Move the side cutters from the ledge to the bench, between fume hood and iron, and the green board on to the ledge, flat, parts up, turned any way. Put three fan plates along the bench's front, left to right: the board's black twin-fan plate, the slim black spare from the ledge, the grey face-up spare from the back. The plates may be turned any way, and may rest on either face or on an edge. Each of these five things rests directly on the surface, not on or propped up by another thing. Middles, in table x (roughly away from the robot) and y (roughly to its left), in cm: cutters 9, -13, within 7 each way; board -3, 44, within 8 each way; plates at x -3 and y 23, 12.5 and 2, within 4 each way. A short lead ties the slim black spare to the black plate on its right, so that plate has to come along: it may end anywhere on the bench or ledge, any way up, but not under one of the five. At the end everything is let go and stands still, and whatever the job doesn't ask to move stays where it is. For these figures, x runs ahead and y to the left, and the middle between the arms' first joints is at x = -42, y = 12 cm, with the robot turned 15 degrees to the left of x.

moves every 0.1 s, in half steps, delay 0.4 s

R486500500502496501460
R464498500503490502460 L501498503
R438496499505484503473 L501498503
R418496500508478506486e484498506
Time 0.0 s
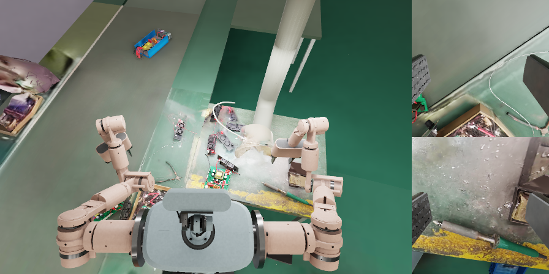C558 R601786391499600500600501498082e620753346 L392786396498600502576500565082e416755352

R392496499509472508494e478496507
R379494497510466507500
R361494495512462508500
R352494493513460509500
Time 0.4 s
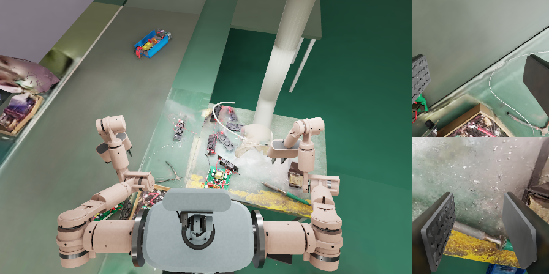C558 R596786391499600502600501502040e617754346 L392786396498600502576500565082e416755352

R349496491513462509500e446496512
R348496488512462511500e451490512
R352496486513460509500
R350496485513460509500
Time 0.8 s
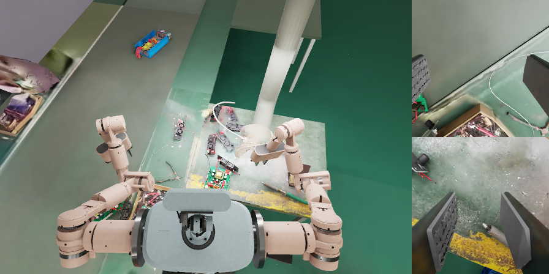C558 R569786389492599508596505526035e607755348 L392786396498600502576500565082e416755352

R350498482513460509500
R351498481512462511500
R349498480512462511500
R350498478513462509500e435482504
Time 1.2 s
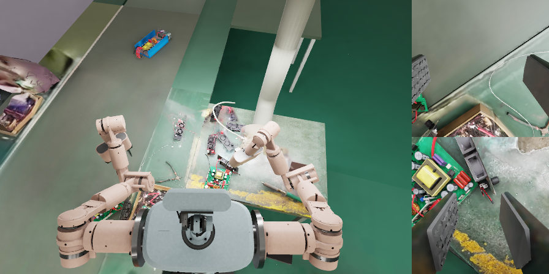C558 R540786387484598514586507551035e595754349 L392786396498600502576500565082e416755352

R353498477512462508500e436476505
R355498479512462508500
R364500480512466508500
R374502479512468508500
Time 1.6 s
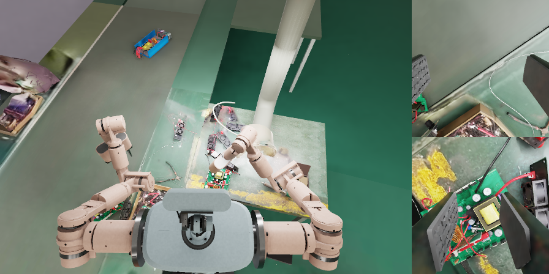C558 R511787385474595517569506572035e581753349 L392786396498600502576500565082e416755352

R395518484510472507500
R410532487505476506500e469486496
R435544492502488504500e482492498
R455550496
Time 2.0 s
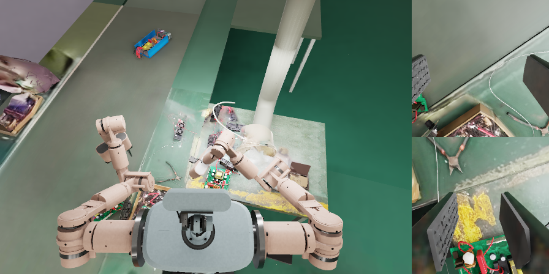C558 R483788381465592517549503587035e569750348 L392786396498600502576500565082e416755352

R471544497
R478538497
R484526499
R488518497e503494507
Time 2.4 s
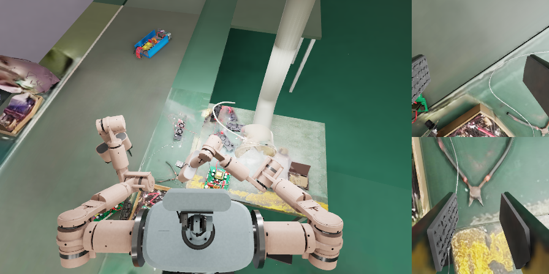C558 R468796381460590516539500592035e563748347 L392786396498600502576500565082e416755352

R491506496e505490511
R494496498
R494494498
R495494497
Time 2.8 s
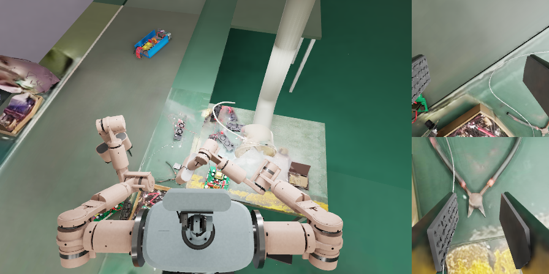C558 R465804381460590516538500592035e561750345 L392786396498600502576500565082e416755352

R495496497
R492496497
R494496498
R498498499
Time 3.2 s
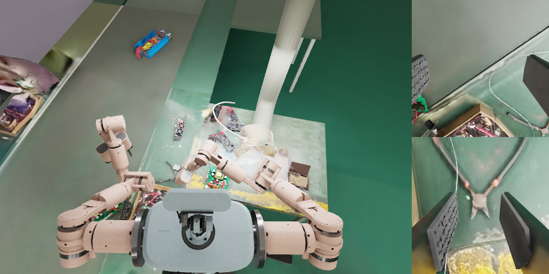C558 R464805380460590516538500593035e562749346 L392786396498600502576500565082e416755352

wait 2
R492514504
R484528509500502500500
R486534507
R488534504
R494530501
R497524501
R500518500e505496506
R500512500e506494509
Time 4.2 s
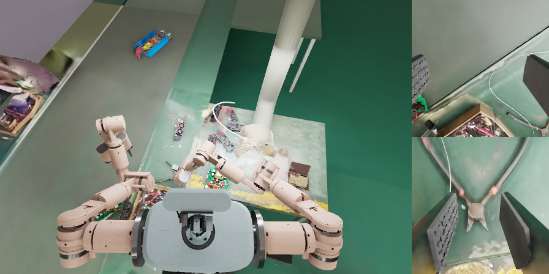C558 R462808382460590517539500592035e560749345 L392786396498600502576500565082e416755352

R502506501
hold
hold
hold
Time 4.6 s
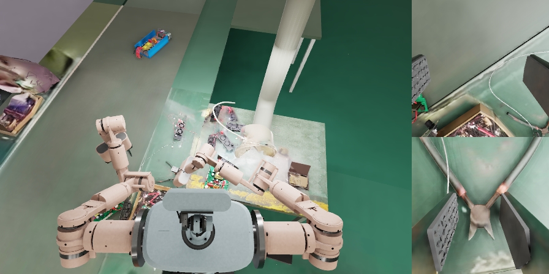C558 R461814382460590516538500592035e560750344 L392786396498600502576500565082e416755352

R500500500500502500465
R500502500500502500465
R500502500500500500484
R500500500500500500484
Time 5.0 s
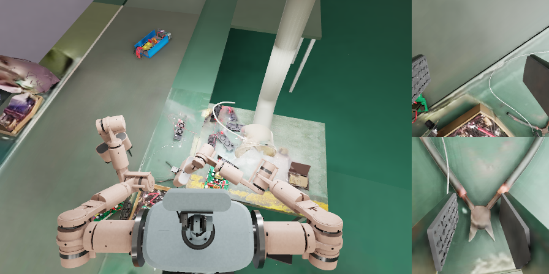C558 R461814382460590516538500593035e560749345 L392786396498600502576500565082e416755352

R500500500500500500484
hold
R509500511
R519498522
R528498534
R533500540
R535494538
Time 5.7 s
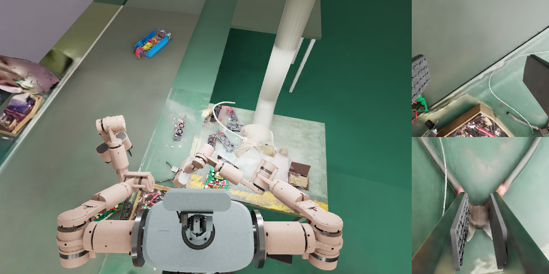C558 R461815382460590516538501592017e560749345 L392786396498600502576500565082e416755352

R533488537
R526460525
R518432512
R537416503
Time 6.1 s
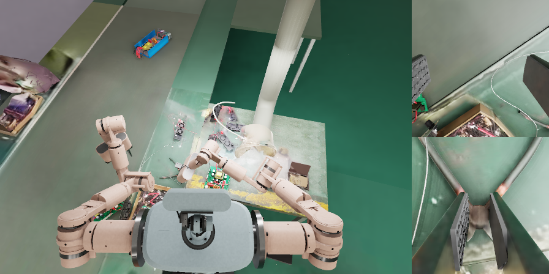C558 R467814388460590516538500592017e564748347 L392786396498600502576500565082e416755352

R559410499
R598442494e592494529
R623474490e620512516
R642498488
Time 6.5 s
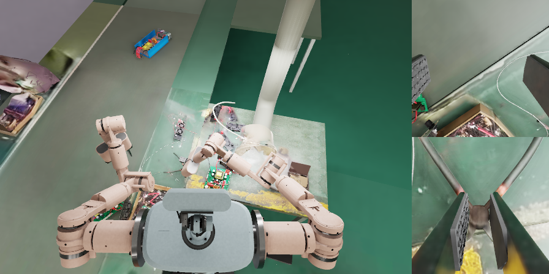C558 R472805392460590516538501592017e569746351 L392786396498600502576500565082e416755352

R642502483
R644504484
R644504484
R642504483
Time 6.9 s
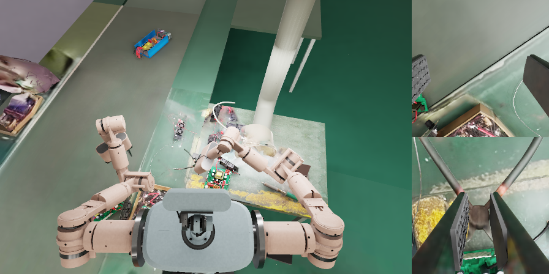C558 R492794390460590517538500592017e587745355 L392786396498600502576500565082e416755352

R642504483
R644504484
R644506484
R644510484
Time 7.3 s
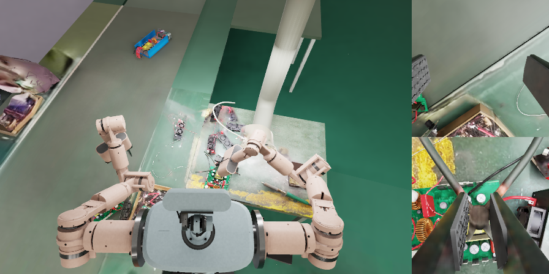C558 R520794386460590517538500592017e614747351 L392786396498600502576500565082e416755352

R644514484498504499490e652386434
R645516493499506497490e625402420
R642518495501508498490
R630522494501508498490
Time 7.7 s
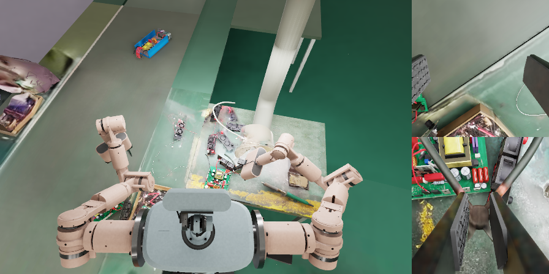C558 R544794383460590517538500593017e637745342 L392786396498600502576500565082e416755352

R619524492498508499490
R602528497498508499490
R589532498498508499490
R564540498
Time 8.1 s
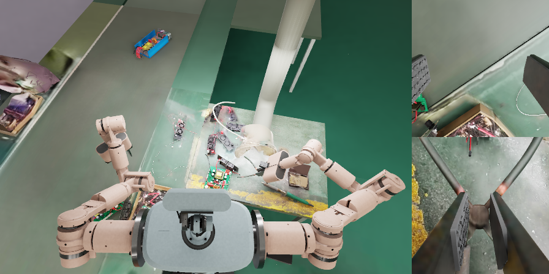C558 R575797380460590518539499592017e664726324 L392786396498600502576500565082e416755352

R546548500
R528548502
R516542501
R507530500e499500502
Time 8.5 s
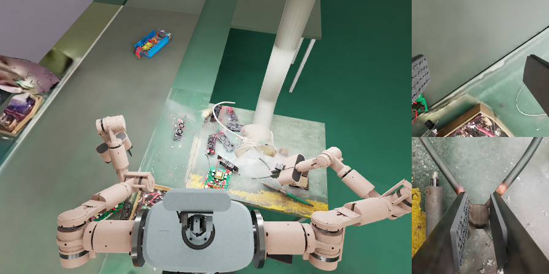C558 R592802379461590519542500591017e672720312 L392786396498600502576500565082e416755352

R504520501e499496504
R502508504
hold
hold
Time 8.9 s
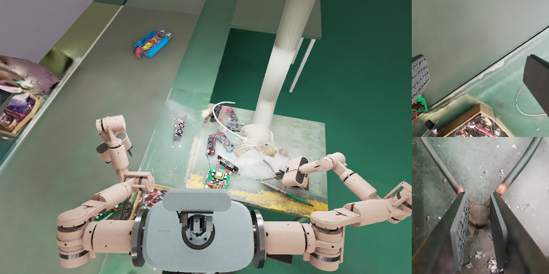C558 R600812380462590519544500590017e672721309 L392786396498600502576500565082e416755352

hold
R500500500500500500520
R500498500500500500520
R500498500500500500511
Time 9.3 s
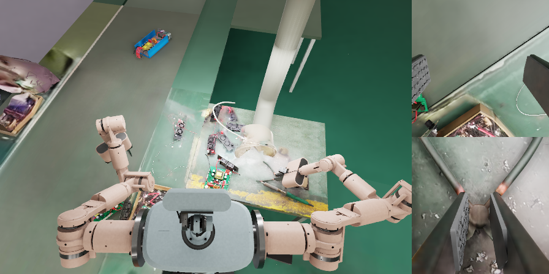C558 R600814380462590519544500590017e672720310 L392786396498600502576500565082e416755352

hold
hold
hold
R501488498498504499500 L513498499501508498476
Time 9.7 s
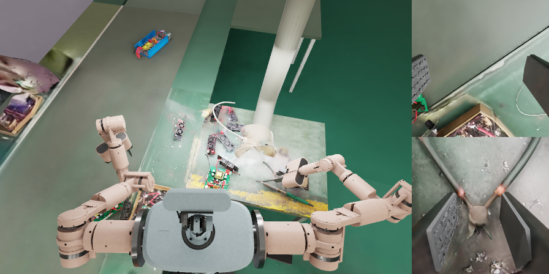C558 R600814380461590519544500590036e672720310 L392786396498600502576500565082e416755352

R501474498496506495500 L526498498503514499476
R497454498494508491500 L544500496504524498489
R496438499493512488500 L561502493504532498500
R476426503492516483500 L581500492505542496500
R457420507492518480500 L594500489506552495500
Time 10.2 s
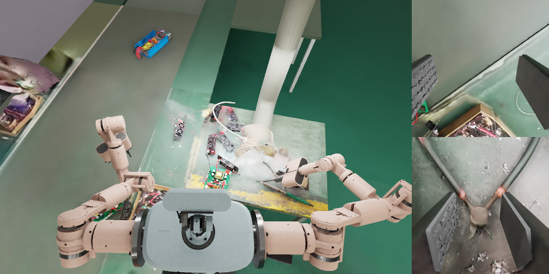C558 R600812380462591518546501589036e672720311 L393786396498600503578499562065e417755351

R441430513494512484500 L606500487506558495500
R437444515495510487500 L611500486508560496500
R444458511495508489500e447486585 L613500487509560494500e521512480
R453464509496506492500e453478572 L613500487509560494500
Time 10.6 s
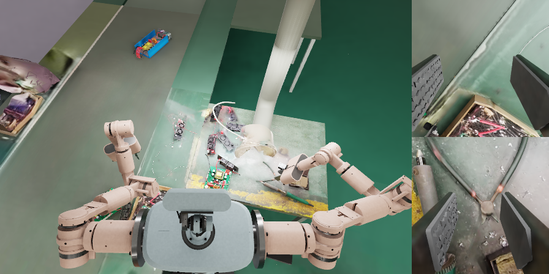C558 R598801378474596515557503582036e670718318 L407786395501600507592496539059e422757348

R468476507497504493500 L611500486509562494500
R477484506499502494500 L611500483510562492500
R489492502 L609498485512560493500
R496496502 L609498485512560493500
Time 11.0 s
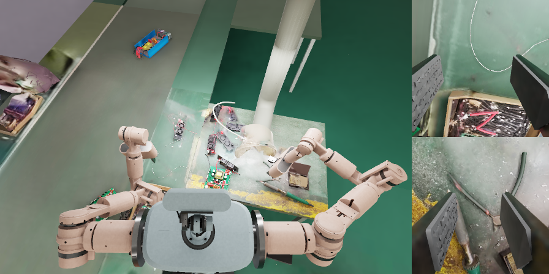C558 R587790380484598512564501576036e660718335 L429786393509599510600491497059e428759344

Re504482501 L609500485509562494500
Re504478501 L608500487508562496500e490490518
L608498487508560496500e488484525
L606498487508560496500
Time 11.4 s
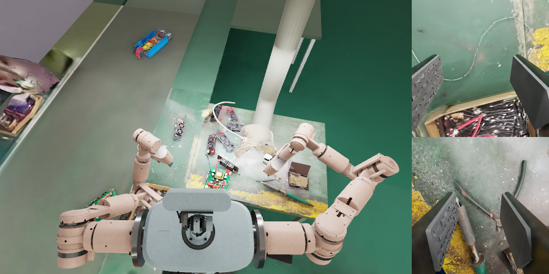C558 R583787381487599511566500575036e655716341 L452785390518598510588489453059e429760343

L607498488509560494500
L606500490508560496500e499462538
Re504476501 L607498488508558496500e499452548
Re504474501 L603496491509558497500
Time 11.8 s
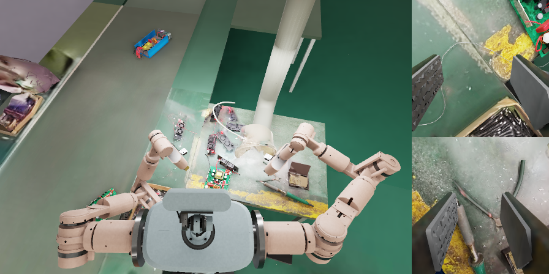C558 R583787381488599512566499575036e656714341 L476785387526596506557489419059e428758346

L596498490508554496500
L591498491508550496500e506428548
L569508494507542497500e502436540
L552518499507538497500
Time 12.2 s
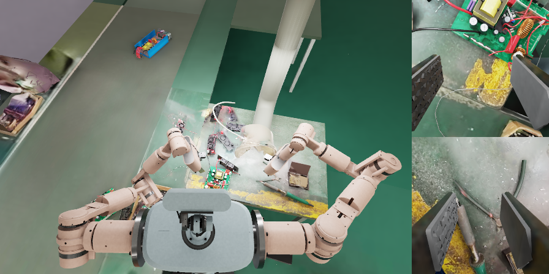C558 R583787381487599511566500575036e656712342 L496785385531595499521492403059e429752352

Re503478502 L538538497503520499500
Re503476502 L531550497
L518550498
L508544498
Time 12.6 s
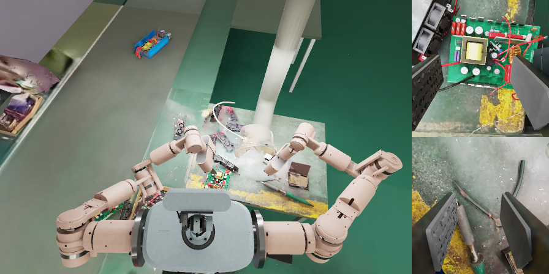C558 R583787381488599512566499575036e656711342 L515786383533594492480499402059e432738360

L504532498
L502522497
Re502482501 L501512498
Re502484501 L500504500
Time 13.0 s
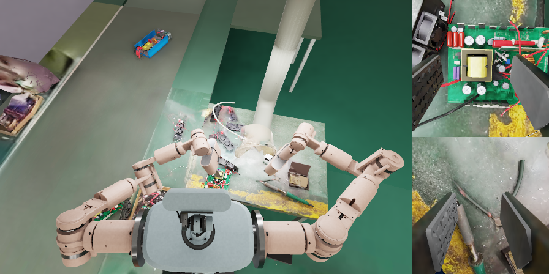C558 R583787381488599512566499575036e656708342 L521794383533594491475499403059e433736361

hold
hold
hold
L496488499500500500463
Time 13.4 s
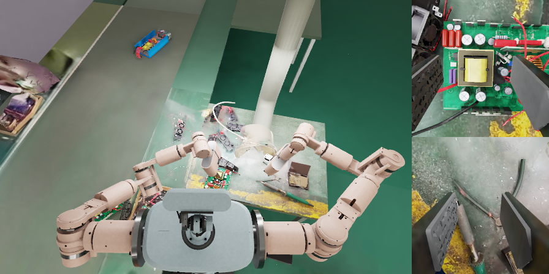C558 R583787381488599512566499575036e657707342 L521799382532594491475499403059e433738360

L491474499500500500463
L472464498500500500485
L452456499
L418476502503500507500
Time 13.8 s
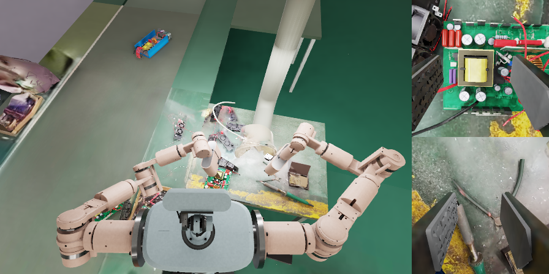C558 R583787381488599512566499575036e657706342 L521799382532594491475499403048e433738360

L396496504503500509500
L375510502504500512500e429540498
L365516503503500514500e426544491
L364516501503500514500
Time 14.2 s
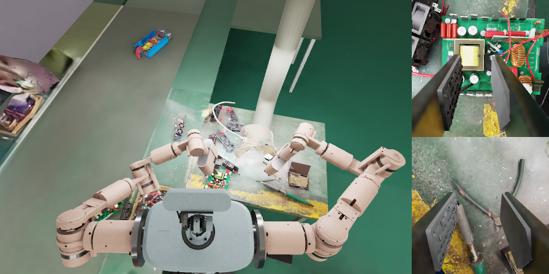C558 R583787381488599512566499575036e657706342 L516793381532594491474499403024e429738362

L364516501504500512500
L366514501504500512500
L369514500504500512500e431534477
L380514503502500511500e441536472
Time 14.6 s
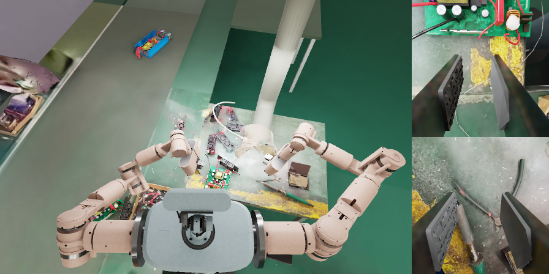C558 R583787381488599512566499575036e657706342 L489793382523597493474500403023e413744362

L392516499500498510500
L405518501502500508500
L414524502502500508500
L430528500502500508500e458520476
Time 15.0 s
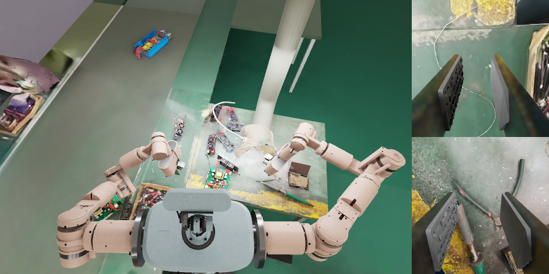C558 R583787381488599512566499575036e657706342 L463795382515599496473500404023e397749360

L440530500503500507500e468522473
L457530500501498506500
L464528500
L476520500
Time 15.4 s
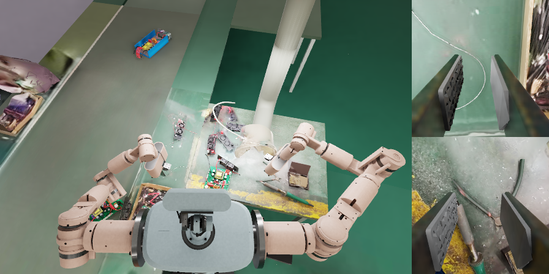C558 R583787381488599512566499575036e657706342 L444799382509600497473500404023e385753355

L483514500501500503500
L493506500
hold
hold
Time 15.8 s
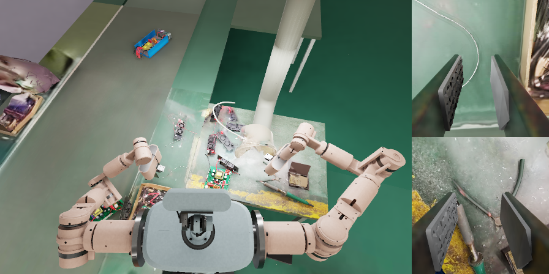C558 R583787381488599512566499575036e657706342 L436805382505600498473499404023e380756352

hold
L503514499
L508526498501500503500
L507530497
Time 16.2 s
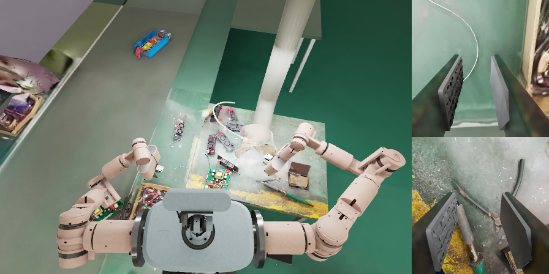C558 R583787381488599512566499575036e657706342 L434806382505600498473500404023e379756351

L503530499
L503526499e514520483
L501522498e515522481
L504514498
L501510498
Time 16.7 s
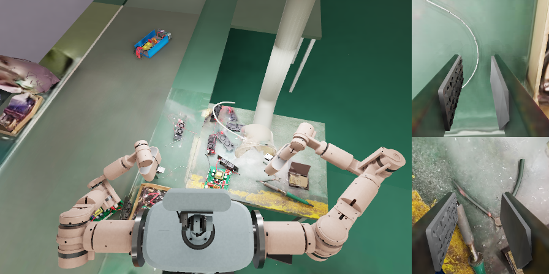C558 R583787381488599512566499575036e657706342 L435810382503600499473500404023e379758349

L500504500
hold
hold
hold
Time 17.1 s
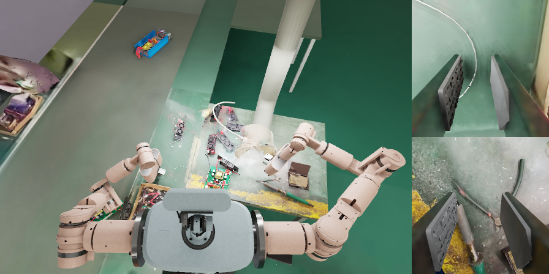C558 R583787381488599512566499575036e657706342 L435814382503600499473499404023e381761347

L500502500
L500504500
hold
L500504500
L500506500e511510491
L500506500e511512491
L502506497
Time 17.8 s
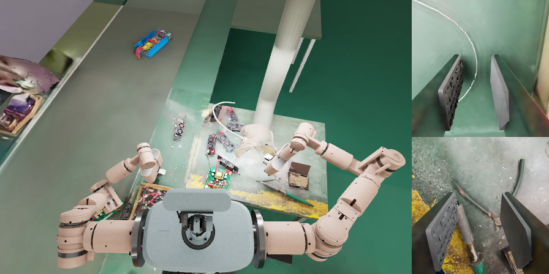C558 R583787381488599512566499575036e657706342 L435815382503600499473499404023e381761346

hold
L500500500
hold
hold
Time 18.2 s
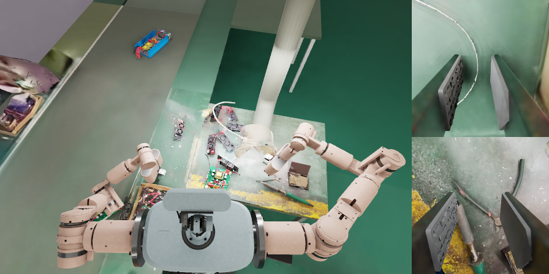C558 R583787381488599512566499575036e657706342 L435816382503600499473500404023e382762345

hold
L500502500500500500477
L500502500500500500477
L501500498500500500495
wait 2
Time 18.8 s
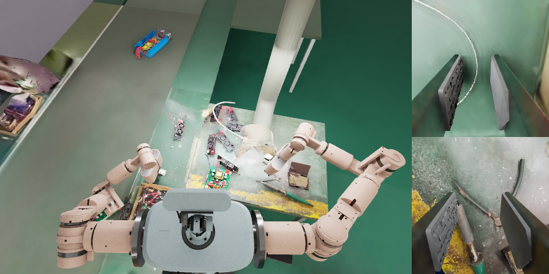C558 R583787381488599512566499575036e657706342 L435816382503600499473500404023e382763345

hold
L490496500500508500500
L482490502500514500500
L468490505500522500500
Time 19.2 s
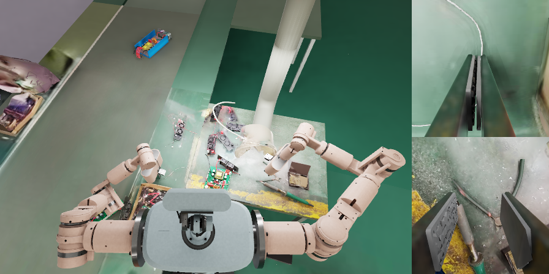C558 R583787381488599512566499575036e657706342 L435816382503600499473500404000e382763345

L457492507500530500500
L442496507502538501500
L434498508502544501500
L431500509502542501500
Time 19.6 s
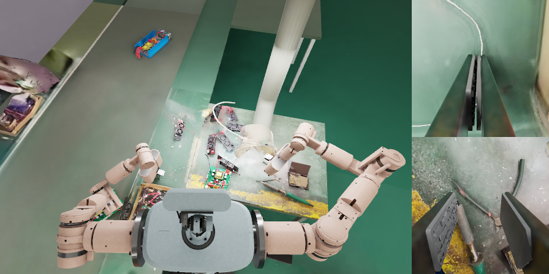C558 R583787381488599512566499575036e657706342 L433816382503600498465499406000e379762345

L434500508502540501500
L444502511499532502500
L455504513499526502500
L470504511500518500500
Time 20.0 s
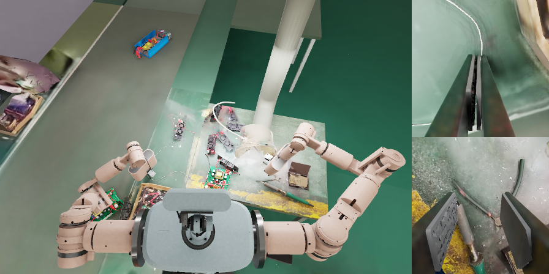C558 R583787381488599512566499575036e657706342 L422815383503600497438499421000e369757345

L480502508502512501500
L491502503
L496500502
hold
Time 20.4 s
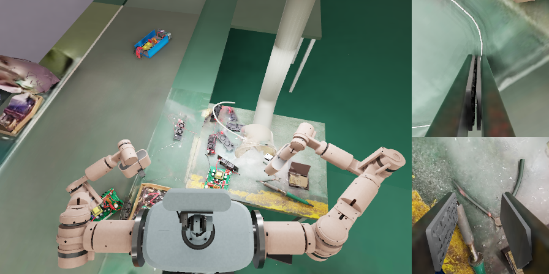C558 R583787381488599512566499575036e657706342 L412815385502600496421499438000e360752345

hold
hold
L502500508
L503502517
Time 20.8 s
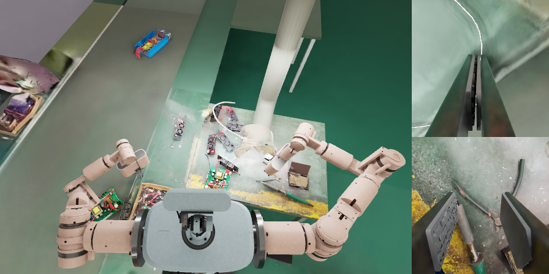C558 R583787381488599512566499575036e657706342 L410816386502600497419499441000e358751344

L502502511
L502500504
hold
hold
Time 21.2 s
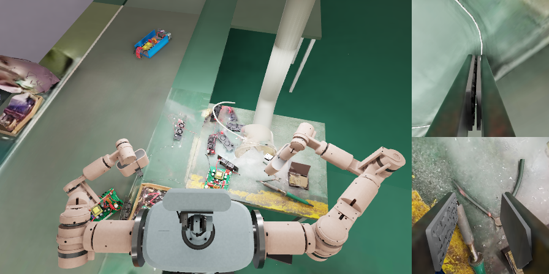C558 R583787381488599512566499575036e657706342 L410816387501600497419499441000e358751345

hold
L500500500500500500514
L500498500500500500514
L500498500500500500507
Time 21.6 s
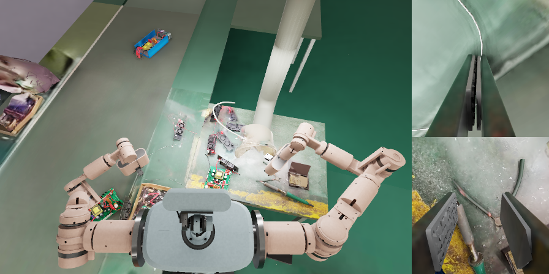C558 R583787381488599512566499575036e657706342 L410816387501600497419499441000e358751345

hold
hold
hold
hold
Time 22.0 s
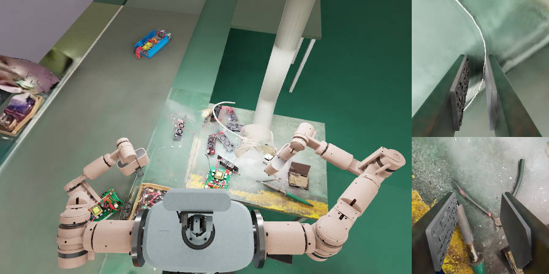C558 R583787381488599512566499575036e657706342 L410816388501600497419499441013e358751345

L500486500500500500540
L500470500500500500540
L504446501500500500521
L511428502500500500505
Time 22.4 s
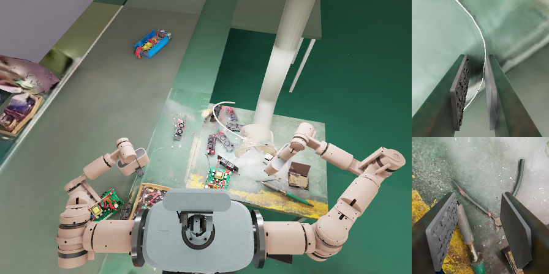C558 R583787381488599512566499575036e657706342 L410816388501600497419499441014e358750346

L554432503498492496500
L593444503496484492500
L625460501495482489500
L638474500495480489500
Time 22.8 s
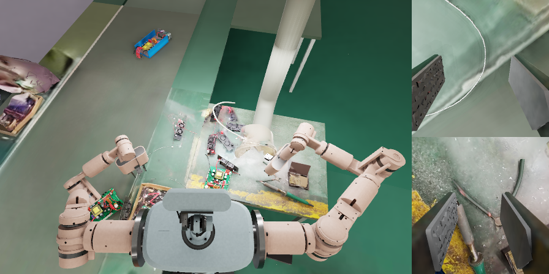C558 R583787381488599512566499575036e657706342 L410808387501600496419498441057e360748348

L646478498495480489500
L645478497493480488500
L645476497493480488500
L645476497494480491500
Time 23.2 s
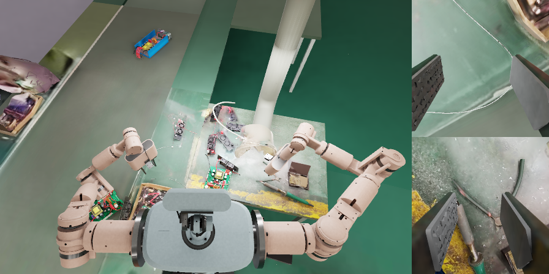C558 R583787381488599512566499575036e657706342 L430798388507600494428501430058e373746356

L646478495494480491500e616492507
L646478495493480488500e610486502
L645482493493480488500
L641486492494480491500
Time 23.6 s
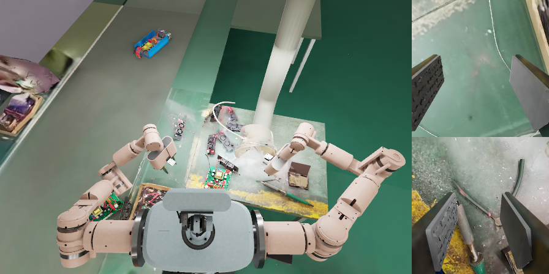C558 R583787381488599512566499575036e657706342 L458794387515598491441502419058e395747361

L630490487494482491500
L621494486496482492500
L607500486496484492500e553472497
L597504486496488492500e536464508
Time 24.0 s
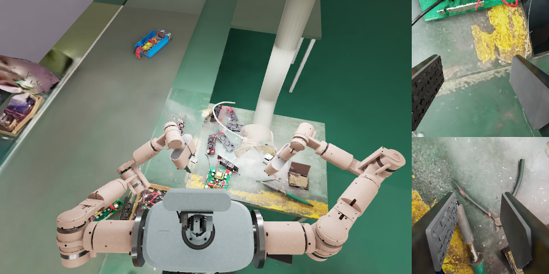C558 R583787381488599512566499575036e657706342 L487791387523597489455501411058e416744362

L572518491498490496500
L555530494499492497500
L533538494
L517540497
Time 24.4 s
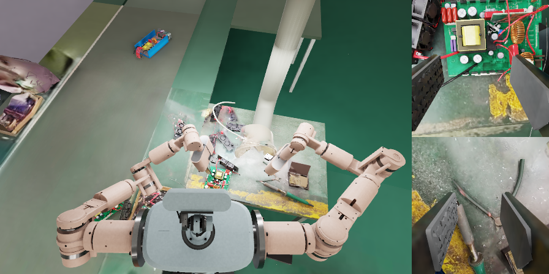C558 R583787381488599512566499575036e657706342 L511791384530595489467500406058e430739360

L507530497
L504520498
L501510498
L500504500
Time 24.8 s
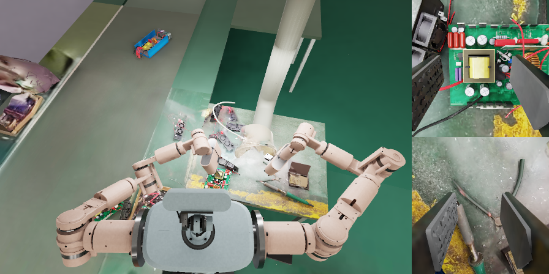C558 R583787381488599512566499575036e657706342 L521797383533594491472500404058e433736361

hold
hold
hold
hold
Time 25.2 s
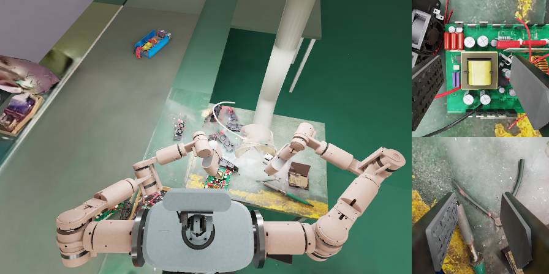C558 R583787381488599512566499575036e657706342 L522800383532594491472500404058e433736361

L500512500498500496500
L501524498497498491500
L499530497497498493500
L497530498498500496500
L500522500e504524483
L498520499e508522481
L499514497
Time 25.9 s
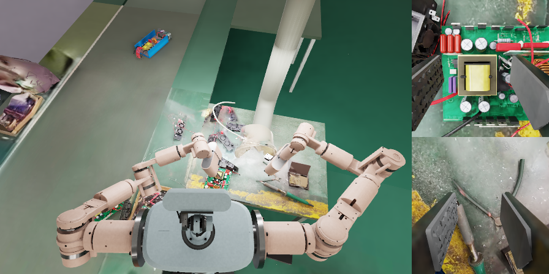C558 R583787381488599512566499575036e657706342 L523803382536593489472500404058e432739360

L501508498
hold
hold
hold
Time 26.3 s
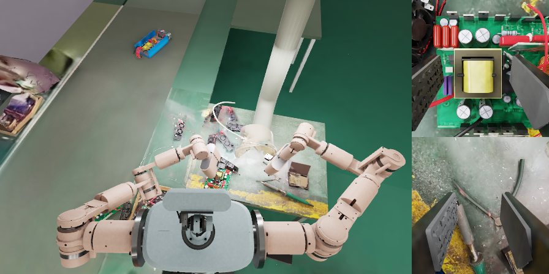C558 R583787381488599512566499575036e657706342 L522808383537592489472500404058e431743358

hold
L500500500500500500460
L500500500500500500460
L500500500500500500460
L500500500500500500460
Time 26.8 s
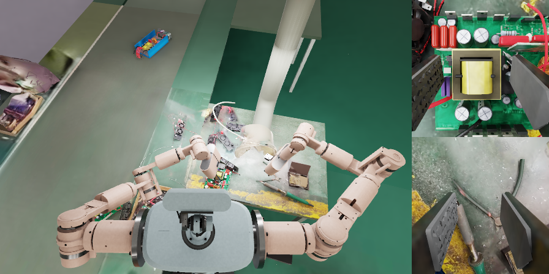C558 R583787381488599512566499575036e657706342 L522808383537592489472500404058e432743357

L500500500500500500460
hold
L499488497
L497476493
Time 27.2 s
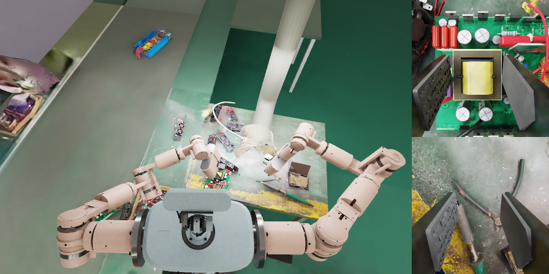C558 R583787381488599512566499575036e657706342 L522808383537592489472500404044e432743357

L495458489
L496442488
L480442494500490500490
L463448501501478498490
L437472518501464498490
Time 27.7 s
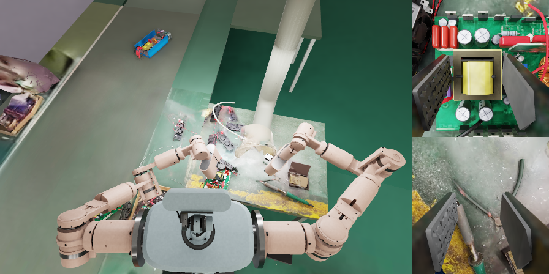C558 R583787381488599512566499575036e657706342 L521806381536593489472499404044e431743358

L419492530500454500490
L408502536502448501490
L406504535502448501490e445554470
L407504533500448500490e453552466
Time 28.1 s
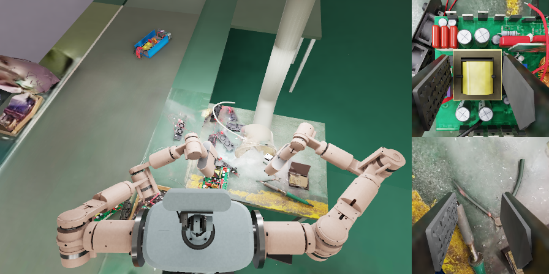C558 R583787381488599512566499575036e657706342 L518795380538592492480500402044e428743359

L408504532500446500490
L408504532500448500490
L409502535500448500490
L407502533500448500490
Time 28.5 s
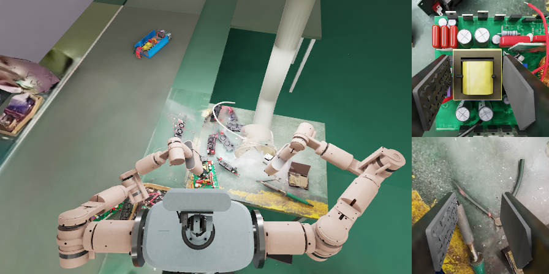C558 R583787381488599512566499575036e657706342 L498794388537593508521500402044e414754355

L407502533502448501490
L409502535502446501490e529540450
L410502533501448498490e657556384
L425504521499448494490e678532384
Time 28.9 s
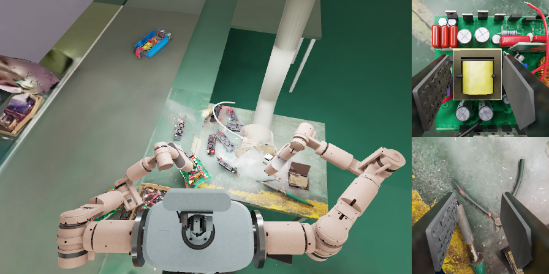C558 R583787381488599512566499575036e657706342 L479795394531593521557499418044e408761348

L428514506493442493490e587506443
L441514513498456496490
L451514515501464498490
L463530508503478499490
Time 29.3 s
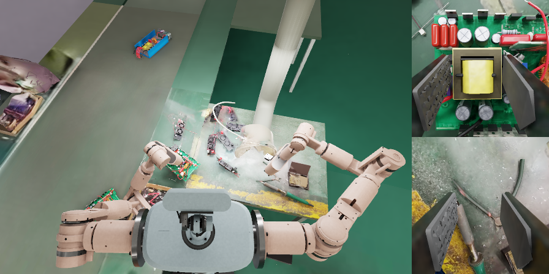C558 R583787381488599512566499575036e657706342 L460794403519592533582503443044e419769336

L469542506502492501490
L481544499e449524487
L488540497e438522494
L489530498
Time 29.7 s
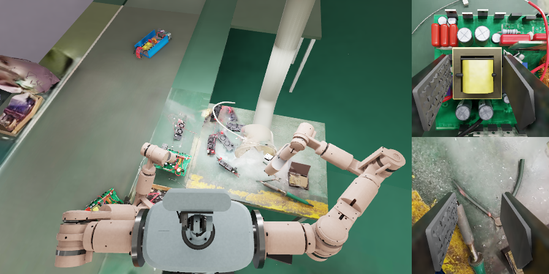C558 R583787381488599512566499575036e657706342 L448798405511593536595501470044e428771328

L493520500
L497508501e471506504
Le476502508
hold
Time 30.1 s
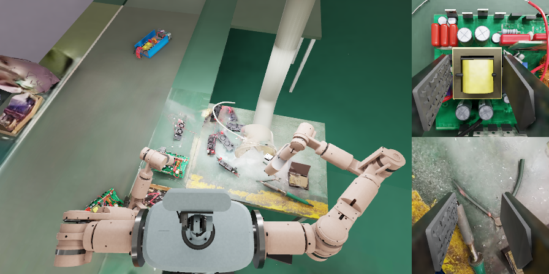C558 R583787381488599512566499575036e657706342 L445806405510593536596501473044e421775324

hold
hold
L500500500501500498514
L500500500501500498511
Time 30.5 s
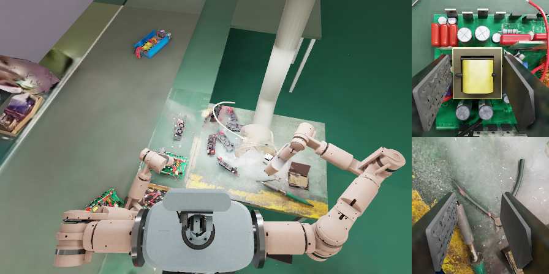C558 R583787381488599512566499575036e657706342 L444808405510593536596500473044e417776324

L500500500500500500507e478500511
Le477498513
hold
hold
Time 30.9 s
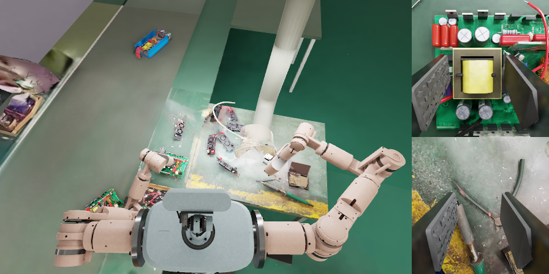C558 R583787381488599512566499575036e657706342 L444808405510592537596500473052e417776325

hold
hold
R486500503500500500506 L500486500
R473498508499500497506 L500472500
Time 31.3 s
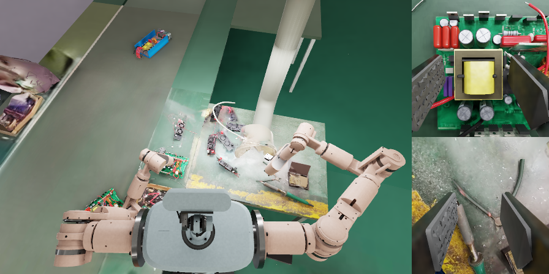C558 R583787381488599512566499575036e657706342 L444808405510592537596501473055e414776325

R453496516502498494500 L504450505
R438496520504498491500 L506434509
R414494526503496488500 L499434530491508499500
R397494531502496487500 L486440549485522504500
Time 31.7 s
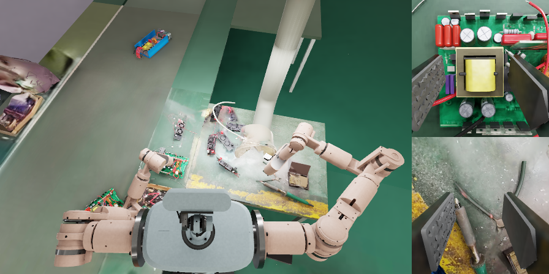C558 R581787381488599511566500575041e654706344 L444806405509592537596502472055e417775326

R383492534503496485500 L483450554487520505500e450440606
R379494531503496485500 L483460549489516505500e440448588
R384498525503496488500 L481476535494512505500
R392504521503496488500 L488480525496506502500
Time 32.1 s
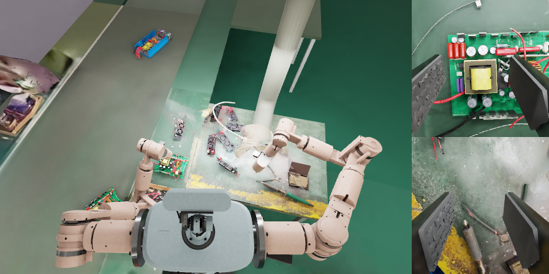C558 R571787385494599513566495575042e642707354 L444796408511594534595500469055e429768332

R408516507505496486500 L495490511e464486524
R417524497503498485500 L499496504e459494518
R438536494502498489500 L494500501
R455542496502498494500e437536493
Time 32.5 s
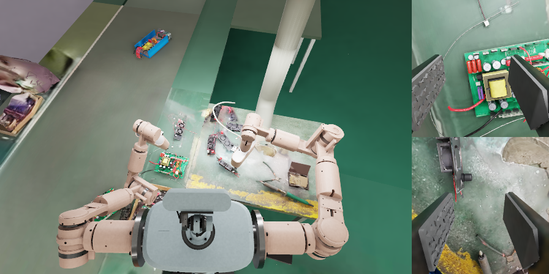C558 R546786393505599515564486575042e611707368 L441788417511596524590500457055e420757349

R478542500e467538492
R493540500 Le469496510
R501528503 Le460496512
R502520501 L494500501
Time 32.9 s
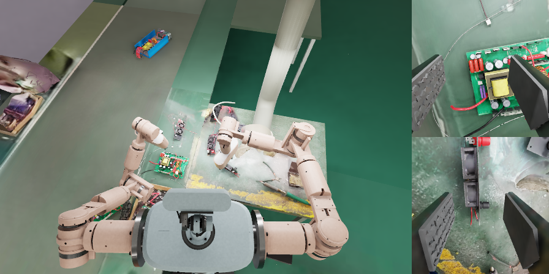C558 R531791394513598518562478576042e590709370 L440788418511597522590499457055e414756352

R502510501
hold
hold
hold
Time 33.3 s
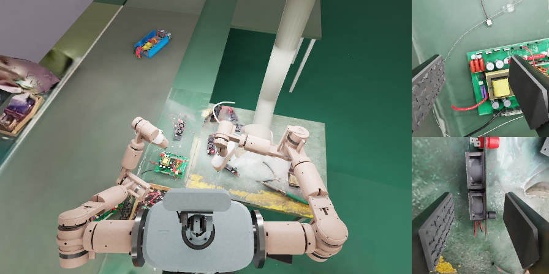C558 R530798394514597518562477575042e587714369 L440788418511597522590500457055e411756353

hold
hold
hold
hold
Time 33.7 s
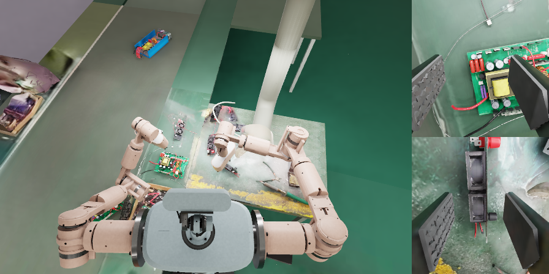C558 R530799394514597518562478575042e587715368 L440788418511597522590500457055e410756353

hold
R501514503500498500500
R499530504500494500500
R501540506
R503544507
R505540506
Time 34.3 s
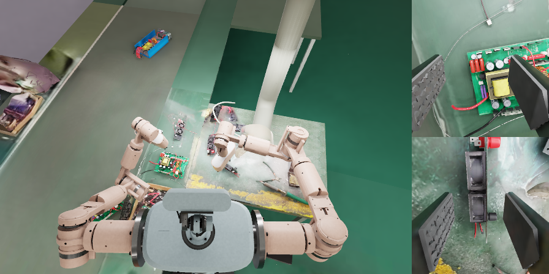C558 R530799395514597518561477576042e587715368 L440788418511597522590500457055e410755353

R504534505
R503524502
R502516501
R502508501
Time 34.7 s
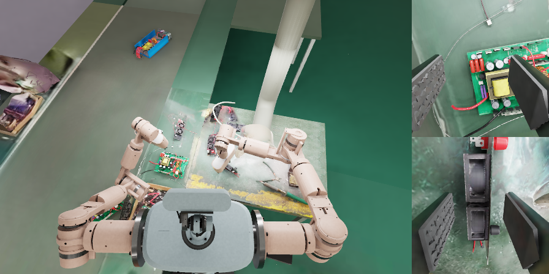C558 R530807396513597518560477577042e587719367 L440788418511597522590500457055e410755353

hold
hold
hold
R500500500500500500460
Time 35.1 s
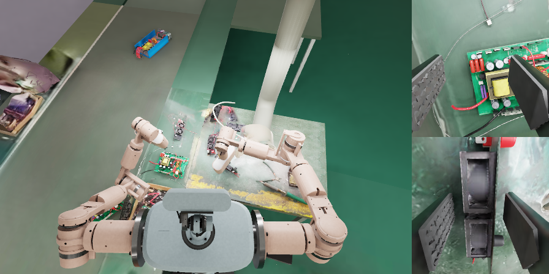C558 R531811397514597518560477577042e587721367 L440788418511597522590500457055e410755353

R500500500500500500460
R500500500500500500480
R500500500500500500480
R500500500500500500480
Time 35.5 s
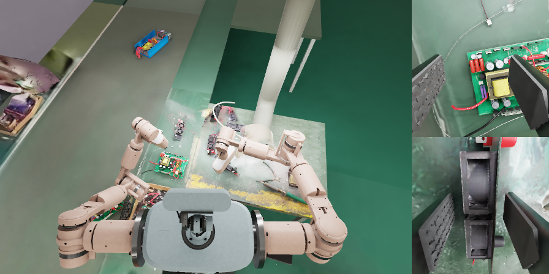C558 R531811397514597518560477577031e587722367 L440788418511597522590500457055e410755353

hold
R495488494
R492476487
R479462481
R469452479
R461462483498522503490
R461478490497542508490
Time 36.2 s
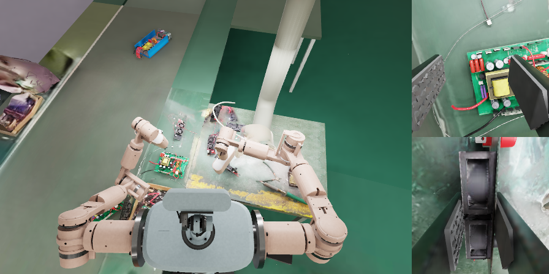C558 R531811396514597518559477577022e587721367 L440788418511597522590500457055e410755353

R453492495498550511490
R446498497497554512490e448522484
R443500495495554511490e445522482
R441502494495554511490
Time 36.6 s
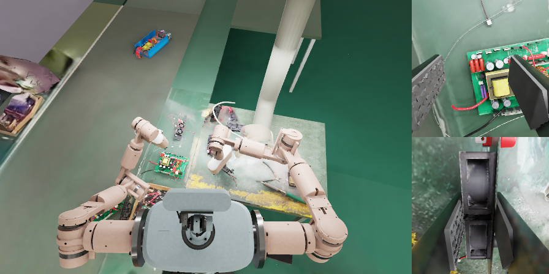C558 R525803392514598515568479570022e581719367 L440788418511597522590500457055e410755353

R443502495495554511490
R443500495495554511490
R446500497496550509490
R449500497496544509490
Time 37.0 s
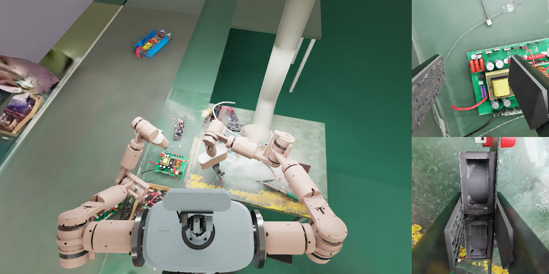C558 R516802392512599510590485542022e573721365 L440788418511597522590500457055e410755353

R459504496497540508490
R465508498497536508490
R472512498498528506490
R478516497499522504490e485516487
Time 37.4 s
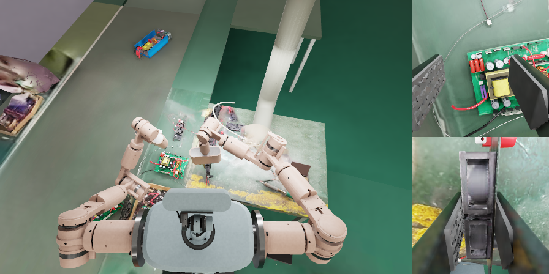C558 R504803392506600502600494499022e563721362 L440788418511597522590500457055e410755353

R485526497499512502490e487520487
R489534498
R494526498
R497518498
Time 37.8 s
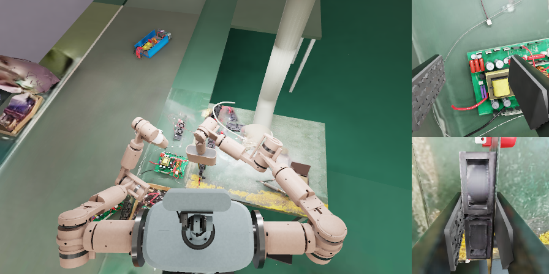C558 R498805392502600501597499475022e558722359 L440788418511597522590500457055e410755353

R498508499
hold
hold
hold
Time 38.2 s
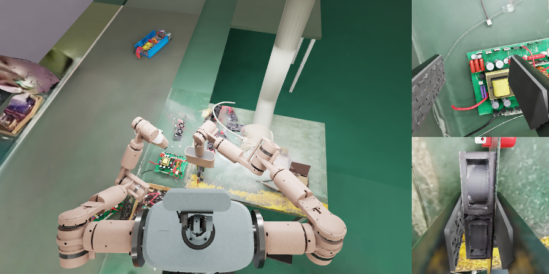C558 R496810392501600500596499471022e556724357 L440788418511597522590500457055e410755353

R502500501500500500536
R500500500500500500536
R500500500500500500522
hold
hold
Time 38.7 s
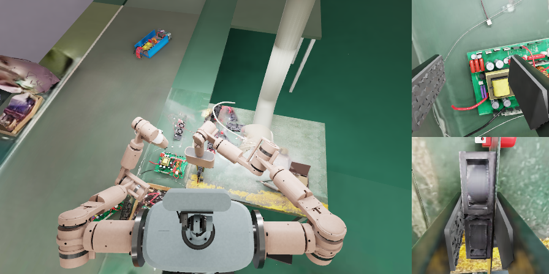C558 R496811391501600500596499471028e555725357 L440788418511597522590500457055e410755353

hold
R500486500500500500510
R500472500500500500510
R502450501
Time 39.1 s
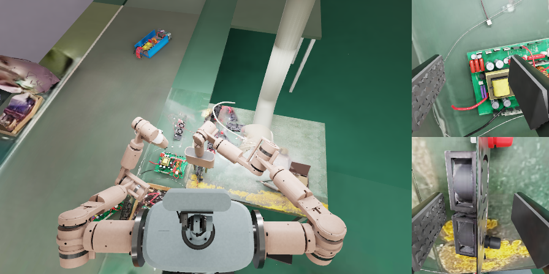C558 R496811391501600500596499471056e555725357 L440788418511597522590500457055e410755353

R502432504
R522432525506486499500
R540440544512472496500
R565464568517460492500
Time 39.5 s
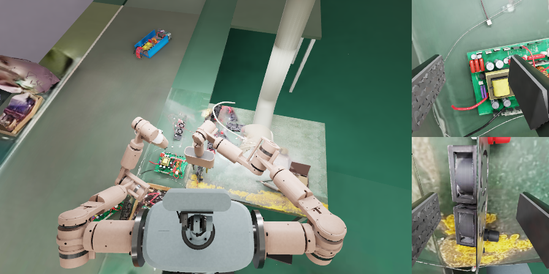C558 R495807391501600499596499472066e556723358 L440788418511597522590500457055e410755353

R581484584520450489500
R588494587520450489500
R587492586520450489500
R583492581518454491500e576508516
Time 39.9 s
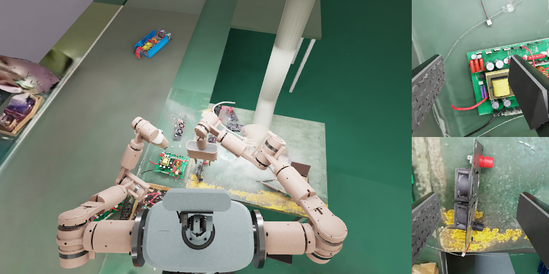C558 R499796395502600503598499482066e560719361 L440788418511597522590500457055e410755353

R576494576517458492500e575510510
R566496569514462493500
R560500561513466492500
R547510549511474495500
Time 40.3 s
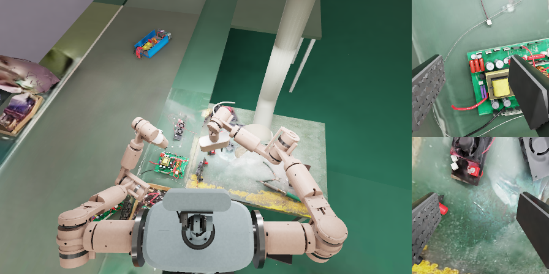C558 R517793414505598520596490525066e575717366 L440788418511597522590500457055e410755353

R536520539509482497500
R521528526504492498500
R511534520
R504526512
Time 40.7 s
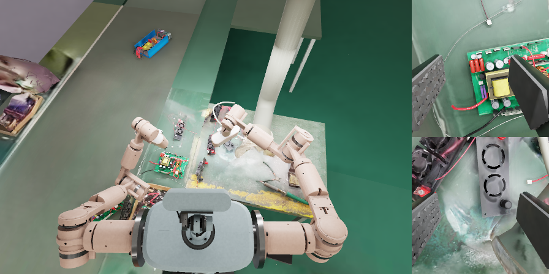C558 R528792426503595530586482547066e587718368 L440788418511597522590500457055e410755353

R499518504
R499508502
hold
hold
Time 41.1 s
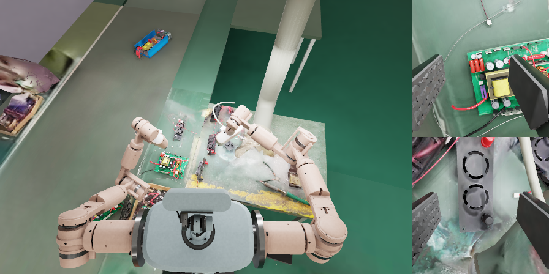C558 R534797433502594534582479553066e591720368 L440788418511597522590500457055e410755353

hold
R498516506
R498532511
R498544513500502500500
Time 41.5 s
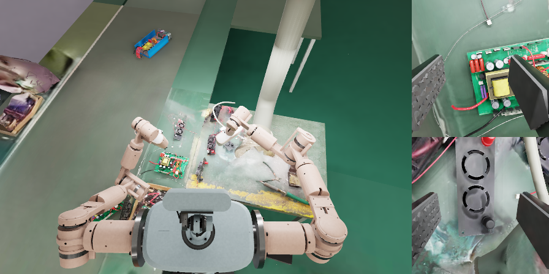C558 R534799433502594534582479553066e591721367 L440788418511597522590500457055e410755353

R497548515
R498542513
R499536509
R500526507
R499518504
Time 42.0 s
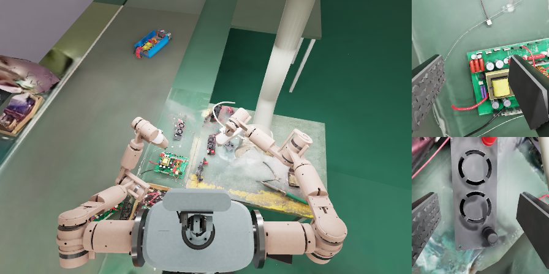C558 R534806436502594534582479553066e588723366 L440788418511597522590500457055e410755353

R499508502
hold
hold
hold
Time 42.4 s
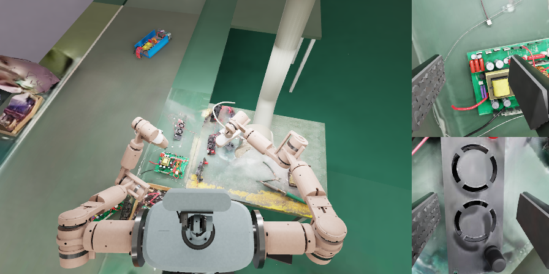C558 R534812438503594534582479553066e585725365 L440788418511597522590500457055e410755353

R500500500500502500460
R500502500500502500460
R500502500500500500460
R500500500500500500460
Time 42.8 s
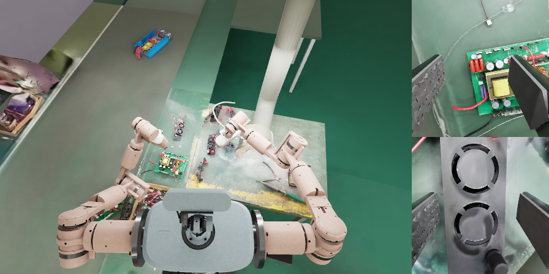C558 R534813438503594534582479553066e585726365 L440788418511597522590500457055e410755353

R500500500500500500460
hold
R502498494500508500490
R501496488500514500490
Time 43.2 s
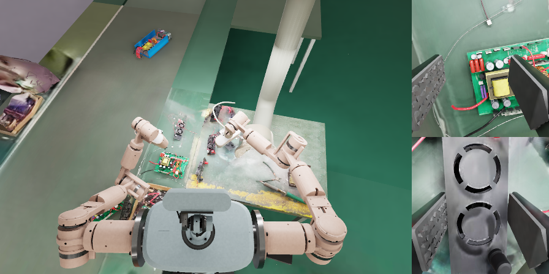C558 R534813438503594534582479553048e585726365 L440788418511597522590500457055e410755353

R502492479500522500490
R500488471500530500490
R496484449500536500490
R490480430500538500490
R479480406499536497490
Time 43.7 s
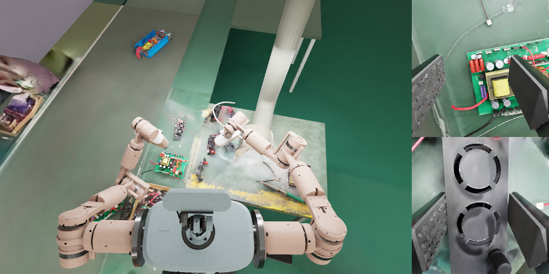C558 R534812436505594533587479545048e584726365 L440788418511597522590500457055e410755353

R469480389499538497490
R469480382500536500490
R476480379500538500490e469538479
R512486387498530499490e500548478
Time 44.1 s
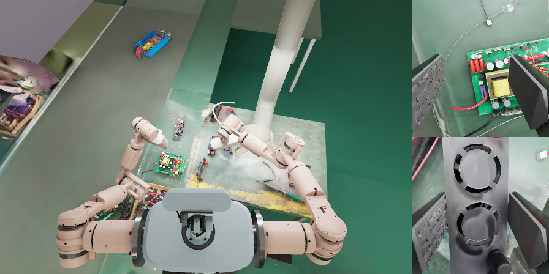C558 R533809424514594531596479519048e582727364 L440788418511597522590500457055e410755353

R540492392498522499490
R568500411498516499490
R574500427500512500490
R574502437500512500490
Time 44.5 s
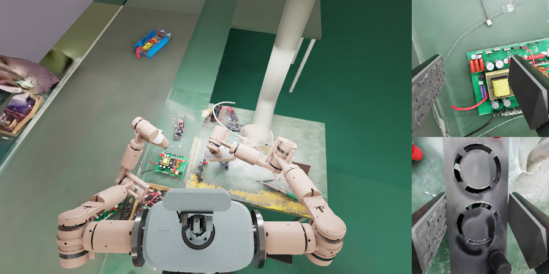C558 R529805400523594526597479491048e578732362 L440788418511597522590500457055e410755353

R565502443498510499490
R553512454498508499490
R545522463500508500490
R527532478
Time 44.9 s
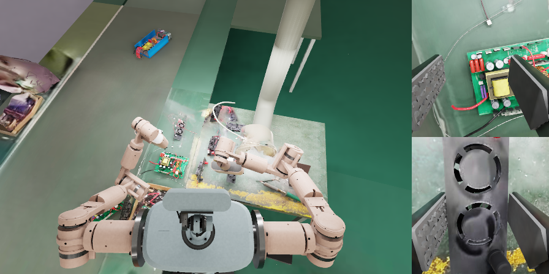C558 R540804383525594523595480478048e587740359 L440788418511597522590500457055e410755353

R512536489
R505528496
R504520498
R501510498
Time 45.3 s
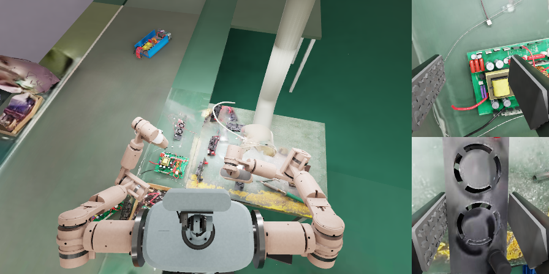C558 R550807374527594521594480473048e596744356 L440788418511597522590500457055e410755353

hold
hold
hold
R502500501500500500517
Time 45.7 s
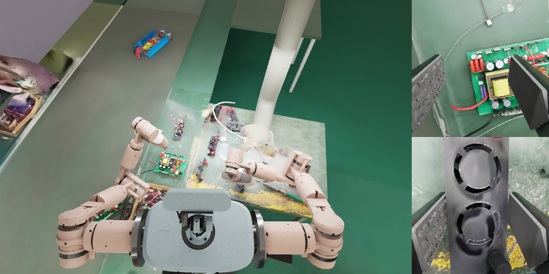C558 R551812373527594521594480472048e597747354 L440788418511597522590500457055e410755353

R502498501500500500517
R500498500500500500512
hold
hold
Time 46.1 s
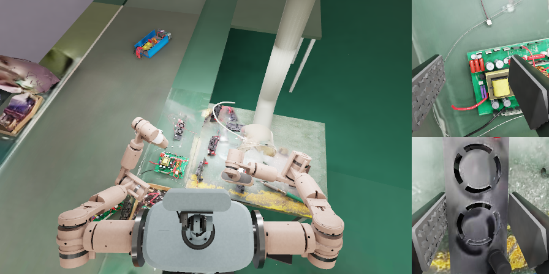C558 R551812373527594521594479472050e597747354 L440788418511597522590500457055e410755353

hold
R501486503499498502500 L508502510503498499507
R501474506498496503500 L514502522503496499507
R505452511494492508500 L523504540506490499500
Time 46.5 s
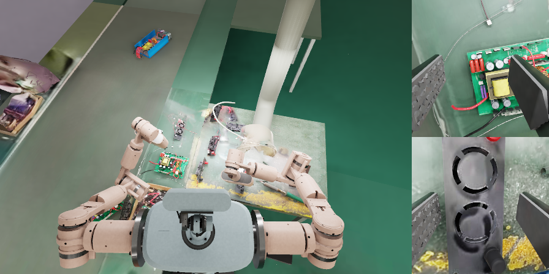C558 R551812373527594521594479472065e598747354 L440788418511597522590500457055e410755354

R508434513494490513500 L533502554509488497500e495482518
R536428522493490517500 L542504570512484496500e497474522
R560428529490488518500 L546506582511482498500
R572438532492490516500 L549506584511482498500
R569450530493490514500e607446493 L551504581512484496500
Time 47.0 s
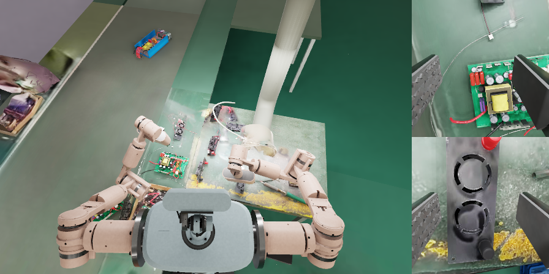C558 R552806373522596519596482477065e602744356 L444788424511596527592500462061e411754355

R559462523495492511500e590450489 L544512571512484496500e510466521
R551466520496496509500 L538518565512484496500e503468521
R535478512495498507500 L524528550507492500500
R525486510498498503500 L517536538
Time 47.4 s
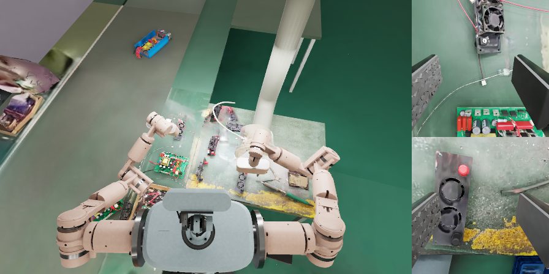C558 R562792378509599513599493488065e619735357 L453790441509593536597500475061e414748359

R511494505 L514534526
R503498502e513482499 L508530517e490482515
Re511480502 L504522512e481484514
L498514511
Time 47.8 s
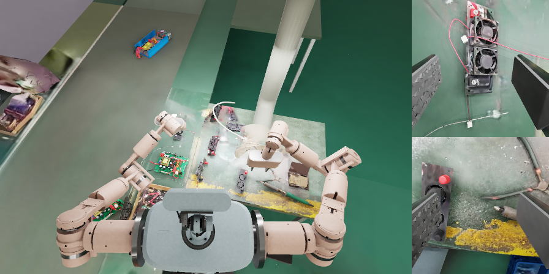C558 R571787381502599510600498492065e632728355 L459795453507590543599500484061e416743362

L499506504
hold
hold
hold
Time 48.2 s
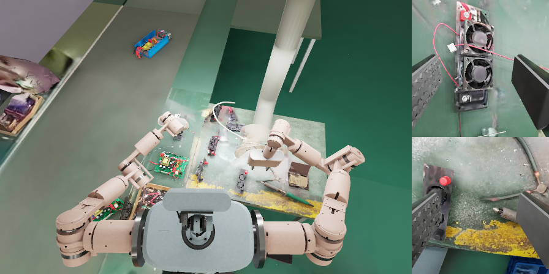C558 R572786382501599510600499493065e634726355 L462800456507590543599500483061e416739364

L500516507503500499500
L503528514508500498500
L502540511508500498500
L500548507e486512495
L501544503e486502503
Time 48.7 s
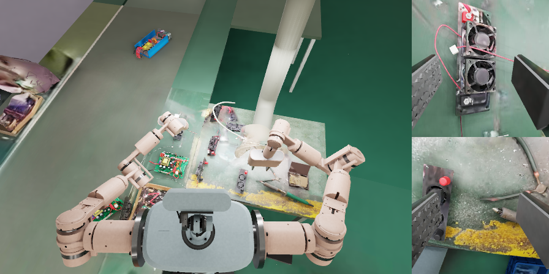C558 R572786382502599510600499493065e634725355 L462801457507590543599500483061e416739364

L497536501
L497524501
L498518499
L500508500
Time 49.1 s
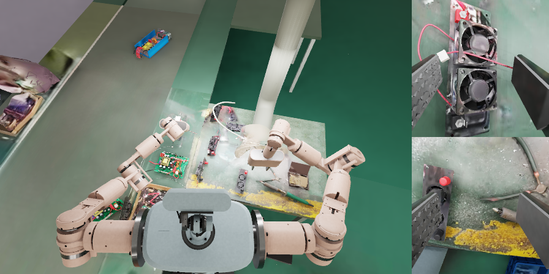C558 R572786382502599510600499493065e634725355 L463809459508588547599499483061e415742363

Le491498503
Le491498503
hold
hold
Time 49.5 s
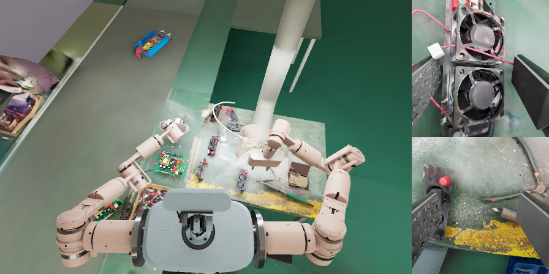C558 R572786382502599510600499493065e634725355 L462813459508588547599500483061e414742363

L500500500502500501460
L500500500502500501460
L498502499500500500460
L500500500500500500460
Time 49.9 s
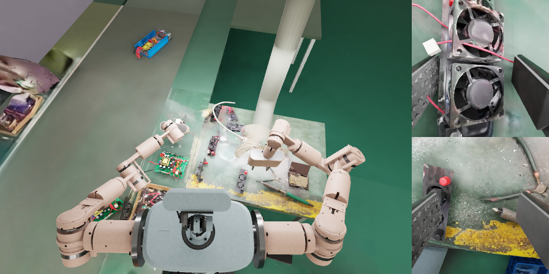C558 R572786382502599510600499493065e634725355 L462814459508588547599500483061e414742363

L500500500500500500460
hold
L516498501
L531496504
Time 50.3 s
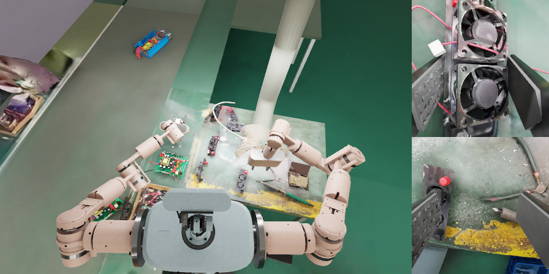C558 R572786382502599510600499493065e634725355 L462813459508588547599500484049e414742363

L555492508
L575488510
L500500500
L500500500500500500490
L521514505
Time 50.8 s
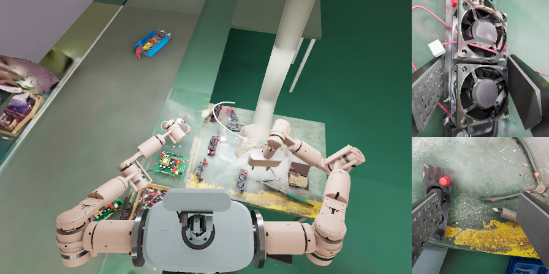C558 R572786382502599510600499493065e634725355 L464813460507588547599501484049e416740364

L544502506
L550498508
L548504508
L550500512
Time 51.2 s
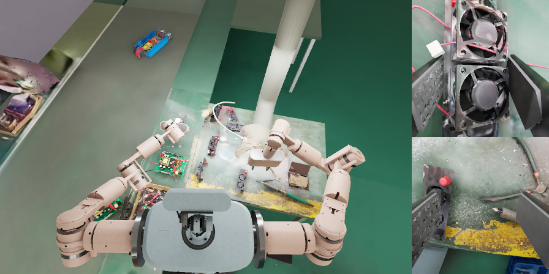C558 R572786382502599510600499493065e634725355 L461814460506588547599501485049e414741364

L545506512
L553506512502506497490
L528494505
L560500500502508494490
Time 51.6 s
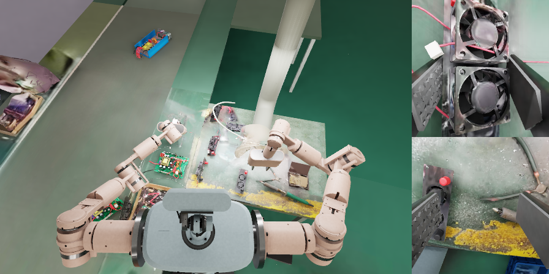C558 R572786382502599510600499493065e634725355 L456814458505589546599502486049e411743363

L523490494
L549486495502506494490
L522496496
L504498501
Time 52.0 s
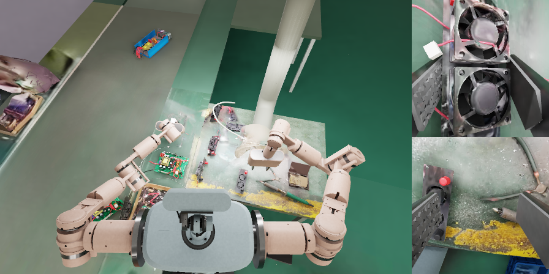C558 R572786382502599510600499493065e634725355 L454815460503589546599504487049e412742363

L500500500
hold
hold
L501498498
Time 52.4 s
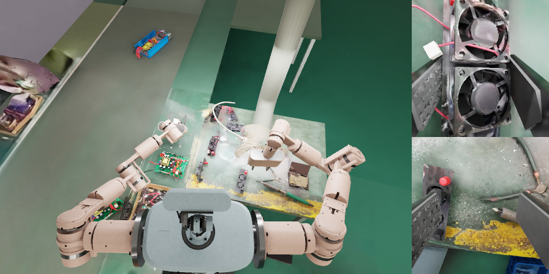C558 R572786382502599510600499493065e634725355 L459814459506589546599501485049e413743363

L500496500
L500496500
L500494500
L500494500e486490510
Le483488510
L496496502
L499494502
L500494500
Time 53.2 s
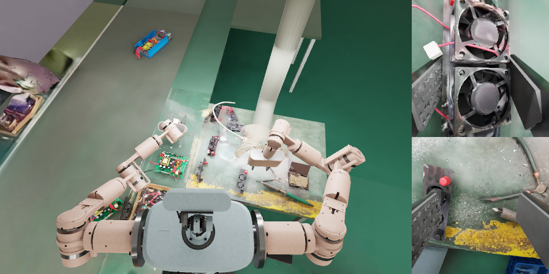C558 R572786382502599510600499493065e634725355 L459813458506589546599501485049e413743363

L500494500
L500494500
L500494500
L500494500
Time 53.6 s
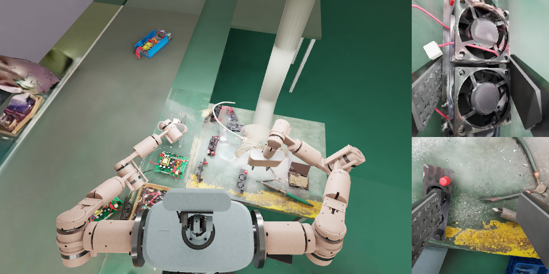C558 R572786382502599510600499493065e634725355 L459813458506589546599502485049e411741364

L500496500
L500496500
L500496500
L499494502
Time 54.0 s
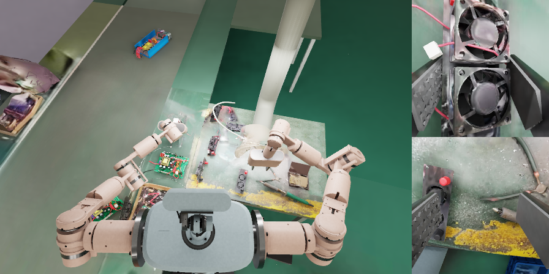C558 R572786382502599510600499493065e634725355 L459812458506589546599502485049e411741364

L499494502e491492506
L500494500
L497494501
L499496502
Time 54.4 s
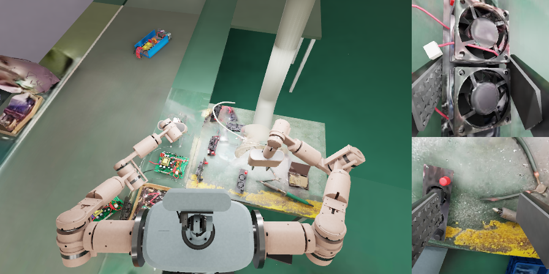C558 R572786382502599510600499493065e634725355 L459811458506589546599502485049e411741365

hold
hold
hold
hold
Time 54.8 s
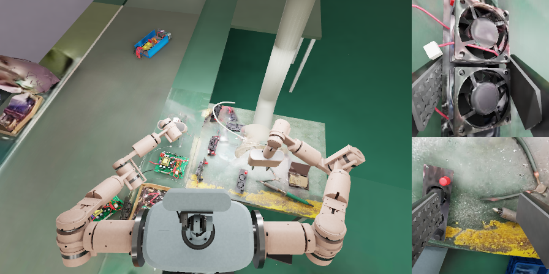C558 R572786382502599510600499493065e634725355 L459810458506589546599501485049e410740365

L501484498
L502470497501502498490
L505446493
L504430491501502498490
L534432465502514497490
L559446438503522499490
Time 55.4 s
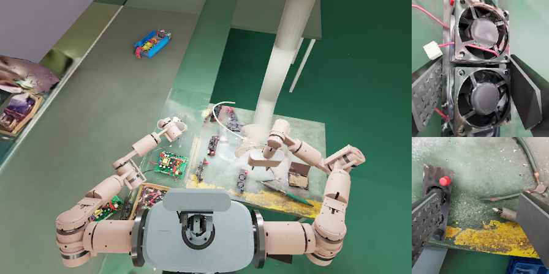C558 R572786382502599510600499493065e634725355 L459809458506589546599502485049e410739366

L577474419501526498490
L589496408500530500490
L593504403500530500490e532542471
L593502403500530500490e541542468
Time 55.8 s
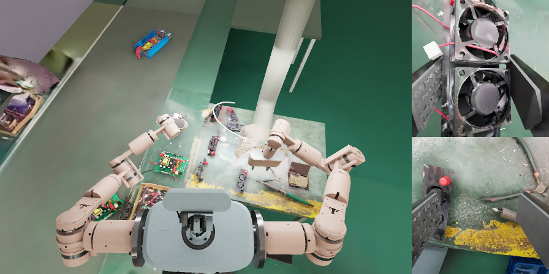C558 R572786382502599510600499493065e634725355 L464794453510588547598500479049e407739366

L595502403498530499490
L595502403498530499490
L594502404498530499490
L593502403500530500490e552528466
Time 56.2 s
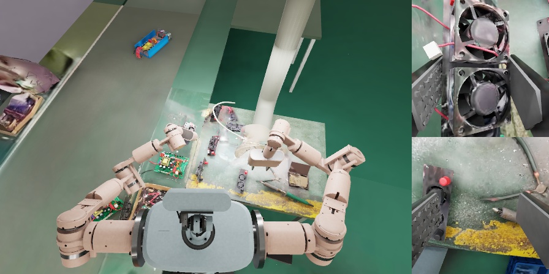C558 R572786382502599510600499493065e634725355 L481793435519588544591501459049e410745362

L593502403500530500490e559528460
L596502401498530499490
L583512404498524499490
L570524408500520500490
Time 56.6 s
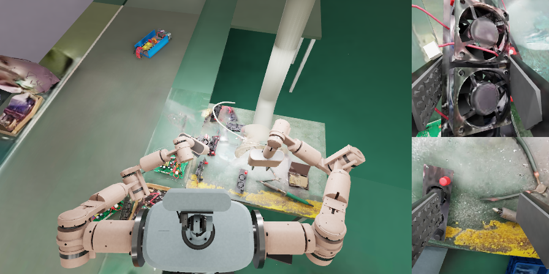C558 R572786382502599510600499493065e634725355 L500793416528588539580501440049e418749358

L551542418500512500490e535542442
L536550430e532552428
L524556444
L517558461
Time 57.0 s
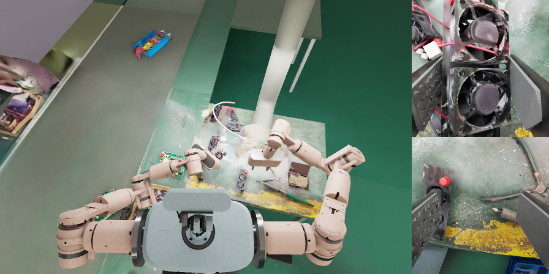C558 R572786382502599510600499493065e634725355 L517795397535588532567501426049e428754350

L507554478
L502546489
L501532496e504520469
L501522498e508516471
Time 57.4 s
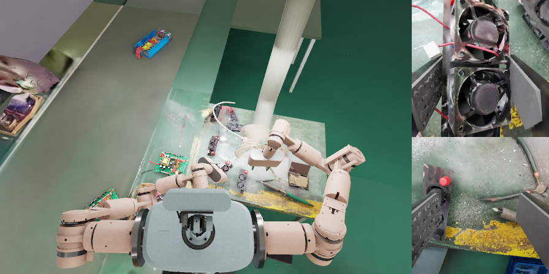C558 R572786382502599510600499493065e634725355 L524805385536588531564501423049e433762340

L499512497
hold
hold
hold
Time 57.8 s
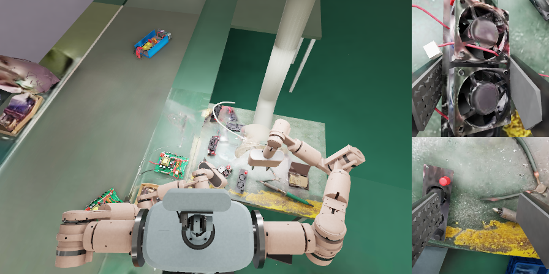C558 R572786382502599510600499493065e634725355 L524813382536588531564501423049e434766334

hold
L500500500500500500514
L500500500500500500514
L500500500500500500509
hold
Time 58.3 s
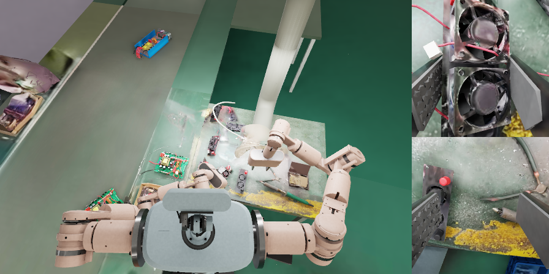C558 R572786382502599510600499493065e634725355 L524814382536588531564501423049e434767332

L498488499
L497476498
L491456496
L487438494
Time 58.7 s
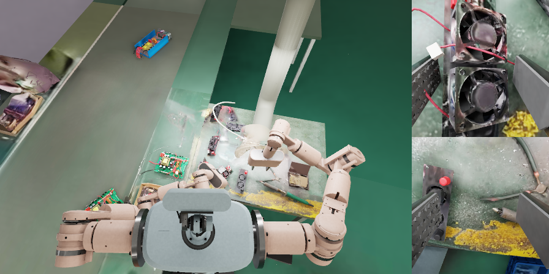C558 R572786382502599510600499493065e634725355 L524814382536588531564501423063e434767332

L471424500499498502500
L452416506497496505500
L435422517493496507500
L427432523492494509500
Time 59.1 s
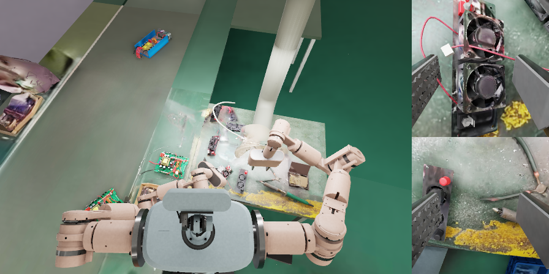C558 R572786382502599510600499493065e634725355 L523808382536588531564500423063e434765334

L432444521492494509500
L440450520494496508500
L452458518495496507500
L461466515497496505500e481468538
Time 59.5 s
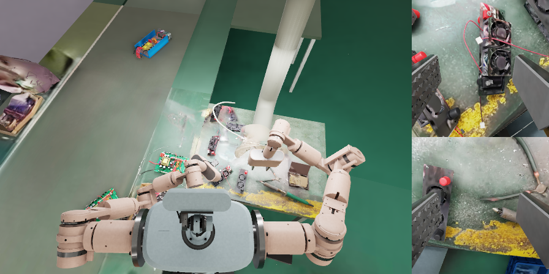C558 R572786382502599510600499493065e634725355 L514794382532590528566500425063e434760341

L473476511e478472536
L479484510498500503500
L488494504
L496498502
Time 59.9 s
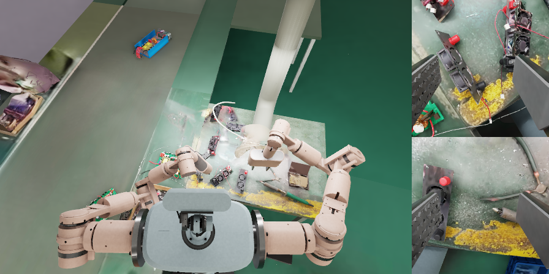C558 R572786382502599510600499493065e634725355 L501783386526594524569500427063e433754348

hold
hold
L492502509501504503461
L482506519499508504461
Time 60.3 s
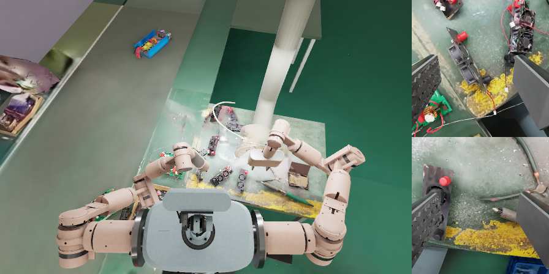C558 R572786382502599510600499493065e634725355 L498780387525594523569500428063e430751352

L465510534498514506483
L454514546496520509500e442472543
L437518564495526511500e428458553
L421520577495532514500
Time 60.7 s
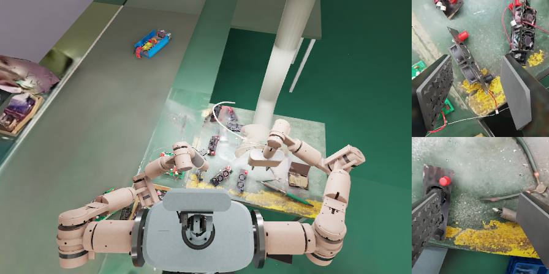C558 R572786382502599510600499493065e634725355 L497780388524594522567500426035e429750354

L411524585493534517500
L408526589493538517500
L410522589493536517500
L415522585493532517500
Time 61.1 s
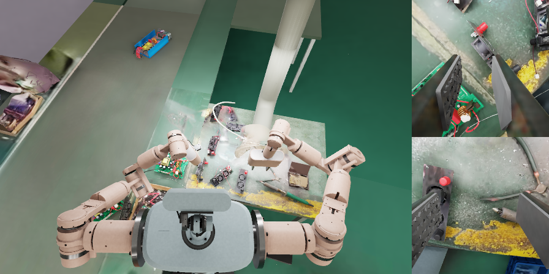C558 R572786382502599510600499493065e634725355 L487784398521597515552502414025e419744361

L427524576494530515500
L432528568495530514500
L447540553496520509500
L457550541497510505500
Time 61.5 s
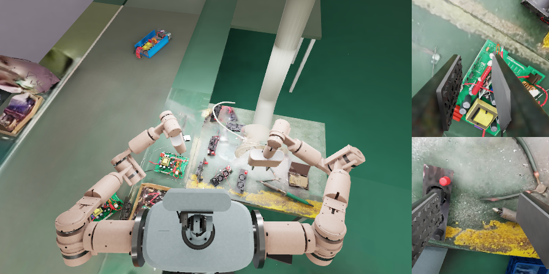C558 R572786382502599510600499493065e634725355 L471789413513599506527502404025e410734368

L473556525
L482558516
L488554511
L491548506
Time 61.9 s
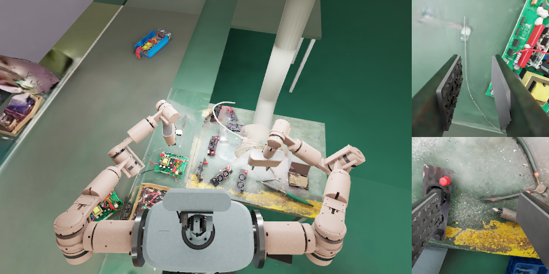C558 R572786382502599510600499493065e634725355 L456797428504600500505500400025e410723372

L495538504
L496532502
L498522503
L499514502
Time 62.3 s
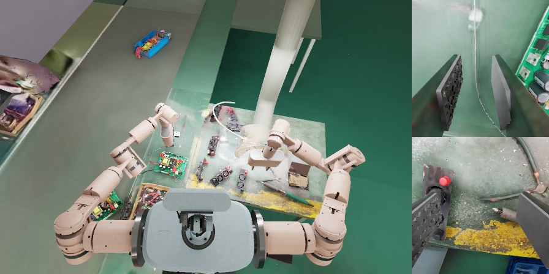C558 R572786382502599510600499493065e634725355 L452808431504600500504500400025e412724372

L500506500
hold
hold
hold
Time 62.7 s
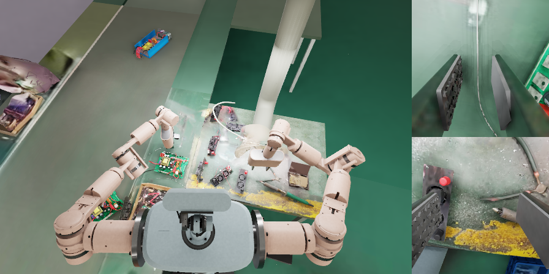C558 R572786382502599510600499493065e634725355 L451814432504600500504499400025e414724372

L500502500
L500504500
L500506500
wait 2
L500504500
L500506500
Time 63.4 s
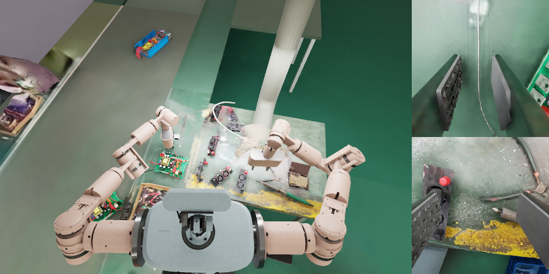C558 R572786382502599510600499493065e634725355 L451815432504600500504500400025e414724371

hold
hold
L500504500
hold
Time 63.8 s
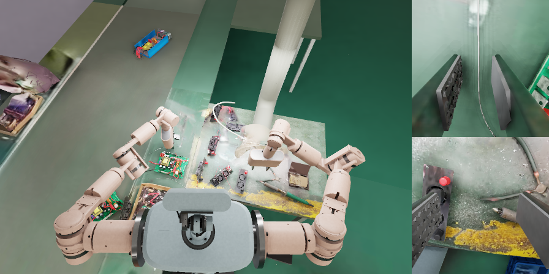C558 R572786382502599510600499493065e634725355 L451815432504600500504500400025e414725371

L500504500
L500504500
L500500500
hold
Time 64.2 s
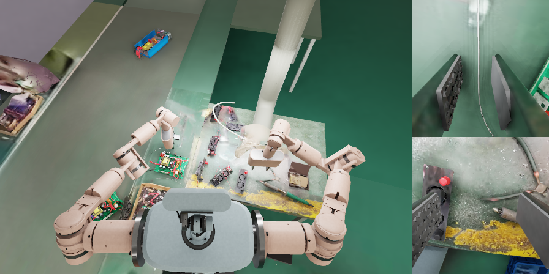C558 R572786382502599510600499493065e634725355 L451816432504600500504500400025e415725371

L500500500
L501498498
L499496497
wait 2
L500500500500500500476
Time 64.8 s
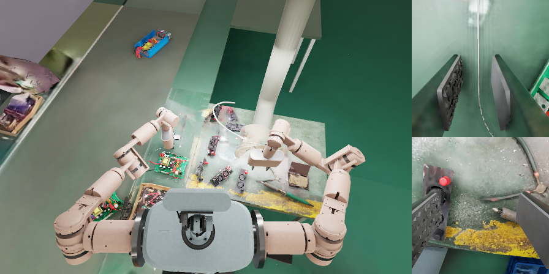C558 R572786382502599510600499493065e634725355 L451816432504600500504500400024e415725371

L499500502500500500476
L500500500500500500495
hold
hold
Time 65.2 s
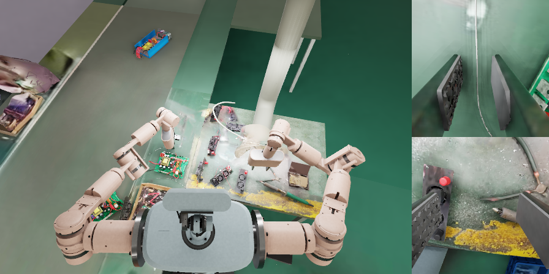C558 R572786382502599510600499493065e634725355 L452816432504600500503500400014e415725371

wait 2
L501492503500496500500
L503486507500494500500
L508490517500484500500
L511494527500472500500
L514498522500474500500
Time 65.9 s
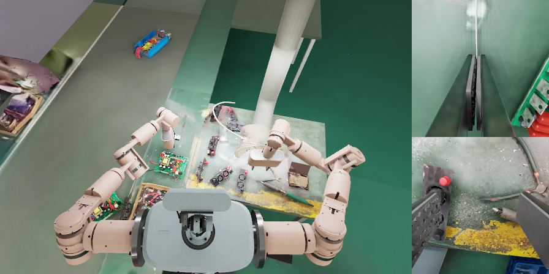C558 R572786382502599510600499493065e634725355 L452816432504600500503500400000e415725371

L514500515500480500500
L507502507499490502500
hold
hold
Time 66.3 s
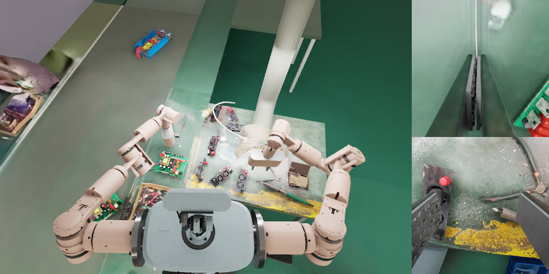C558 R572786382502599510600499493065e634725355 L452815435503600500518500402000e422717372

hold
L502500501499500502530
L503500502496500502530
L502484501497500501514
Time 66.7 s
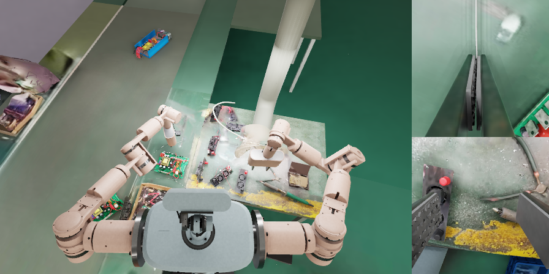C558 R572786382502599510600499493065e634725355 L453815437504600502525501403000e426714372

L498470499
L499444497
L499426494
L497414491503496495500e389556514
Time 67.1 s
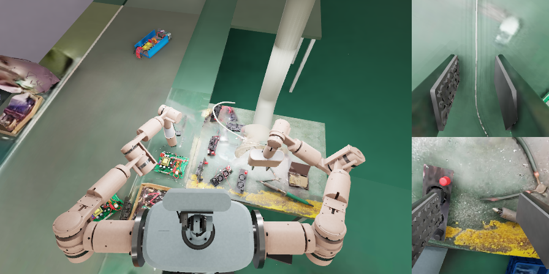C558 R572786382502599510600499493065e634725355 L453815436504600502525501403030e426714372

L477420480504492491500
L476434481504492491500
L482446483504492491500
L489464488502494494500
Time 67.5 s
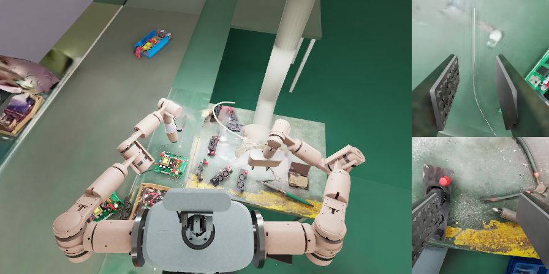C558 R572786382502599510600499493065e634725355 L456802436506600501526499403030e420714373

L491476492501496496500
L498488496
hold
hold
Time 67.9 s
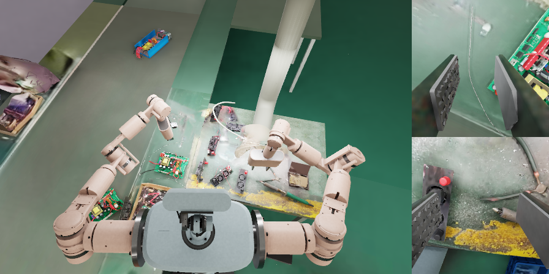C558 R572786382502599510600499493065e634725355 L452789432511599504532500405030e403721374

hold
hold
hold
hold
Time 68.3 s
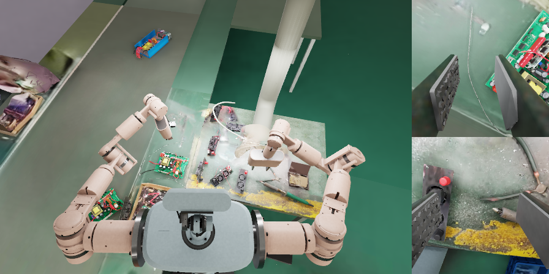C558 R572786382502599510600499493065e634725355 L452786432513599504533500406030e400721374

hold
hold
hold
hold
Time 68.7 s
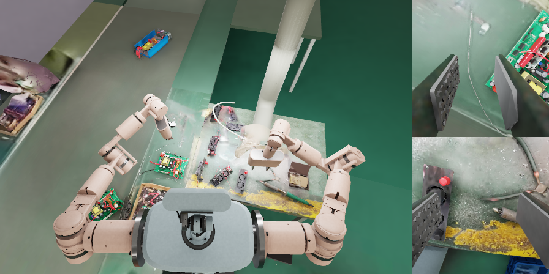C558 R572786382502599510600499493065e634725355 L452786432513599504533500406030e400721374

hold
hold
hold
hold
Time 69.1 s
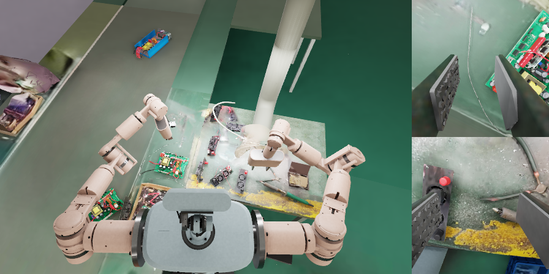C558 R572786382502599510600499493065e634725355 L452786432513599504533500406030e400721374

done
